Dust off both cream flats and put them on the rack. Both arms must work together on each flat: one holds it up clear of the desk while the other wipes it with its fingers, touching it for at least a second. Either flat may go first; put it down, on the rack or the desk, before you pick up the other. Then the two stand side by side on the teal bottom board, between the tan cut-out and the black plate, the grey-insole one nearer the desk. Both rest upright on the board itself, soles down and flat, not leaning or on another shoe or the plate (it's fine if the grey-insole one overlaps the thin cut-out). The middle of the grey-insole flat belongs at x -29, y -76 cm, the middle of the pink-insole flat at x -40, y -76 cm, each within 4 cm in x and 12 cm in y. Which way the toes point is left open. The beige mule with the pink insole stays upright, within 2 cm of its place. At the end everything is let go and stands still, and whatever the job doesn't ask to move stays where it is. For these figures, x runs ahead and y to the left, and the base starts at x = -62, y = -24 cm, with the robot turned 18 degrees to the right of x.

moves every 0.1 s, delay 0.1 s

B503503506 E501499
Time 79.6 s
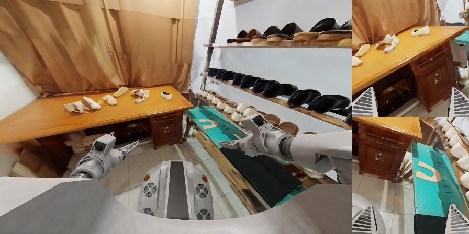C535 R568591339496566575588466534119e627555225 L437597340498535594594531490118e394540192 E500533

B507507510
B510510514
B513513515
B515515516
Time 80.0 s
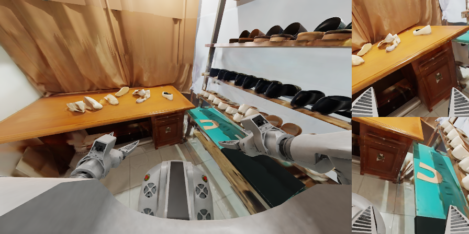C535 R568591340496566575588466534119e627555226 L437597340498535594595531490118e394540192 E500533

B515515516
B516516516
B516516516
B516516516
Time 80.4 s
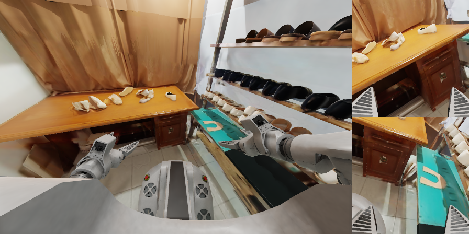C535 R569590339496566575588466534119e627554225 L438596340498535594594531490118e394540192 E500533

B516516516
B515516516
B515515516
B515515516
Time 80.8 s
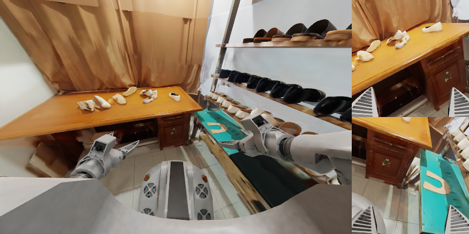C535 R568590337496566575588466534119e627554223 L437596338498535594595531490118e394540189 E500533

B515515516
B516515516
B516516516
B516516515
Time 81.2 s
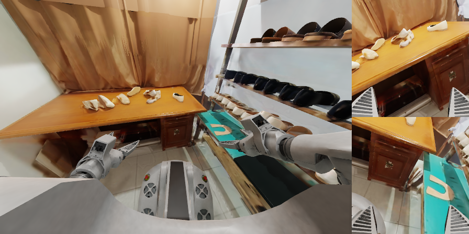C534 R571593340496566575588466534119e629557226 L440599340498535594595531490118e397543192 E500533

B516516516
B516516516
B516515516
B516515516
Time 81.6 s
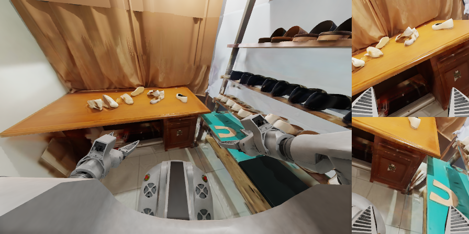C534 R570587346495566575587466536119e631551233 L439593344496535594595531492118e399537195 E500533

B516515516
B515515516
B515516516
B515516516
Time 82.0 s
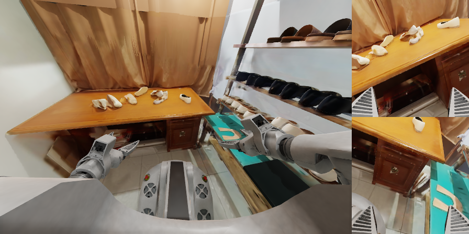C535 R569589338497566575588466534119e627553224 L438595339499535594594531490118e394539191 E500533

B516516515
B516515516
B516515516
B516515516
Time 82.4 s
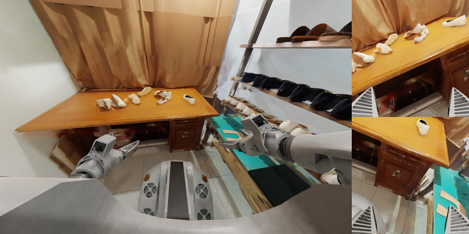C535 R565590340496566575588466534119e624554226 L434595340498535594595531490118e391539192 E500533

B516515516
B516515516
B516515516
B517514516
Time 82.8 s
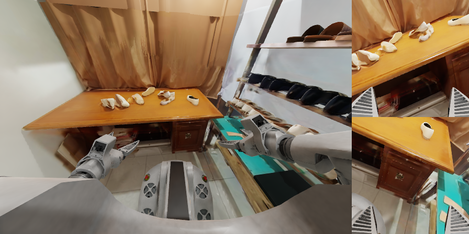C535 R568590340496566575588466534119e627554226 L437596340498535594595531490118e394540192 E500533

B517514516
B518513516
B519512516
B519512516
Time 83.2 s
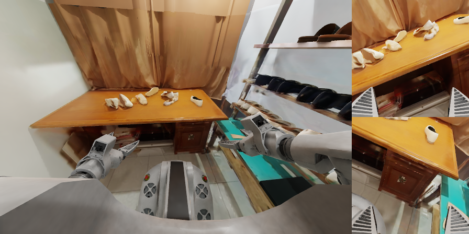C535 R567590340495566575587466535119e627554226 L436596339497535594595531491118e394540190 E500533

B519511516
B519511516
B519511516
B519511516
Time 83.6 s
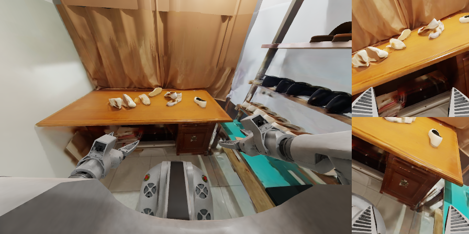C535 R570590338496566575588466534119e629554224 L439596339498535594594531490118e396540191 E500533

B520511516
B520512516
B520512516
B519512517
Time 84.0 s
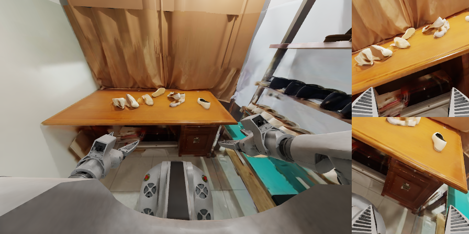C535 R568595340497566575588466534119e627559226 L438601341499535594594531490118e394545193 E500533

B519511517
B519511516
B519511516
B519511516
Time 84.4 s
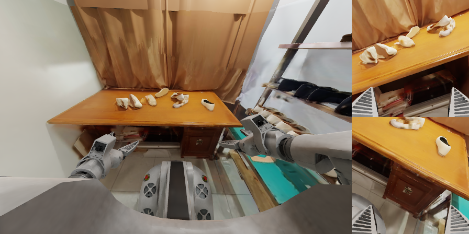C535 R569591338495566575587466535119e629555225 L438597338497535594595531491118e396540189 E500533

B520511516
B520511516
B520511516
B519511516
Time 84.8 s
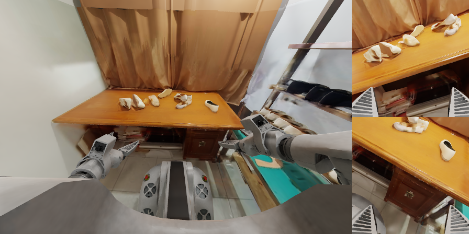C535 R568590336496566575588466534119e627554222 L437596337498535594594531490118e394540189 E500533

B519511516
B519511516
B519511517
B520511517
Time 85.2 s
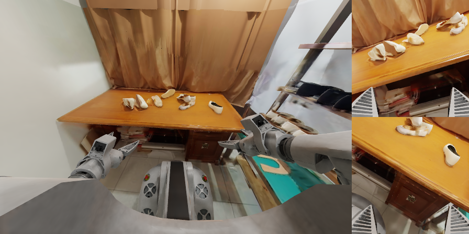C534 R569589339496566575588466534119e628553225 L438595339498535594595531490118e395538191 E500533

B520511517
B520511516
B520511516
B519511516
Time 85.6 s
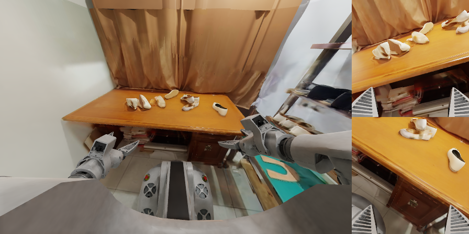C535 R569590340496566575588466534119e628554226 L438596340498535594595531490118e395540192 E500533

B519511516
B519511516
B519511516
B520510516
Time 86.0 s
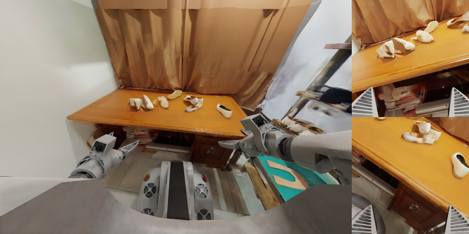C534 R568588338496566575587466535119e627552224 L437594338498535594595531491118e394538189 E500533

B521509516
B521508516
B522507516
B522506516
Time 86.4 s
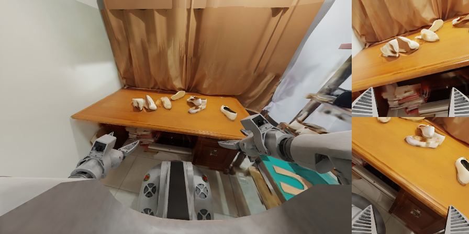C535 R567589341496566575587466535119e627553227 L436595340497535594595531491118e394538192 E500533

B522506517
B521506517
B521506516
B521506516
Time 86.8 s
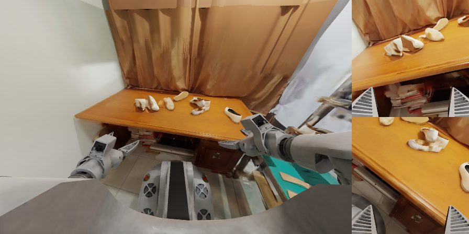C535 R568587340496566575588466535119e627551226 L437593340498535594595531491118e394536192 E500533

B521506516
B522506516
B522506516
B522506516
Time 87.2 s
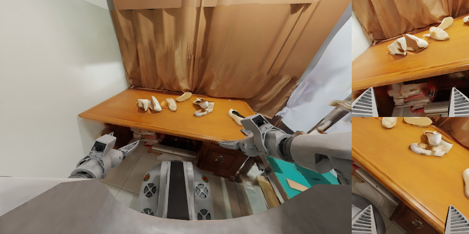C535 R567589340496566575587466535119e627553226 L436595340497535594595531491118e394539191 E500533

B522506516
B522506516
B522506517
B521505517
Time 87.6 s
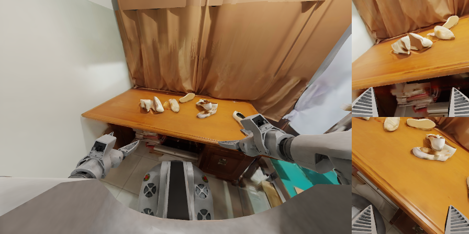C535 R573593340496566575588466534119e632557226 L442599341498535594595531490118e399543192 E500533

B521505516
B521505516
B521506516
B522506516
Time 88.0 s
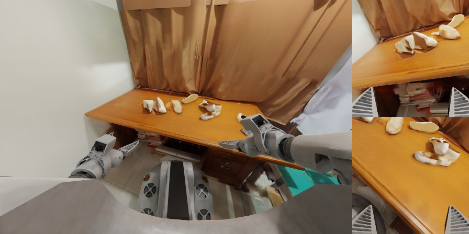C535 R568589339496566575588466535119e627553225 L437595339498535594595531491118e394539191 E500533

B522506516
B522506516
B522506516
B522506517
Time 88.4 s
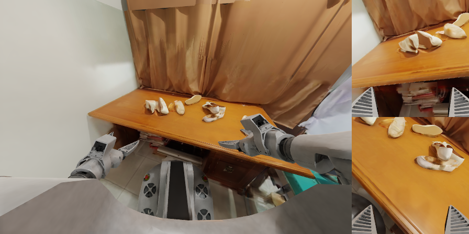C534 R572590341495566575587466535119e631554227 L441596340497535594595531491118e399540191 E500533

B522505517
B522505516
B521505516
B521505516
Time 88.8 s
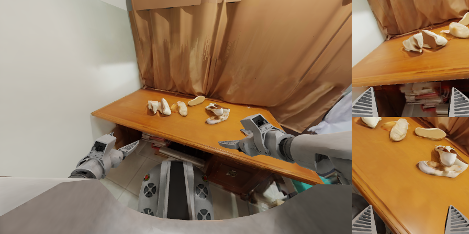C535 R572590334497566575588466533119e630554219 L441595336499535594594531489118e397539188 E500533

B521506516
B521506516
B522506516
B517504512
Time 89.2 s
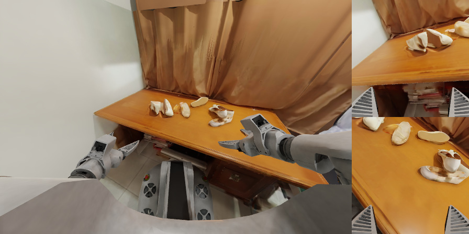C534 R569588339496566575587466535119e628552225 L438594339498535594595531491118e395538191 E500533

B512503507
B508501503
hold
hold
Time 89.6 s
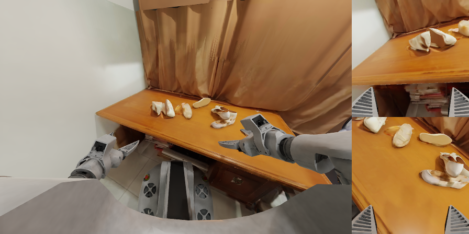C535 R570590338496566575587466535119e630554224 L439596337497535594595531491118e397540189 E500533

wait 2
R502493511501502503500 L506493509501502498488
R504486521502504505500 L511486518502503495488
R505479530504505508491 L516478527503504493475
R506475535505506509491e507484512 L518474531503506492481
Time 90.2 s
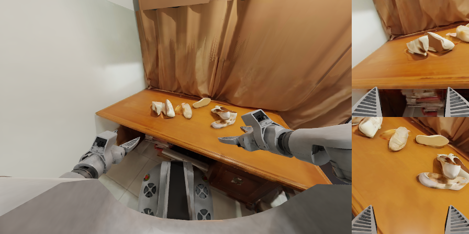C535 R571587343495565576590470531116e631552227 L442593342502534594596526489099e397544191 E500533

R508470542505507510489e509480516 L522468537504507492468
R508473543504507511493 L524466540505507491476
R508470545505508512489 L524463543506507490466
R507468546506508512492 L522463543506507490477
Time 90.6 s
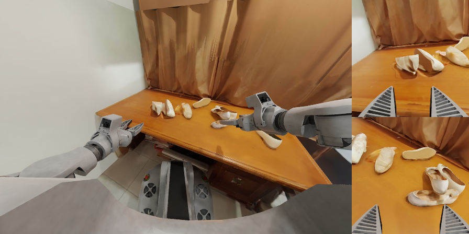C535 R575575360494558581596482520100e634547234 L452582356515529594597513480051e395556202 E500533

R507471542505507510490 L520465539505506492471e488518547
R505474537504506510494 L518469535505506493482e488511544
R504478532504505508494 L516474529504505494480
R504481528503505507500 L514476526504504494488
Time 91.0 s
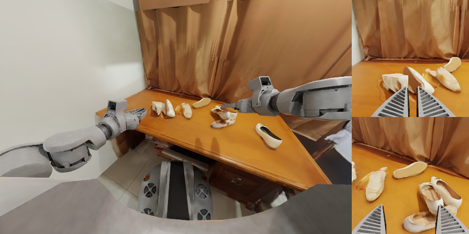C535 R578563376494551586599495509087e635542242 L460571370526521594596502472007e391564218 E500533

R501490515501503504500 L507485515503502497500
R500497505 L502492506
L501497501
L501498500
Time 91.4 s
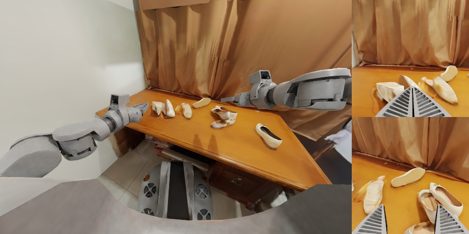C535 R579559381495549587600499506084e635540246 L462567375529518594595499470000e391566224 E500533

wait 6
R502499503501500500500e500502499
R508495510503500501500e500505499
R517489520505500501500e499508500
R527485528506501501500e499510503
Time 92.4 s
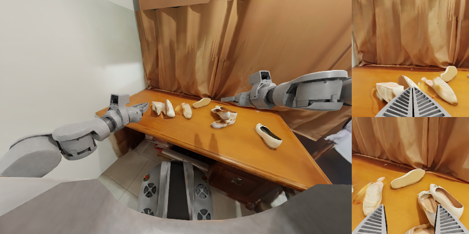C535 R581559384494548588600501506084e635541246 L462567375530517594595499470000e391566224 E500533

R536482535507501500500e498512505
R543481539508501500500e497515507
R549483540508500500500e496517509
R552488540507500499500e495519513
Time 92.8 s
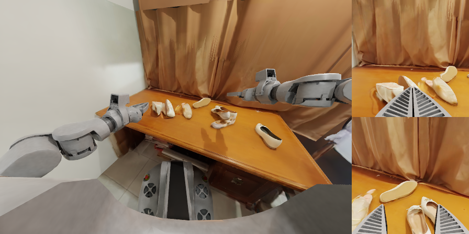C535 R595556398494540591600501506084e634547248 L462566375530517594595499470000e391566225 E500533

R553497539505500499500e494519517
R551502537504498498500e493517521
R548511534501498498500e492516525
R542522530498497498500e491514529
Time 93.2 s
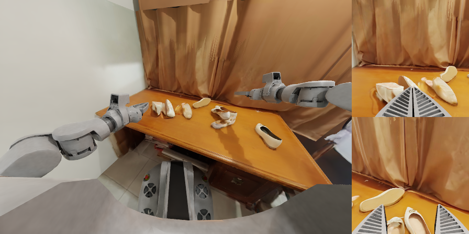C535 R613559412493536593600498508084e632553254 L462566375530517594595499470000e391566225 E500533

R535525527496496498500e490510532
R528530522494495498500e490507533
R522531518493495498500e490503534
R517532514491495498500e490500533
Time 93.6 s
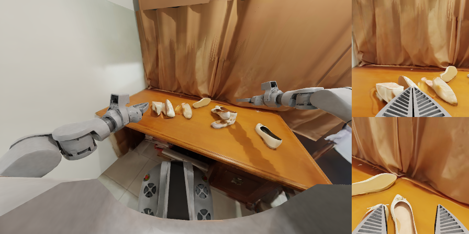C535 R628578422488546588598495516084e627558267 L462566375530517594595499470000e391566225 E500533

R513529510490495498500e490496532
R510521507491496499500e491494529
R508517504492497499500e492494524
R506514501494497499500e494494519
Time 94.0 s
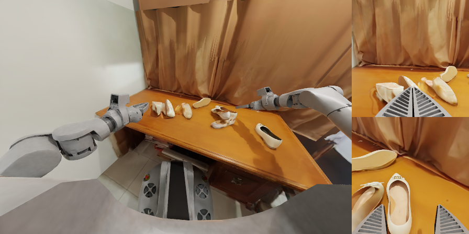C535 R632593424483560578597495524084e623557278 L462566375530517594595499470000e391566225 E500533

R503508500495498499500e496495513
R502505500497499499500e497496509
Re498498504
hold
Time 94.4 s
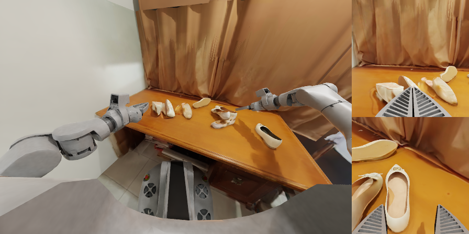C535 R634597424482565574596495527084e622556283 L462566375530517594595499470000e391566225 E500533

hold
hold
hold
hold
R498504505500500499460
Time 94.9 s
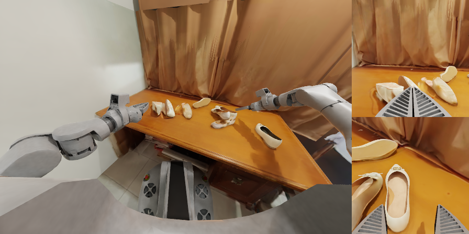C535 R634597424482565574596495527084e622556284 L462566375530517594595499470000e391566225 E500533

R497507509500501499460
R496506513501501499471
R497505511501501498494
R496505511
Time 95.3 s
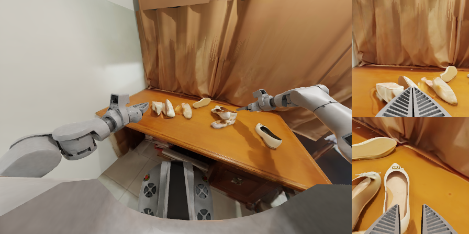C535 R633600427484565574596493526035e620557286 L462566375530517594595499470000e391566225 E500533

R495507512502500498500
R496506513502501498500
R496509512501501498500
R497506508
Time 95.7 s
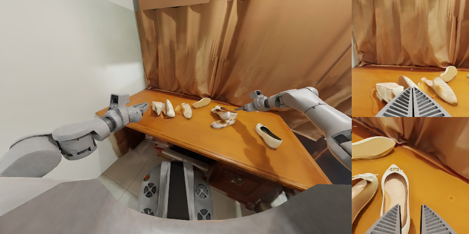C535 R631603432487564575596490525033e617559288 L462566375530517594595499470000e391566225 E500533

R497504509501500499500
R497506511501501498500
R496507512
R496507511501501499500
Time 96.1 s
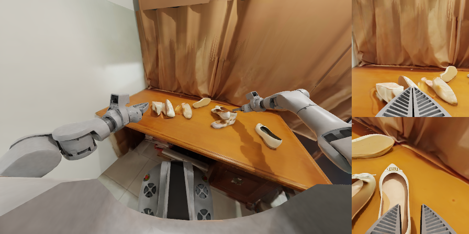C535 R630607436489564576596488524033e614560291 L462566375530517594595499470000e391566225 E500533

R497506511501501498500
R496508511
R497508511
R498508511501500499500
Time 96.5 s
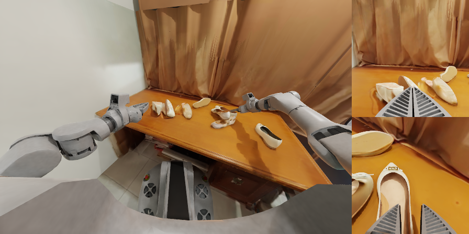C535 R629610439491564576596486523033e611561294 L462566375530517594595499470000e391566225 E500533

R497508511
R498508509
R498508508
R498508508
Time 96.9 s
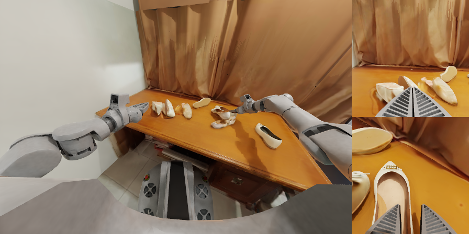C535 R629614443491564577596485523033e607561297 L462566375530517594595499470000e391566225 E500533

R498509508
R498505505501500501467
R498502502501500501467
R499501500500500500488
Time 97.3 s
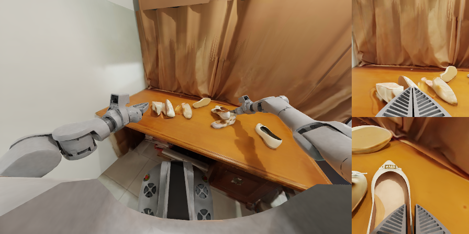C535 R628617445491563577596485523009e605561300 L462566375530517594595499470000e391566225 E500533

hold
hold
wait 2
R502490501
R504478502
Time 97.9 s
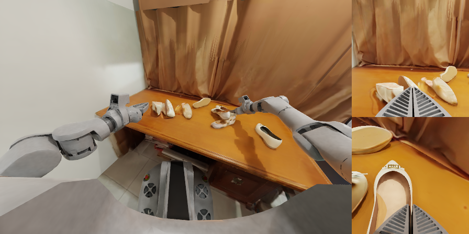C535 R628617446491563577596485523003e605561300 L462566375530517594595499470000e391566225 E500533

R505465503
R504459504
R496456496502501501498
R489455488503501502498
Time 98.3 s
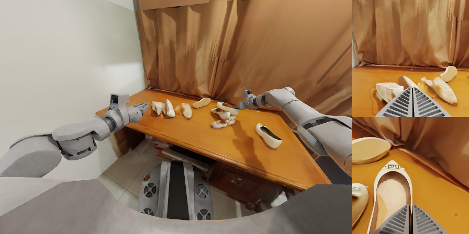C535 R628604446491563577596486523003e608557300 L462566375530517594595499470000e391566225 E500533

R480465476503501503498
R474472468503501503498
R469479464503501502498
R468481464502501502498
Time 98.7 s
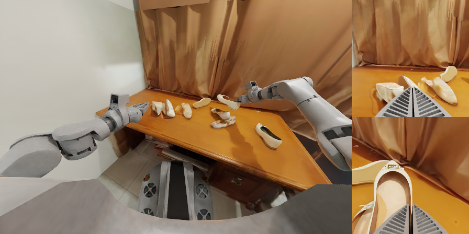C535 R620586437490557581597489520003e614560291 L462566375530517594595499470000e391566225 E500533

R466482464502500503498
R465480465503500504498
R464480465503501504498
R463479466503501504498e494515490
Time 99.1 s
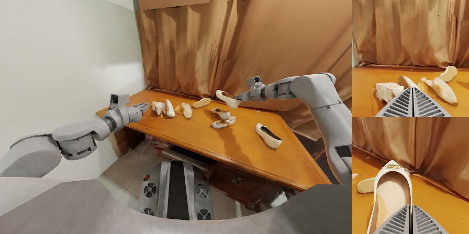C535 R608574423490552585598492517003e614567283 L462566375530517594595499470000e391566225 E500533

R462476467503500504498e493512494
R469473468504501503498
R467472469504501504498
R468472470504501504498e503502492
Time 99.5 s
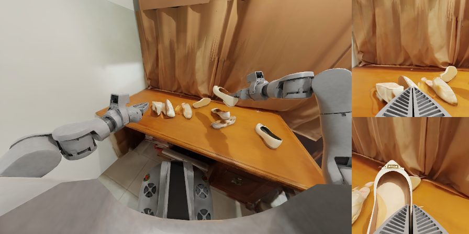C535 R593563410488547587599497515003e611572281 L462566375530517594595499470000e391566225 E500533

R478476476503501502498e510497488
R485481482503502502498
R494488491
R499496497e507496493
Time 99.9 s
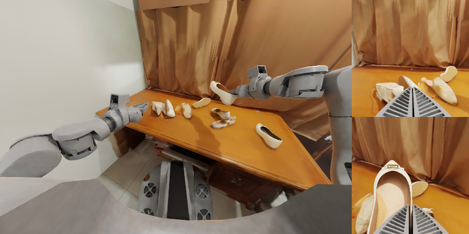C535 R584555400488544589599500514003e614572278 L462566375530517594595499470000e391566225 E500533

R501498500e507496495
R502498500
R501498500
R501498500
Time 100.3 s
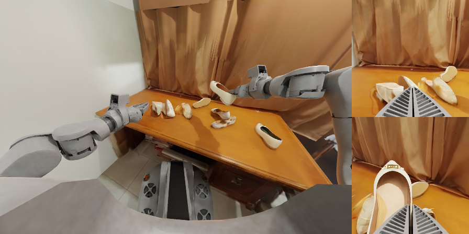C535 R583555400488543589599500514003e615571276 L462566375530517594595499470000e391566225 E500533

R501497501
R501497501
R501497501
R501497501
R501497501
R501498500
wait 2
L501501502e500502503
L505502507499501498500e503507509
L510504513499501496500e506515516
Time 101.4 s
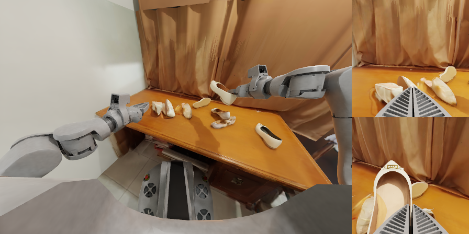C535 R584554400488543589599500513003e615571276 L463566375530517594595499469000e391567226 E500533

L517506519499502494500e511522524
L526504525499504493500e515526533
L538500529499506493500e518527543
L552494530500508493500e522526553
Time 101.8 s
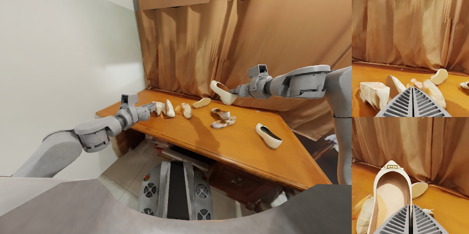C535 R584554400488543589599500513003e615571276 L475570382538517591593488464000e396575237 E500533

L566488528501511494500e525522559
L579482524502514496500e528515565
L589477518503515498500e530507570
L594474510503516500500e531499571
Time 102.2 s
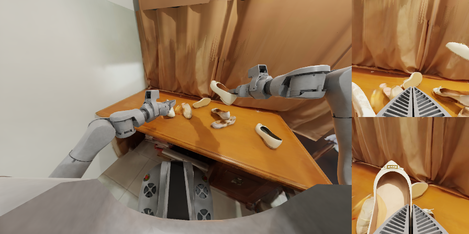C535 R584554400488543589599500513003e615571276 L506567391555514582583481447000e406583261 E500533

L594474501504517503500e532490569
L589475494505517505500e531484564
L581479489506516507500e529479557
L569484486506513508500e526477548
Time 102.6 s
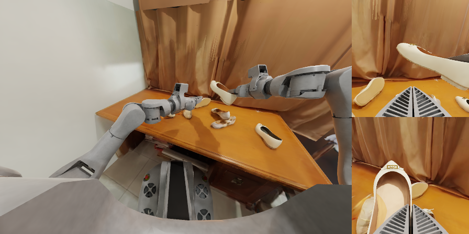C535 R584554400488543589599500513003e615571276 L545560388574513566568487427000e418580286 E500533

L554489486505510508500e522478538
L538493490504507507500e516481528
L521497496503504504500e509488516
L507499501e503495506
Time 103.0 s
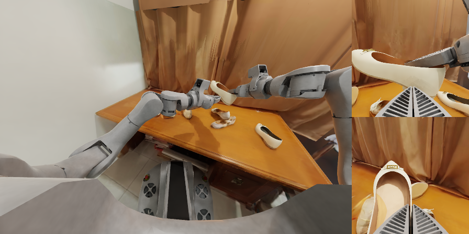C535 R584554400488543589599500513003e615571276 L566557382581517556557498418000e426572300 E500533

hold
hold
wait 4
L502500501
L504500501
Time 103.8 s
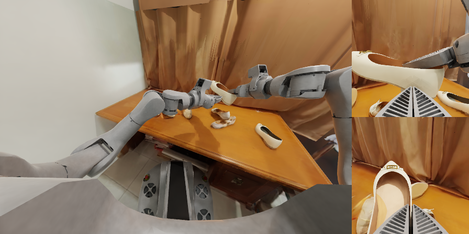C535 R584554400488543589599500513003e615571276 L567557383581517556557499418000e427571302 E500533

L505500502
L505500503
L505500503
L505500502
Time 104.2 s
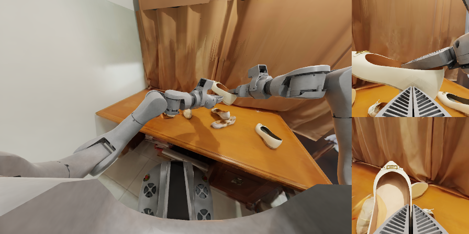C535 R584554400488543589599500513003e615571276 L570557383581517556557499418000e429571303 E500533

L504500502
L503499502
L503499503
L504500503
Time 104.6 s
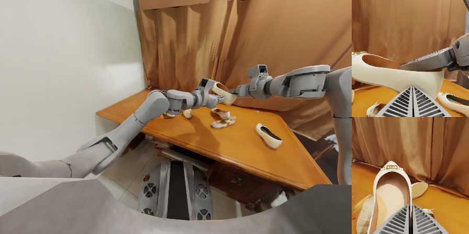C535 R584554400488543589599500513003e615571276 L571557384581517555556499417000e430571303 E500533

L504500503
L500500500
R498501500 L500500500
R497501500 L499500499
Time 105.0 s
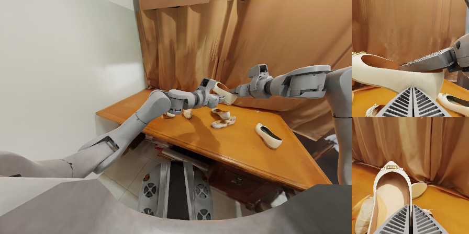C535 R584554400488543590599500513003e615571276 L573557384581517556557499418000e431571304 E500533

R498501500 L499501499
R498501500 L498501498
R498502500 L498501498
R498502500 L499502499
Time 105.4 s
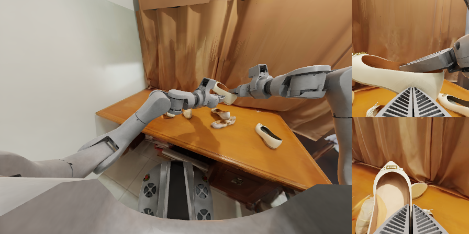C535 R584554400488543590599500513003e615571276 L572556384581517556557499418000e431570304 E500533

L497500507
L495498514
R498502500 L494496520
R498502500 L494494521
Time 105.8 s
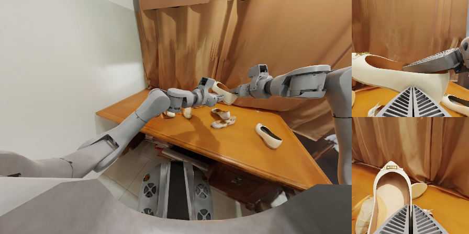C535 R584554400488543590599500513003e615571276 L572556386581517555556499417000e431570305 E500533

R498501500 L494493521
R498502500 L494493521
R498502500 L494493521
R498502500 L493493522
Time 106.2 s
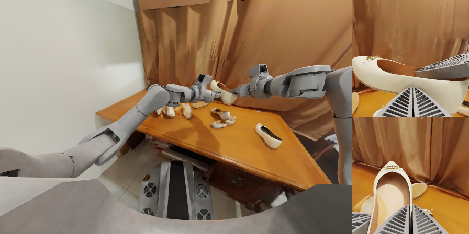C535 R584554400488543590599500513003e615571276 L570555393582518555556499417000e431566307 E500533

R497502499 L495496508
R497502499 L499499493
R497502499 L502503483
R498501500 L503507481
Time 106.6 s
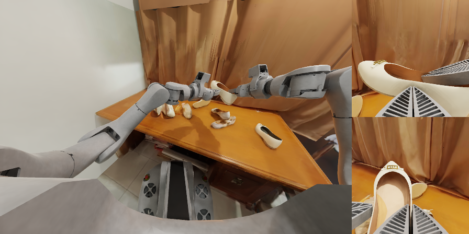C535 R584554400488543590599500513003e615571276 L569553396581517556557500418000e430565308 E500533

R498501500 L503508489
L503508490
L503507488
L503507486
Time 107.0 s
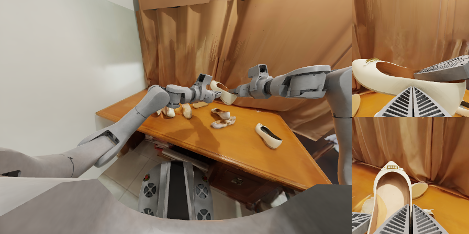C535 R584554400488543590599501513003e615571276 L570554392581516556557500418000e430567307 E500533

L503506491
L503506492
L502506492
L502506491
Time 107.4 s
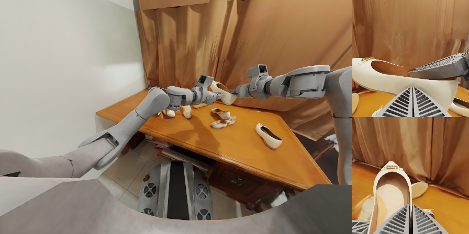C535 R584554400488543589599501513003e615571276 L571554389581516556557500418000e431568305 E500533

L503506491
L503506491
L503506491
L502506492
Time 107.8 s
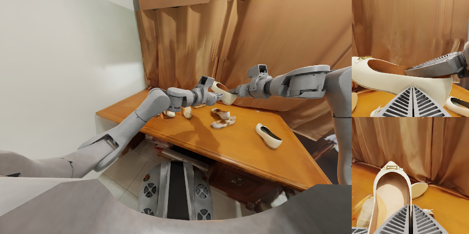C535 R584554400488543590599500513003e615571276 L571555387581516557557500418000e431569305 E500533

L502505494
L502505496
L501505497
L501505497
L500500500500500500500
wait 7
L488501503e492501496
L459502511499499499500e472503485
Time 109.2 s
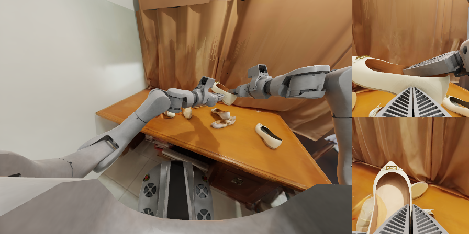C535 R584554400488543589599500513003e615571276 L571555386581516556557500418000e429570303 E500533

L428504515498499498500e451503471
L416507507499500500500e442499462
L424508498e448494462
L451508493500501503500e465494473
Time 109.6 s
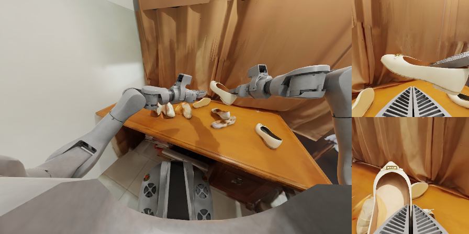C535 R584554400488543589599501513003e615571276 L543553391581515557558498418000e413570294 E500533

L481507494e486497488
L496505497
L500503499
L500502499
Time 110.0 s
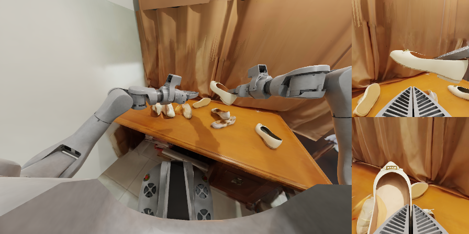C535 R584554400488543589599501513003e615571276 L535555389581516556557500418000e406568288 E500533

L499502499
L499502499
L500502499
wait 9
B502500495
B502500489
B502500485
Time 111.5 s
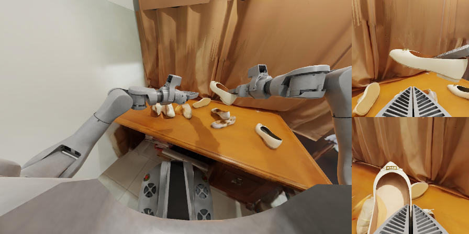C535 R584554400488543589599501513003e615571276 L535555389581517556557500418000e406568289 E500533

B502500481
B502500480
B502500480
B502501480
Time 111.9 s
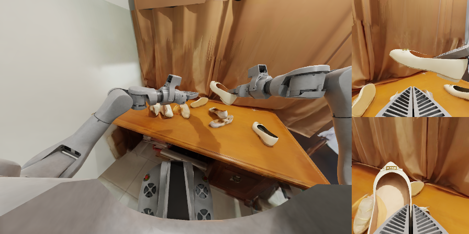C535 R580556402488543590599501513003e610573278 L531557391582517555556500417000e401570291 E500533

B502501480
B502501480
B502501480
B501500480
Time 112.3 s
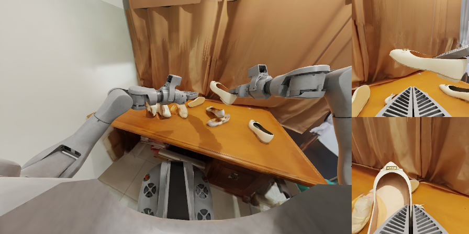C534 R579550401489543590599501512003e608567277 L530551391582517554555500417000e399564293 E500533

B501500481
B501500480
B501501480
B501501480
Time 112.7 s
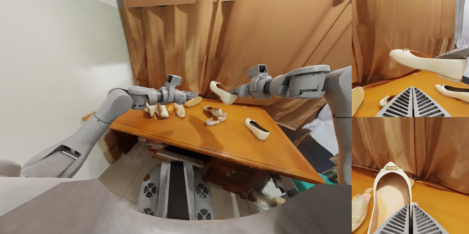C534 R588555399489543590599501512003e618572275 L539556389582517555556500417000e409569289 E500533

B501501480
B501501480
B501501480
B501501481
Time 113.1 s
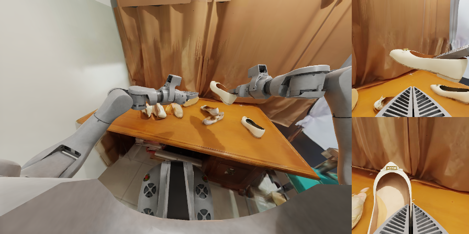C535 R579554401488543589599501513003e611572277 L530556390581517556557500418000e401569290 E500533

B501501481
B501501481
B501501480
B501501480
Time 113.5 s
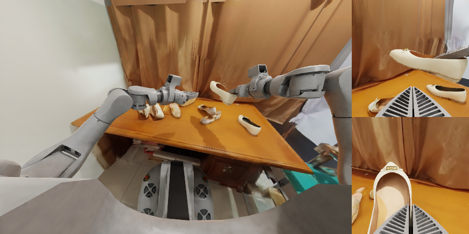C535 R579552402488543590599501513003e610569278 L530553391582517555556500417000e401566291 E500533

B501501480
B501501480
B501501480
B501501480
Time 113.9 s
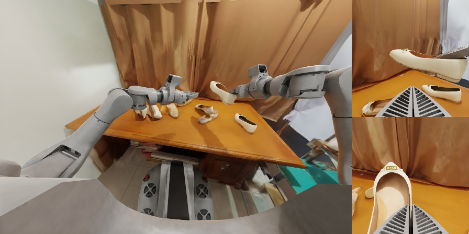C534 R583554400489543590599501512003e613571275 L534555389582517555556500417000e404568290 E500533

B501501480
B501502480
B501502480
B501502480
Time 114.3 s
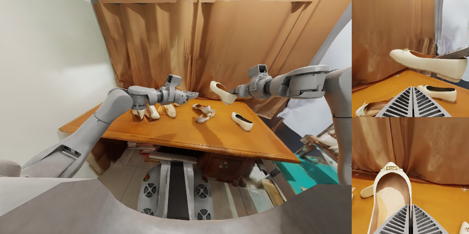C534 R583551400489543590599501512003e613568276 L534552390582517555556500417000e404565291 E500533

B501501480
B501501480
B501501480
B501501480
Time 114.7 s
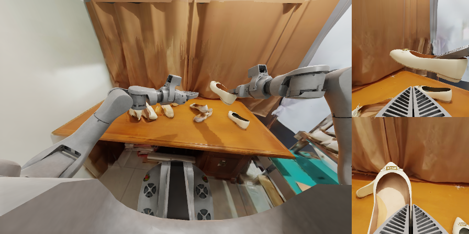C535 R585554399490543590599501511003e614571274 L536555389582517554555500417000e405568291 E500533

B501501480
B501501481
B501502481
B501502481
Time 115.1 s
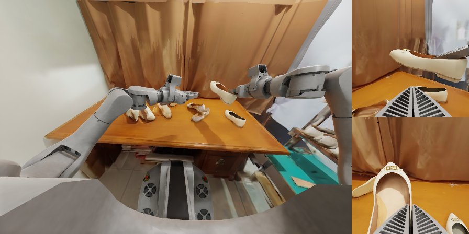C535 R583554401488543590599501513003e614571277 L534555391582517555556500417000e404568291 E500533

B501502480
B500501480
B500501480
B500501480
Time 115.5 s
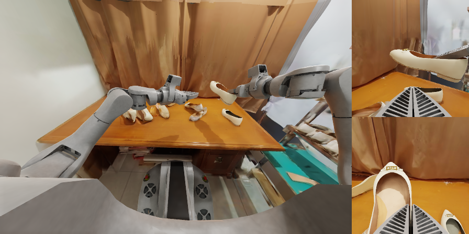C535 R582554401489543590599501512003e612571276 L533556390582517555555500417000e403569292 E500533

B500501480
B500501480
B500501480
B500502480
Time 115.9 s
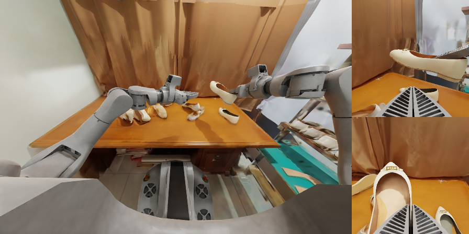C535 R582553401488543590599501513003e613571277 L533555391582517555556500417000e404568290 E500533

B500502486
B500502492
hold
hold
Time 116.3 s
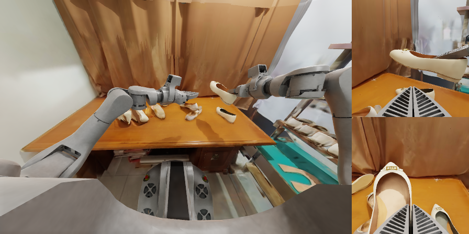C535 R580557404488543589599501513003e611575280 L531559393581517556557500418000e402572293 E500533

hold
hold
R501500499e499502499
R503501497501501504498e494509496
R509502493502503508498e487519491
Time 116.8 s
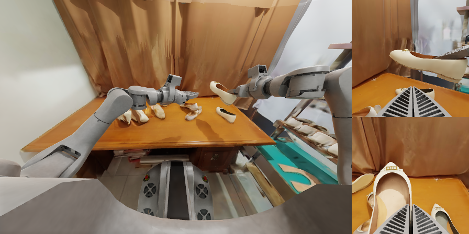C535 R580557404488543590599501513003e610576279 L531559393581517556557500418000e402572293 E500533

R515508488502506512498e481527485
R525516482502509515498e475534477
R540526475501513517498e468538469
R553540464499517519498e463538461
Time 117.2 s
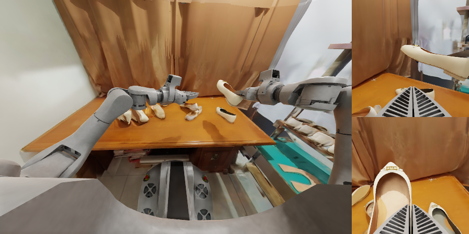C535 R591558399491536593598518502003e602586273 L531559393581517556557500418000e402572293 E500533

R567555451496521518498e459536453
R577571434493525517498e455532445
R581583415491528516498e451526439
R579590395488530514498e449518436
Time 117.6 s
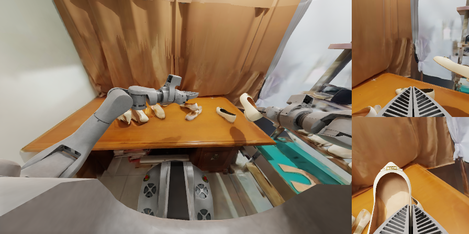C535 R622579376513540591586540470002e587599255 L531559393581517556557500418000e402572293 E500533

R569591378485530511498e450509436
R536556423489517506498e470503461
R528550418489516505498e472498464
R536553385486522504498e463493455
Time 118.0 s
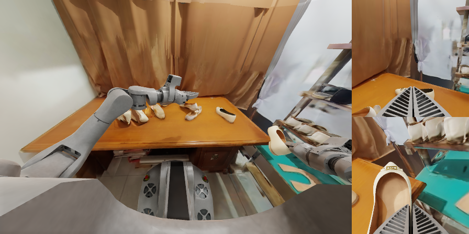C535 R647607338536556574565542436002e570603234 L531559393581517556557500418000e402572293 E500533

R532557368482524504498e459489452
R518542385484519503498e466487461
R510527410487514502498e474488471
R503515445492508501498e484492482
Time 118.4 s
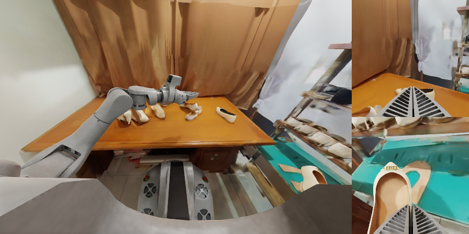C535 R659624295551570550542530415002e558600220 L531559393581517556557500418000e402572293 E500533

R499506478497503500498e492496492
R499501493
R500499497
R501499498
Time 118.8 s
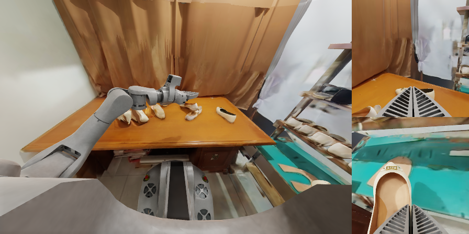C535 R660628282554573542536525410002e553598215 L531559393581517556557500418000e402572293 E500533

R501499498
R501499498
R501499498
R501499498
R501499498
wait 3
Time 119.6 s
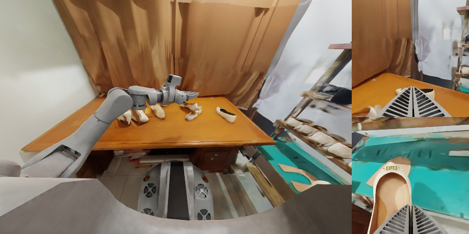C535 R660628281554573541536524410002e553597215 L531559393581517556557500418000e402572293 E500533

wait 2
R502501499500501500498e502500500
R509506496499504500498e502501502
R519514491498507500498e503503506
R526520489498510500498e504504510
R531524489499512500498e503506513
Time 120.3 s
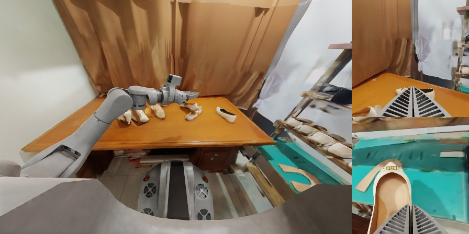C535 R666632277558574535529522407002e554598216 L531559393581517556557500418000e402572293 E500533

R534526487498513499498e503506515
R535527486496513497498e503506517
R534527486495512496498e503506518
R532525487494511495498e503506519
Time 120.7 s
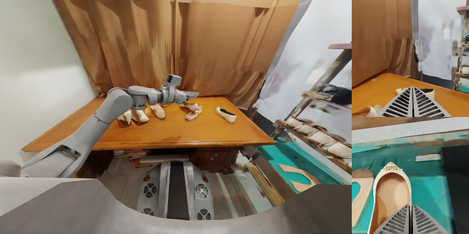C535 R681643269565573518511515402002e555600222 L531559393581517556557500418000e402572293 E500533

R530521488493510494498e504506519
R528516492493508494498e504505518
R525511495494507493498e504504516
R521506499494505493498e502503514
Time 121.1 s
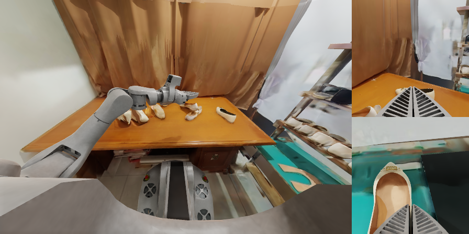C535 R693650261573568500497503400002e556602228 L531559393581517556557500418000e402572293 E500533

R516503501494503494498e502503513
R511501504496501495498e501502510
R506501506498500497498e501501506
R502501505e501501504
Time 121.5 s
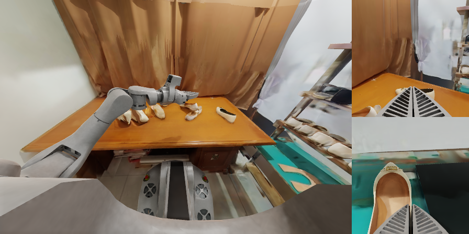C535 R700651260579561492493496400002e556603232 L531559393581517556557500418000e402572293 E500533

R500500505
R500500505
R500501504
R499501503
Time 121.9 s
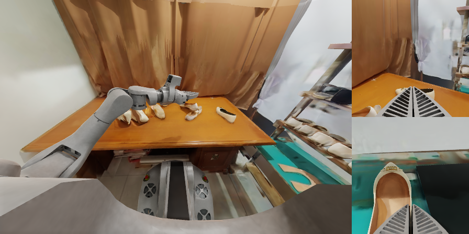C535 R700651260579561492493496400002e557603232 L531559393581517556557500418000e402572293 E500533

R499501503
R499501503
R499501503
R499501503
R499501504
R500501503
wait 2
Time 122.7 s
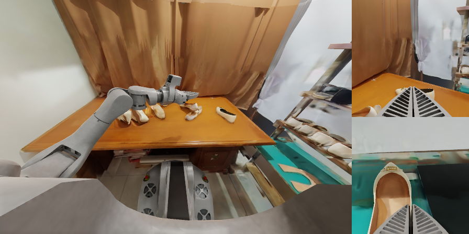C535 R700651261579561492493496400002e557603233 L531559393581517556557500418000e402572293 E500533

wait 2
R500502501
R500505500
R501506500
R501507500e496501508
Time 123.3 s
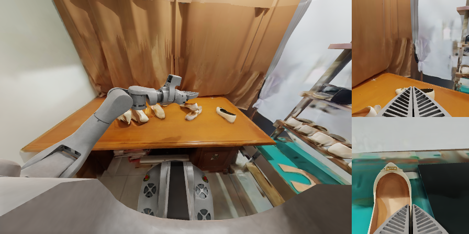C535 R700653261579561492493496400002e556603233 L531559393581517556557500418000e402572293 E500533

R501506500e496501509
R499508499
R500505497501501500526
R500502496500501500526
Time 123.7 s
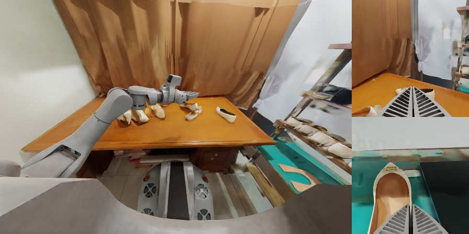C535 R700655262579561493494496400007e556603235 L531559393581517556557500418000e402572293 E500533

R499501497500501500517
R500501497
R500501497
R500501497
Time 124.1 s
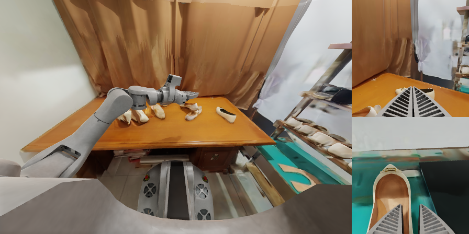C535 R700655262579560493493496400026e555603235 L531559393581517556557500418000e402572293 E500533

R500501497
R500490497
R500478498
R496468506500498500500
R493463511500495499500
R486465522501489498509
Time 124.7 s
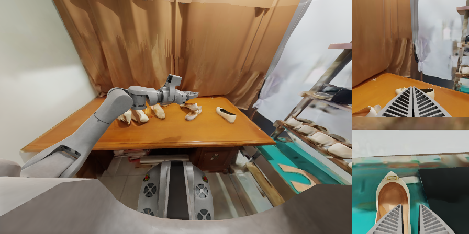C535 R699645263580560494495496400026e556603235 L531559393581517556557500418000e402572293 E500533

R478470528501484498509e486495480
R474474532500482498511e486493474
R474475530500482497508
R474475531500482497510
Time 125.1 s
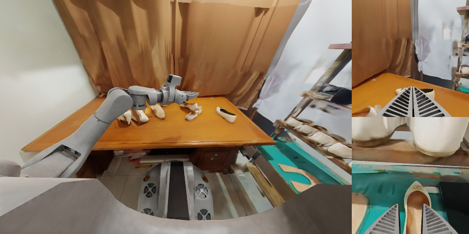C535 R692632276581557513517498401038e553601227 L531559393581517556557500418000e402572293 E500533

R474475529500482498507
R474475531500482498510e507483458
R476475530500482497507e511481456
R477474529500482496510
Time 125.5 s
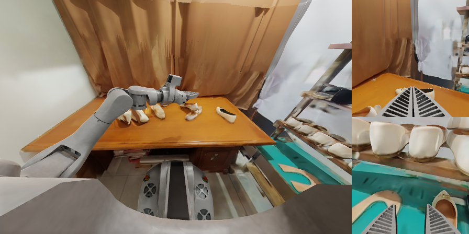C535 R682623288578554532538499408048e552597214 L531559393581517556557500418000e402572293 E500533

R475475530500482497507
R474475532500481497509
R477473530500482497507e523479469
R477473530500482497510e526479472
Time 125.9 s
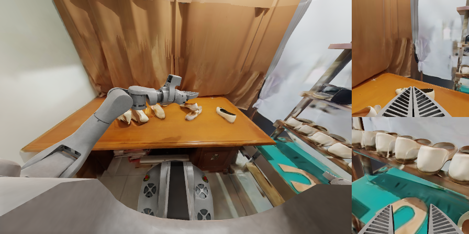C535 R671611304568550554563498423060e558590201 L531559393581517556557500418000e402572293 E500533

R477473531500482496508
R475473532501482497510
R474472533501482497507
R475473533500482497509
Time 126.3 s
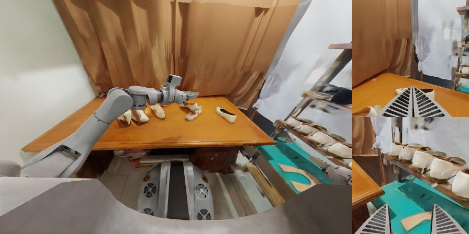C535 R661599317554546571581496441072e568583193 L531559393581517556557500418000e402572293 E500533

R474473534500482497507
R479480526500486497507
R483486520500489498505
R492492510500494499500
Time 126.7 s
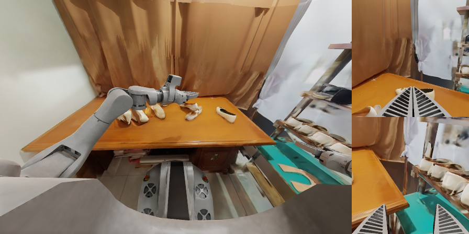C535 R652589330539543582592493460080e579580192 L531559393581517556557500418000e402572293 E500533

R497498503
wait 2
R499502502e502502502
R497506511501498502500e504507509
R493511524502496504500e506516520
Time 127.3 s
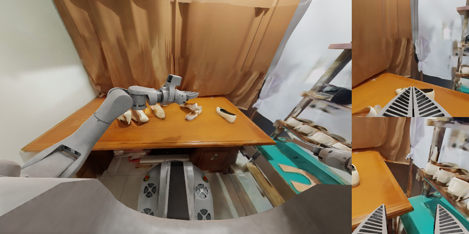C535 R650588332535543583593493464081e582580194 L531559393581517556557500418000e402572293 E500533

R489515537503494506500e510522532
R483517549504491507500e512526542
R477517560504489507500e514527551
R471516569503487507500e516526560
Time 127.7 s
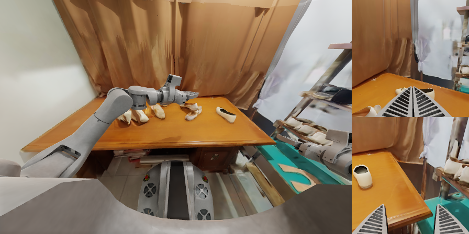C535 R644596348523542588596502474081e586588207 L531559393581517556557500418000e402572293 E500533

R466513576502485506500e517522568
R463509579501484504500e517516573
R461504579500484502500e517508575
R463500576498484500500e517500576
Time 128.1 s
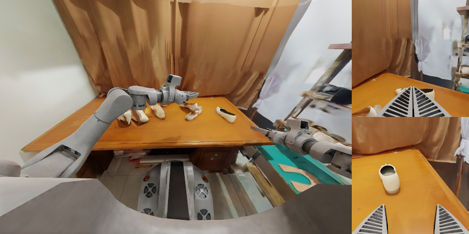C535 R629604378499543590599510496082e592595233 L531559393581517556557500418000e402572293 E500533

R469496570497485497500e518492575
R478491562496488495500e517484571
R487489554494490494500e517478566
R499487545493492493500e517473560
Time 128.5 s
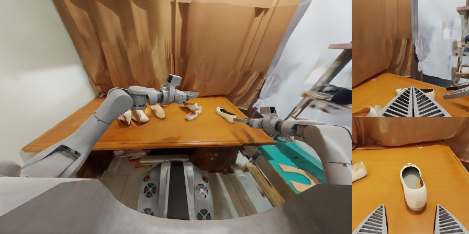C535 R615607404483550585598507516082e599592261 L531559393581517556557500418000e402572293 E500533

R511484536494495492500e515470551
R518482527494498493500e513471542
R522483520494499494500e511472535
R523483514495500494500e509476526
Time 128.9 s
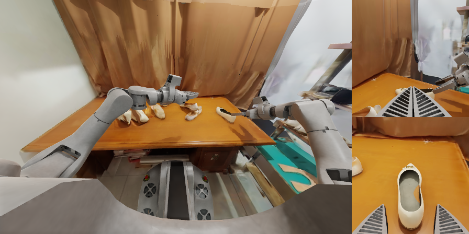C535 R618605416482561577597499523082e604582280 L531559393581517556557500418000e402572293 E500533

R519486509497501496500e507482518
R512490505e504489509
R506496502e502495504
hold
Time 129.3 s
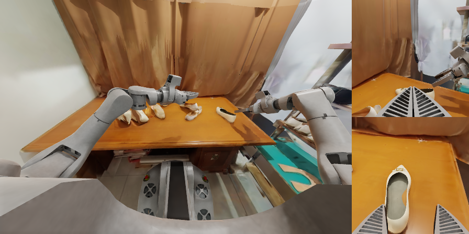C535 R624600419485564575597496523082e607576286 L531559393581517556557500418000e402572293 E500533

hold
hold
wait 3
R498503504499501499460
R497507509499501499460
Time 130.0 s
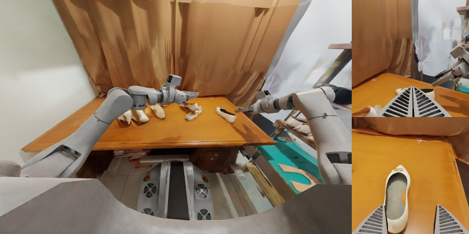C535 R624601420486565575597495522072e606575287 L531559393581517556557500418000e402572293 E500533

R496508511499501500472
R497505509
R497504509
R497507511
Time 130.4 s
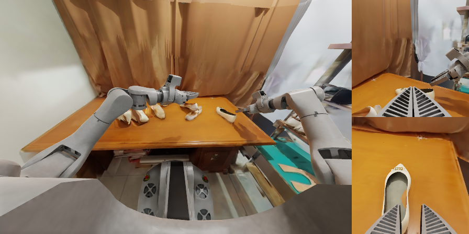C535 R623604423487566574597495522034e604575290 L531559393581517556557500418000e402572293 E500533

R496508512500501501500
R497507512
R496507512500502500500
R496507512
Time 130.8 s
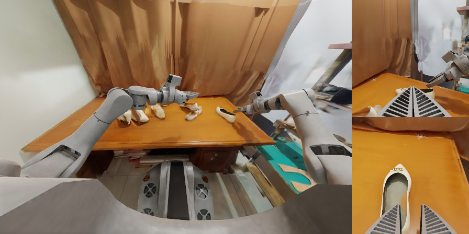C535 R622607428487566574598496521034e602575293 L531559393581517556557500418000e402572293 E500533

R494508512
R496507511499501500500
R496507511
R497508511
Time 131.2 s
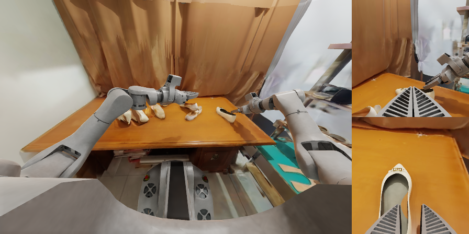C535 R620611432489567573598495519034e599575296 L531559393581517556557500418000e402572293 E500533

R497509512
R497505508500501501500
R497505507
R498509508
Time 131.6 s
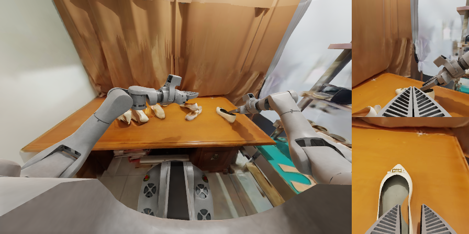C535 R619614436489567573598496519034e596574299 L531559393581517556557500418000e402572293 E500533

R498508507
R498507507
R498509508
R498510507
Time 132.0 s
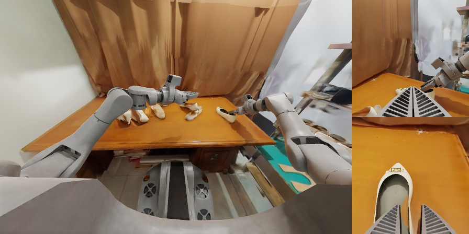C535 R619617438489567573598496518034e595573301 L531559393581517556557500418000e402572293 E500533

R498509507
R499509507
R499508507
R499505504500501500467
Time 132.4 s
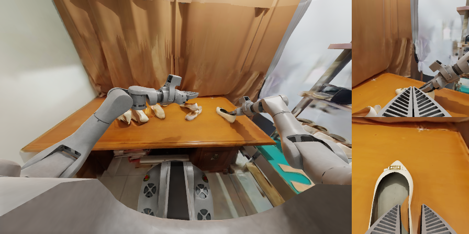C535 R619621441489567573598496518034e593573303 L531559393581517556557500418000e402572293 E500533

R499501502500501500467
R499500500500500500488
hold
hold
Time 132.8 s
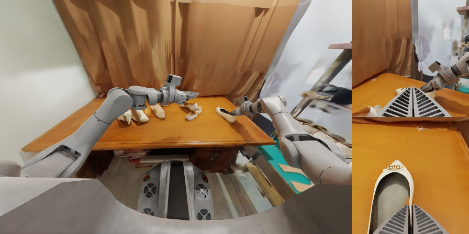C535 R618622442489567573598496518004e592573303 L531559393581517556557500418000e402572293 E500533

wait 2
R499488499
R497477499
R485467496502500500497
R472462491503499501497
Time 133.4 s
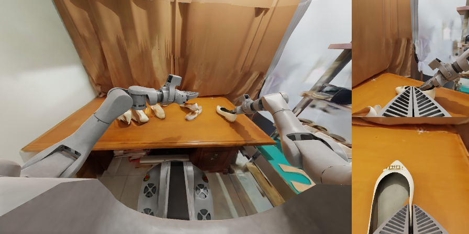C535 R617616441489567574598496518003e593573303 L531559393581517556557500418000e402572293 E500533

R462466485503498502497
R458469483503498502497
R456470482504499502497
R455469483504499503497
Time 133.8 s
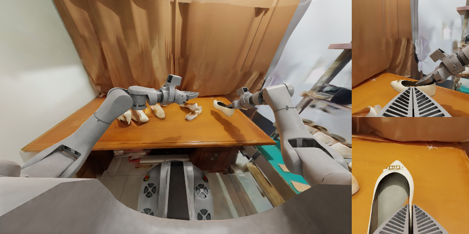C535 R603600436487563577598496520003e592576300 L531559393581517556557500418000e402572293 E500533

R453470483503498503497e517499488
R455468483504498502497e533489486
R458464479504499500497e538485486
R449459474504499500497e530486490
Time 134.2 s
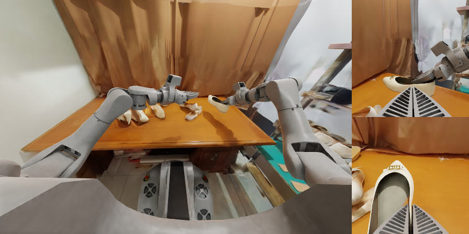C535 R587589431483558580598499521003e594578297 L531559393581517556557500418000e402572293 E500533

R444454471504498501497e521488495
R440450470505498501497e511490500
R440448472506498501497e502492507
R442448474506498501497
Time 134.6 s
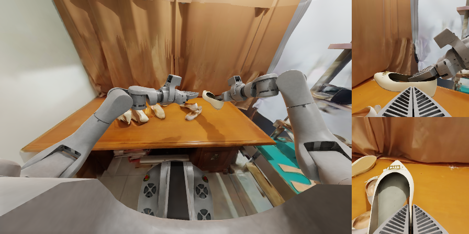C535 R570577424481555582597499523003e599575296 L531559393581517556557500418000e402572293 E500533

R448452478506498501497
R451457482505498502497e510484507
R463467488504499502497e532473497
R484471494504501501497
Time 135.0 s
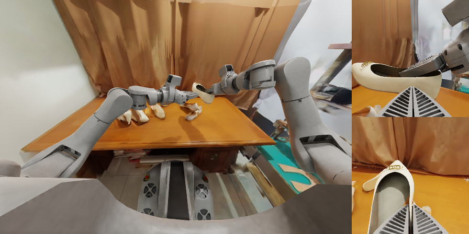C535 R548562415477549584596500527003e599571299 L531559393581517556557500418000e402572293 E500533

R495481498503501500497
R501490500e510490498
R501496500e505495498
R499497500
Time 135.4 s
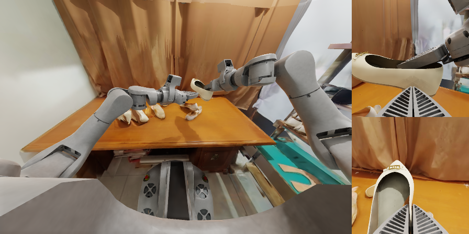C535 R545556414478547585597499526003e607565298 L531559393581517556557500418000e402572293 E500533

R498498500
R498499500
R499499500
R499499500
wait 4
L502500501500499500500
L504500502500498500500
L506501501
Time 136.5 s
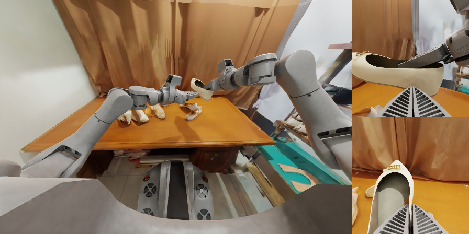C535 R545556414478547585597499526003e607564298 L531559394581516557558499418000e403572293 E500533

L506500502500498500500
L504500503
L505499502500498500500
L505499503500497501500
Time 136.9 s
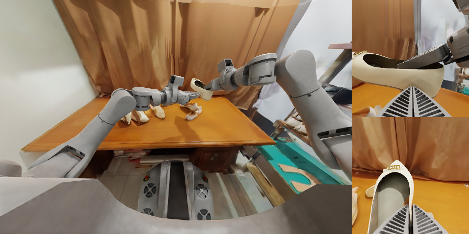C535 R545556414478547585597499526003e607564298 L533559395579516559560499420000e405574294 E500533

L506499501
L506499501500499500500
L505499502500498500500
L505500503500497501500
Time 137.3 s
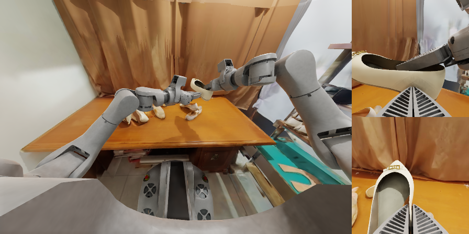C535 R545556414478547585597499526003e607564298 L535559395578517561562499421000e407575295 E500533

L505499502
R498499499 L500500500
R497499498 L500500500
R497499499
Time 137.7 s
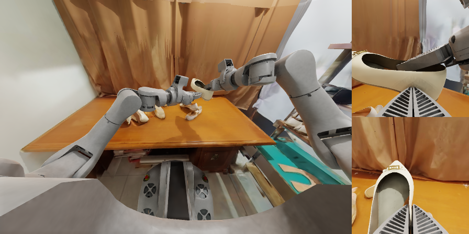C535 R546556414478547586597499525003e607564298 L536559396576518562564499423000e409575296 E500533

R498499499 L500499500
R498500499 L499499499
R497501498
R498501499
R498501499 L497498507
R498501499 L493496514
R498501499 L490494519
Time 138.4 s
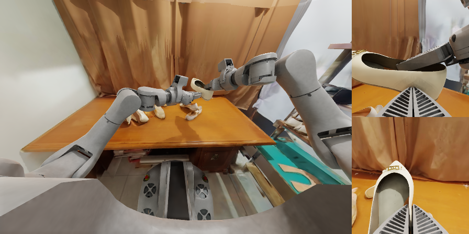C535 R546555414478547586597499525003e607564298 L536560397576518562563499422000e409575297 E500533

R498501499 L490492520
L491492521
L491492522
L491492521
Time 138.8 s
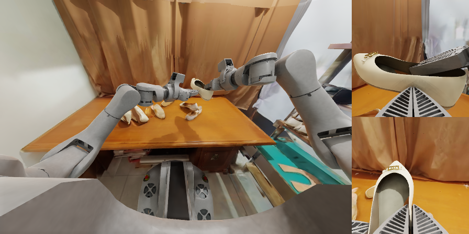C535 R546555414478547586597499525003e607564298 L533558404577518562563498422000e408572299 E500533

R498501499 L490491521
R498501498 L496494507
R498501498 L501498494
R498501499 L505501486
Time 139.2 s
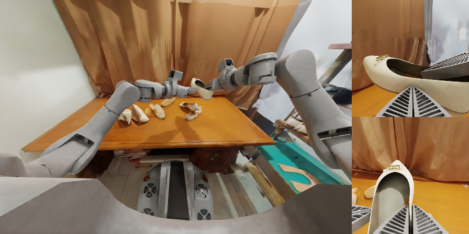C535 R546555414478547586597499525003e607564298 L530556408576518562564499423000e408570301 E500533

L508504482
L506504487
L506504488
L506504488
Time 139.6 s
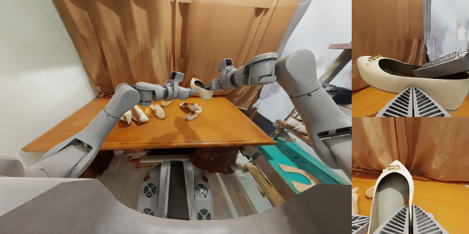C535 R545555414477547585597499526003e607564298 L532557403576517563564500423000e408572299 E500533

L506504488
L505503493
L506503495
L506503494
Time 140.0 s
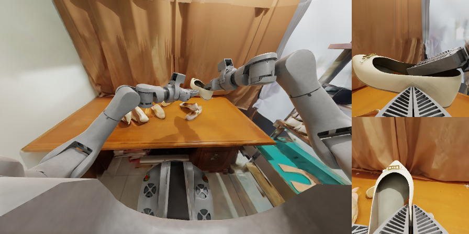C535 R545555414477547585597499526003e607564298 L533558401576517563564500423000e408573298 E500533

L506503492
L506503491
L506504490
L506504490
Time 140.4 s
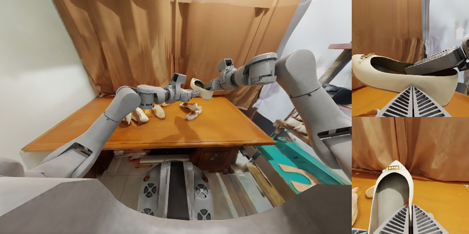C535 R545555414478547585597499526003e607564298 L534558399575517563564500424000e409574297 E500533

L504503493
L503502495
L503502496
L503502496
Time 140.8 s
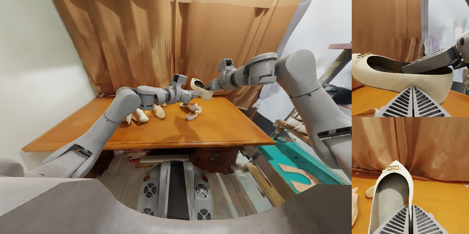C535 R545555414477547585597499526003e607564298 L535558398576517563564500423000e408575296 E500533

L502502497
L500500500500500500500
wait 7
L492500499e495501494
L471501496499499498500e484503480
L449503490498499497500e471504462
L440506481e465501451
L444508473500500502500e466496449
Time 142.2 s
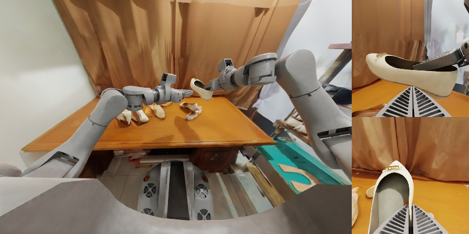C535 R545556414477547585597499526003e607564298 L519556396575515564565497424000e401575287 E500533

L458510471500501503500e472493455
L477510477499502503500e482493470
L492507489e493496487
L499503496
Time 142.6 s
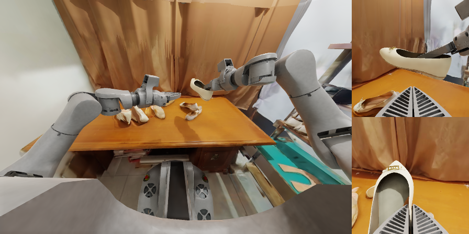C535 R545556414477547585597499526003e607564298 L504558387576517563564500423000e391573272 E500533

L501501499
L500501499
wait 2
R499499500e499502499
R497495499502500502497e496506499
R493491497503499505497e492513497
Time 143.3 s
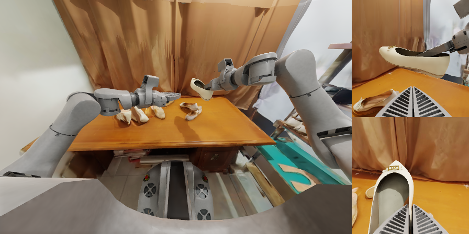C535 R545555414477546586597499526003e606565298 L504558386576517563564500423000e391573272 E500533

R493489496503499508497e487519496
R495489495504500510497e482525494
R502488494505502512498e479530491
R511492493504504513497e476533487
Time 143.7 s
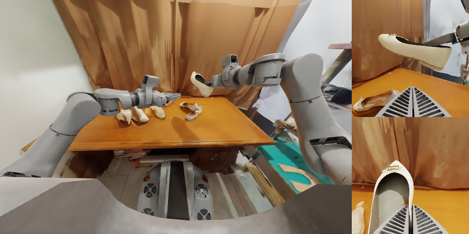C535 R545547413474536589596509525003e601572296 L504558386576518563564500423000e391573272 E500533

R525498492503507515497e473535482
R542506490502510516497e470537476
R558520487500514516497e468538469
R573535481498517516497e467537463
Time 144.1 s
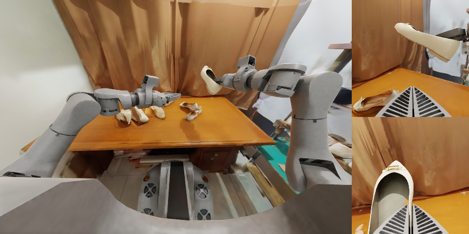C535 R561543410480525595595528513003e590586289 L504558386576518563564500423000e391573272 E500533

R587551471496521515497e466535456
R596569459493523514497e465532451
R599584443490525513497e466527447
R599595426487527510497e466522444
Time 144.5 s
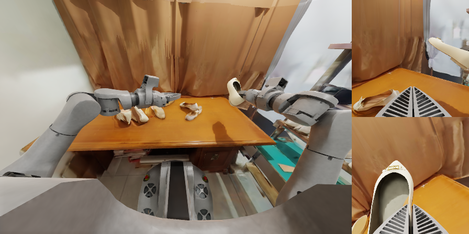C535 R601562397507528596586547480003e577598272 L504558386576518563564500423000e391573271 E500533

R592599408484527508497e466516444
R582598393482526507498e468510445
R571592383481525505497e470505446
R558581377480523503497e471500449
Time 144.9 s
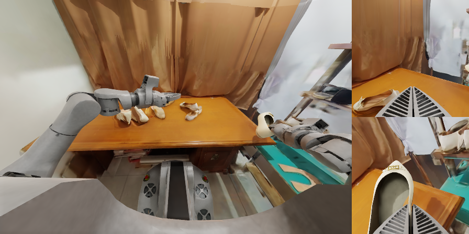C535 R642599358539549578564546439003e565604251 L504558386576518563564500423000e391573271 E500533

R543567379481520502497e473497454
R531552389483518501497e476495460
R519538406485514501497e480494467
R512525428489510500497e486494476
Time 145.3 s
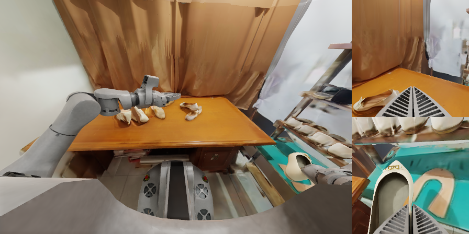C535 R660624311556566550542529414003e555603235 L504558386576518563564500423000e391573271 E500533

R506514457493505500498e491496486
R501506482497502500497e498498494
R499502495
R500500498
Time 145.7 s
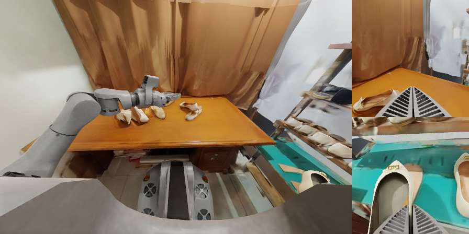C535 R663629296560570540535522409003e552602230 L504558386576518563564500423000e391573271 E500533

hold
hold
hold
hold
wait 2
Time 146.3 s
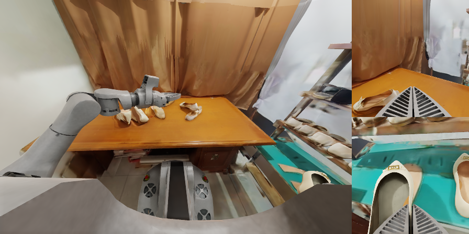C535 R663629296560570540535522409003e551602230 L504558386576518563564500423000e391573271 E500533

R502502499e502500501
R510507497500503501498e503502505
R521514493499507501498e505503512
R530518493499510500497e505504519
R532522496499511500498e505505524
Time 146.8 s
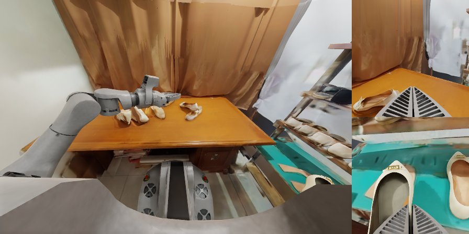C535 R669633293562571534529520406003e553603233 L504558386576518563564500423000e391573271 E500533

R535525496498512499498e506504528
R536526497497513499497e507504531
R534524499496512499498e508503533
R532521499495511497498e508501533
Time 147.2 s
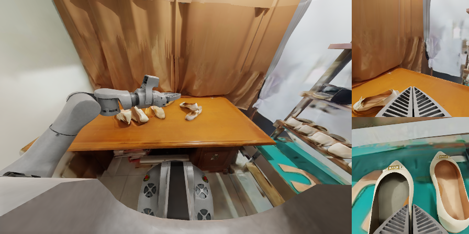C535 R683645288567572518512514402003e555604243 L504558386576518563564500423000e391573271 E500533

R529517502495509496497e506500532
R526513504495508496498e507499530
R522507506495506496498e508498528
R518503507496504497498e507498523
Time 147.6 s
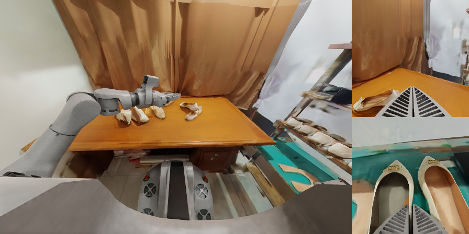C535 R695652286573569502499504400003e558604254 L504558386576518563564500423000e391573271 E500533

R514501507497503497498e505498518
R509499507498501498498e503498512
R503498506e501499506
R501498504
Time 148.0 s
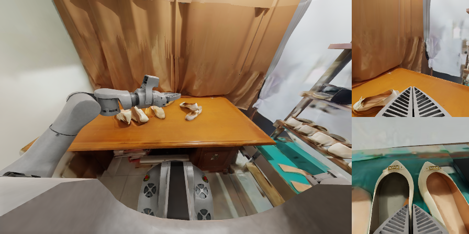C535 R699652287575566497496500400003e559604260 L504558386576518563564500423000e391573271 E500533

R500499502
R500499502
R500499502
R500499502
R500499502
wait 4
R500503501
R501505501500501499498
R501507500
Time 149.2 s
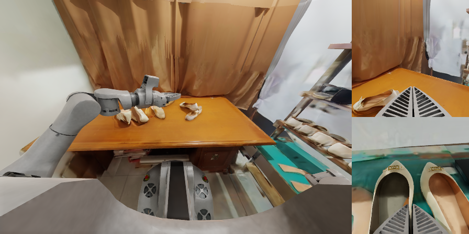C535 R700652288575566497496500400003e559604261 L504558386576518563564500423000e391573271 E500533

R500509499
R500509499e495499505
R500508498e495499506
R499506499501501500526
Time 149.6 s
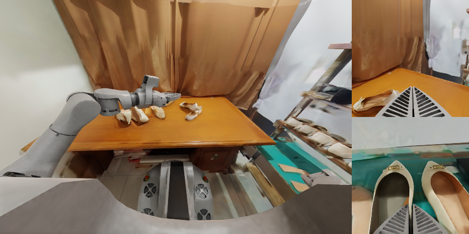C535 R700655289576565497496499400003e559603262 L504558386576518563564500423000e391573271 E500533

R500503497501501500526
R500503496500500500517
R500503496
R500503495
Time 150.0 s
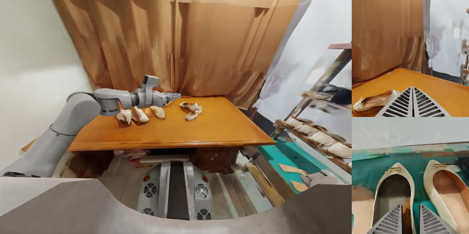C535 R700655290576565497496501400027e558603262 L504558386576518563564500423000e391573271 E500533

R500503495
R500503495
R499490496
R499477497
R495468498499497499509
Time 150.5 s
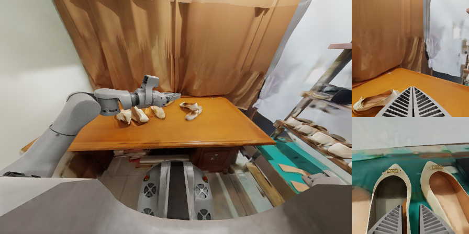C535 R700653288576565497496499400027e558603261 L504558386576518563564500423000e391573271 E500533

R492464496498493497509e495502489
R486472488496488495518
R482482482494484494515
R479487480492483493521
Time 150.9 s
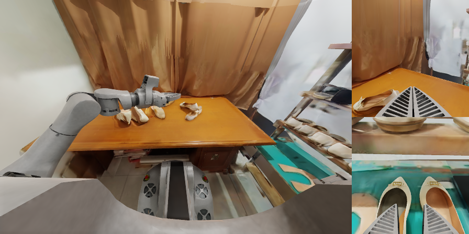C535 R697640287579561505509497400044e555604252 L504558386576518563564500423000e391573271 E500533

R480486479492483493516
R481486478492484493521e488479413
R481485477492484493515e490469412
R485488479494487494515
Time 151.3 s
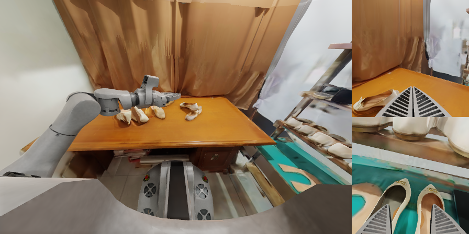C535 R688633281582553520532486406071e549599223 L504558386576518563564500423000e391573271 E500533

R488491483495490496510
R493496491497495498505
R498499496e502491485
Re504495491
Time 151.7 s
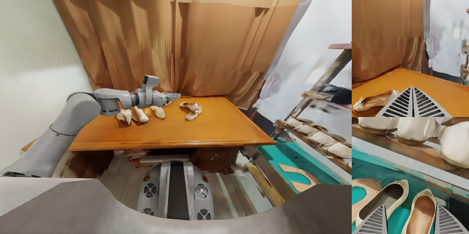C535 R684630276582551526541479411082e546591205 L504558386576518563564500423000e391573271 E500533

hold
R498502501
R498502502
R498502501
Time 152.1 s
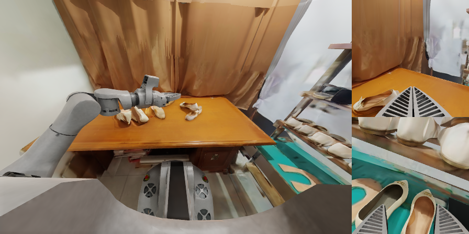C535 R685630276582550527542479412082e547590203 L504558386576518563564500423000e391573271 E500533

R498502501
R498502501
R498502501
R498502501
R499501501
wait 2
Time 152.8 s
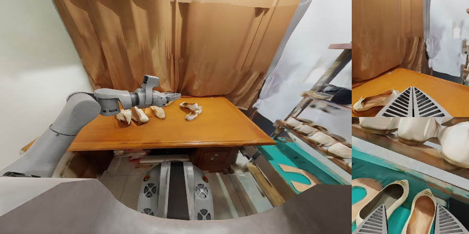C535 R684630276582550527542479412082e547589203 L504558386576518563564500423000e391573271 E500533

hold
hold
hold
hold
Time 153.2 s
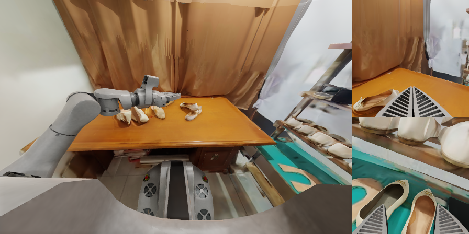C535 R684630276582550527542479412082e547589203 L504558386576518563564500423000e391573271 E500533

hold
hold
hold
hold
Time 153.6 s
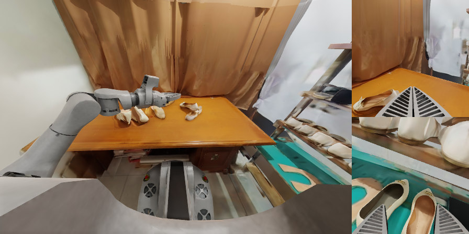C535 R684630276582551527542479412082e547590203 L504558386576518563564500423000e391573271 E500533

hold
hold
hold
hold
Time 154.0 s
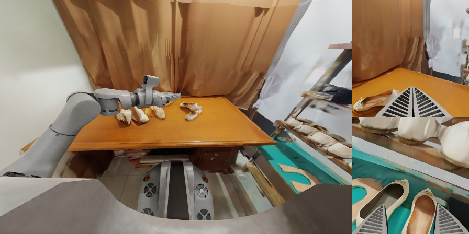C535 R684630276582551527542479412082e547590203 L504558386576518563564500423000e391573271 E500533

done
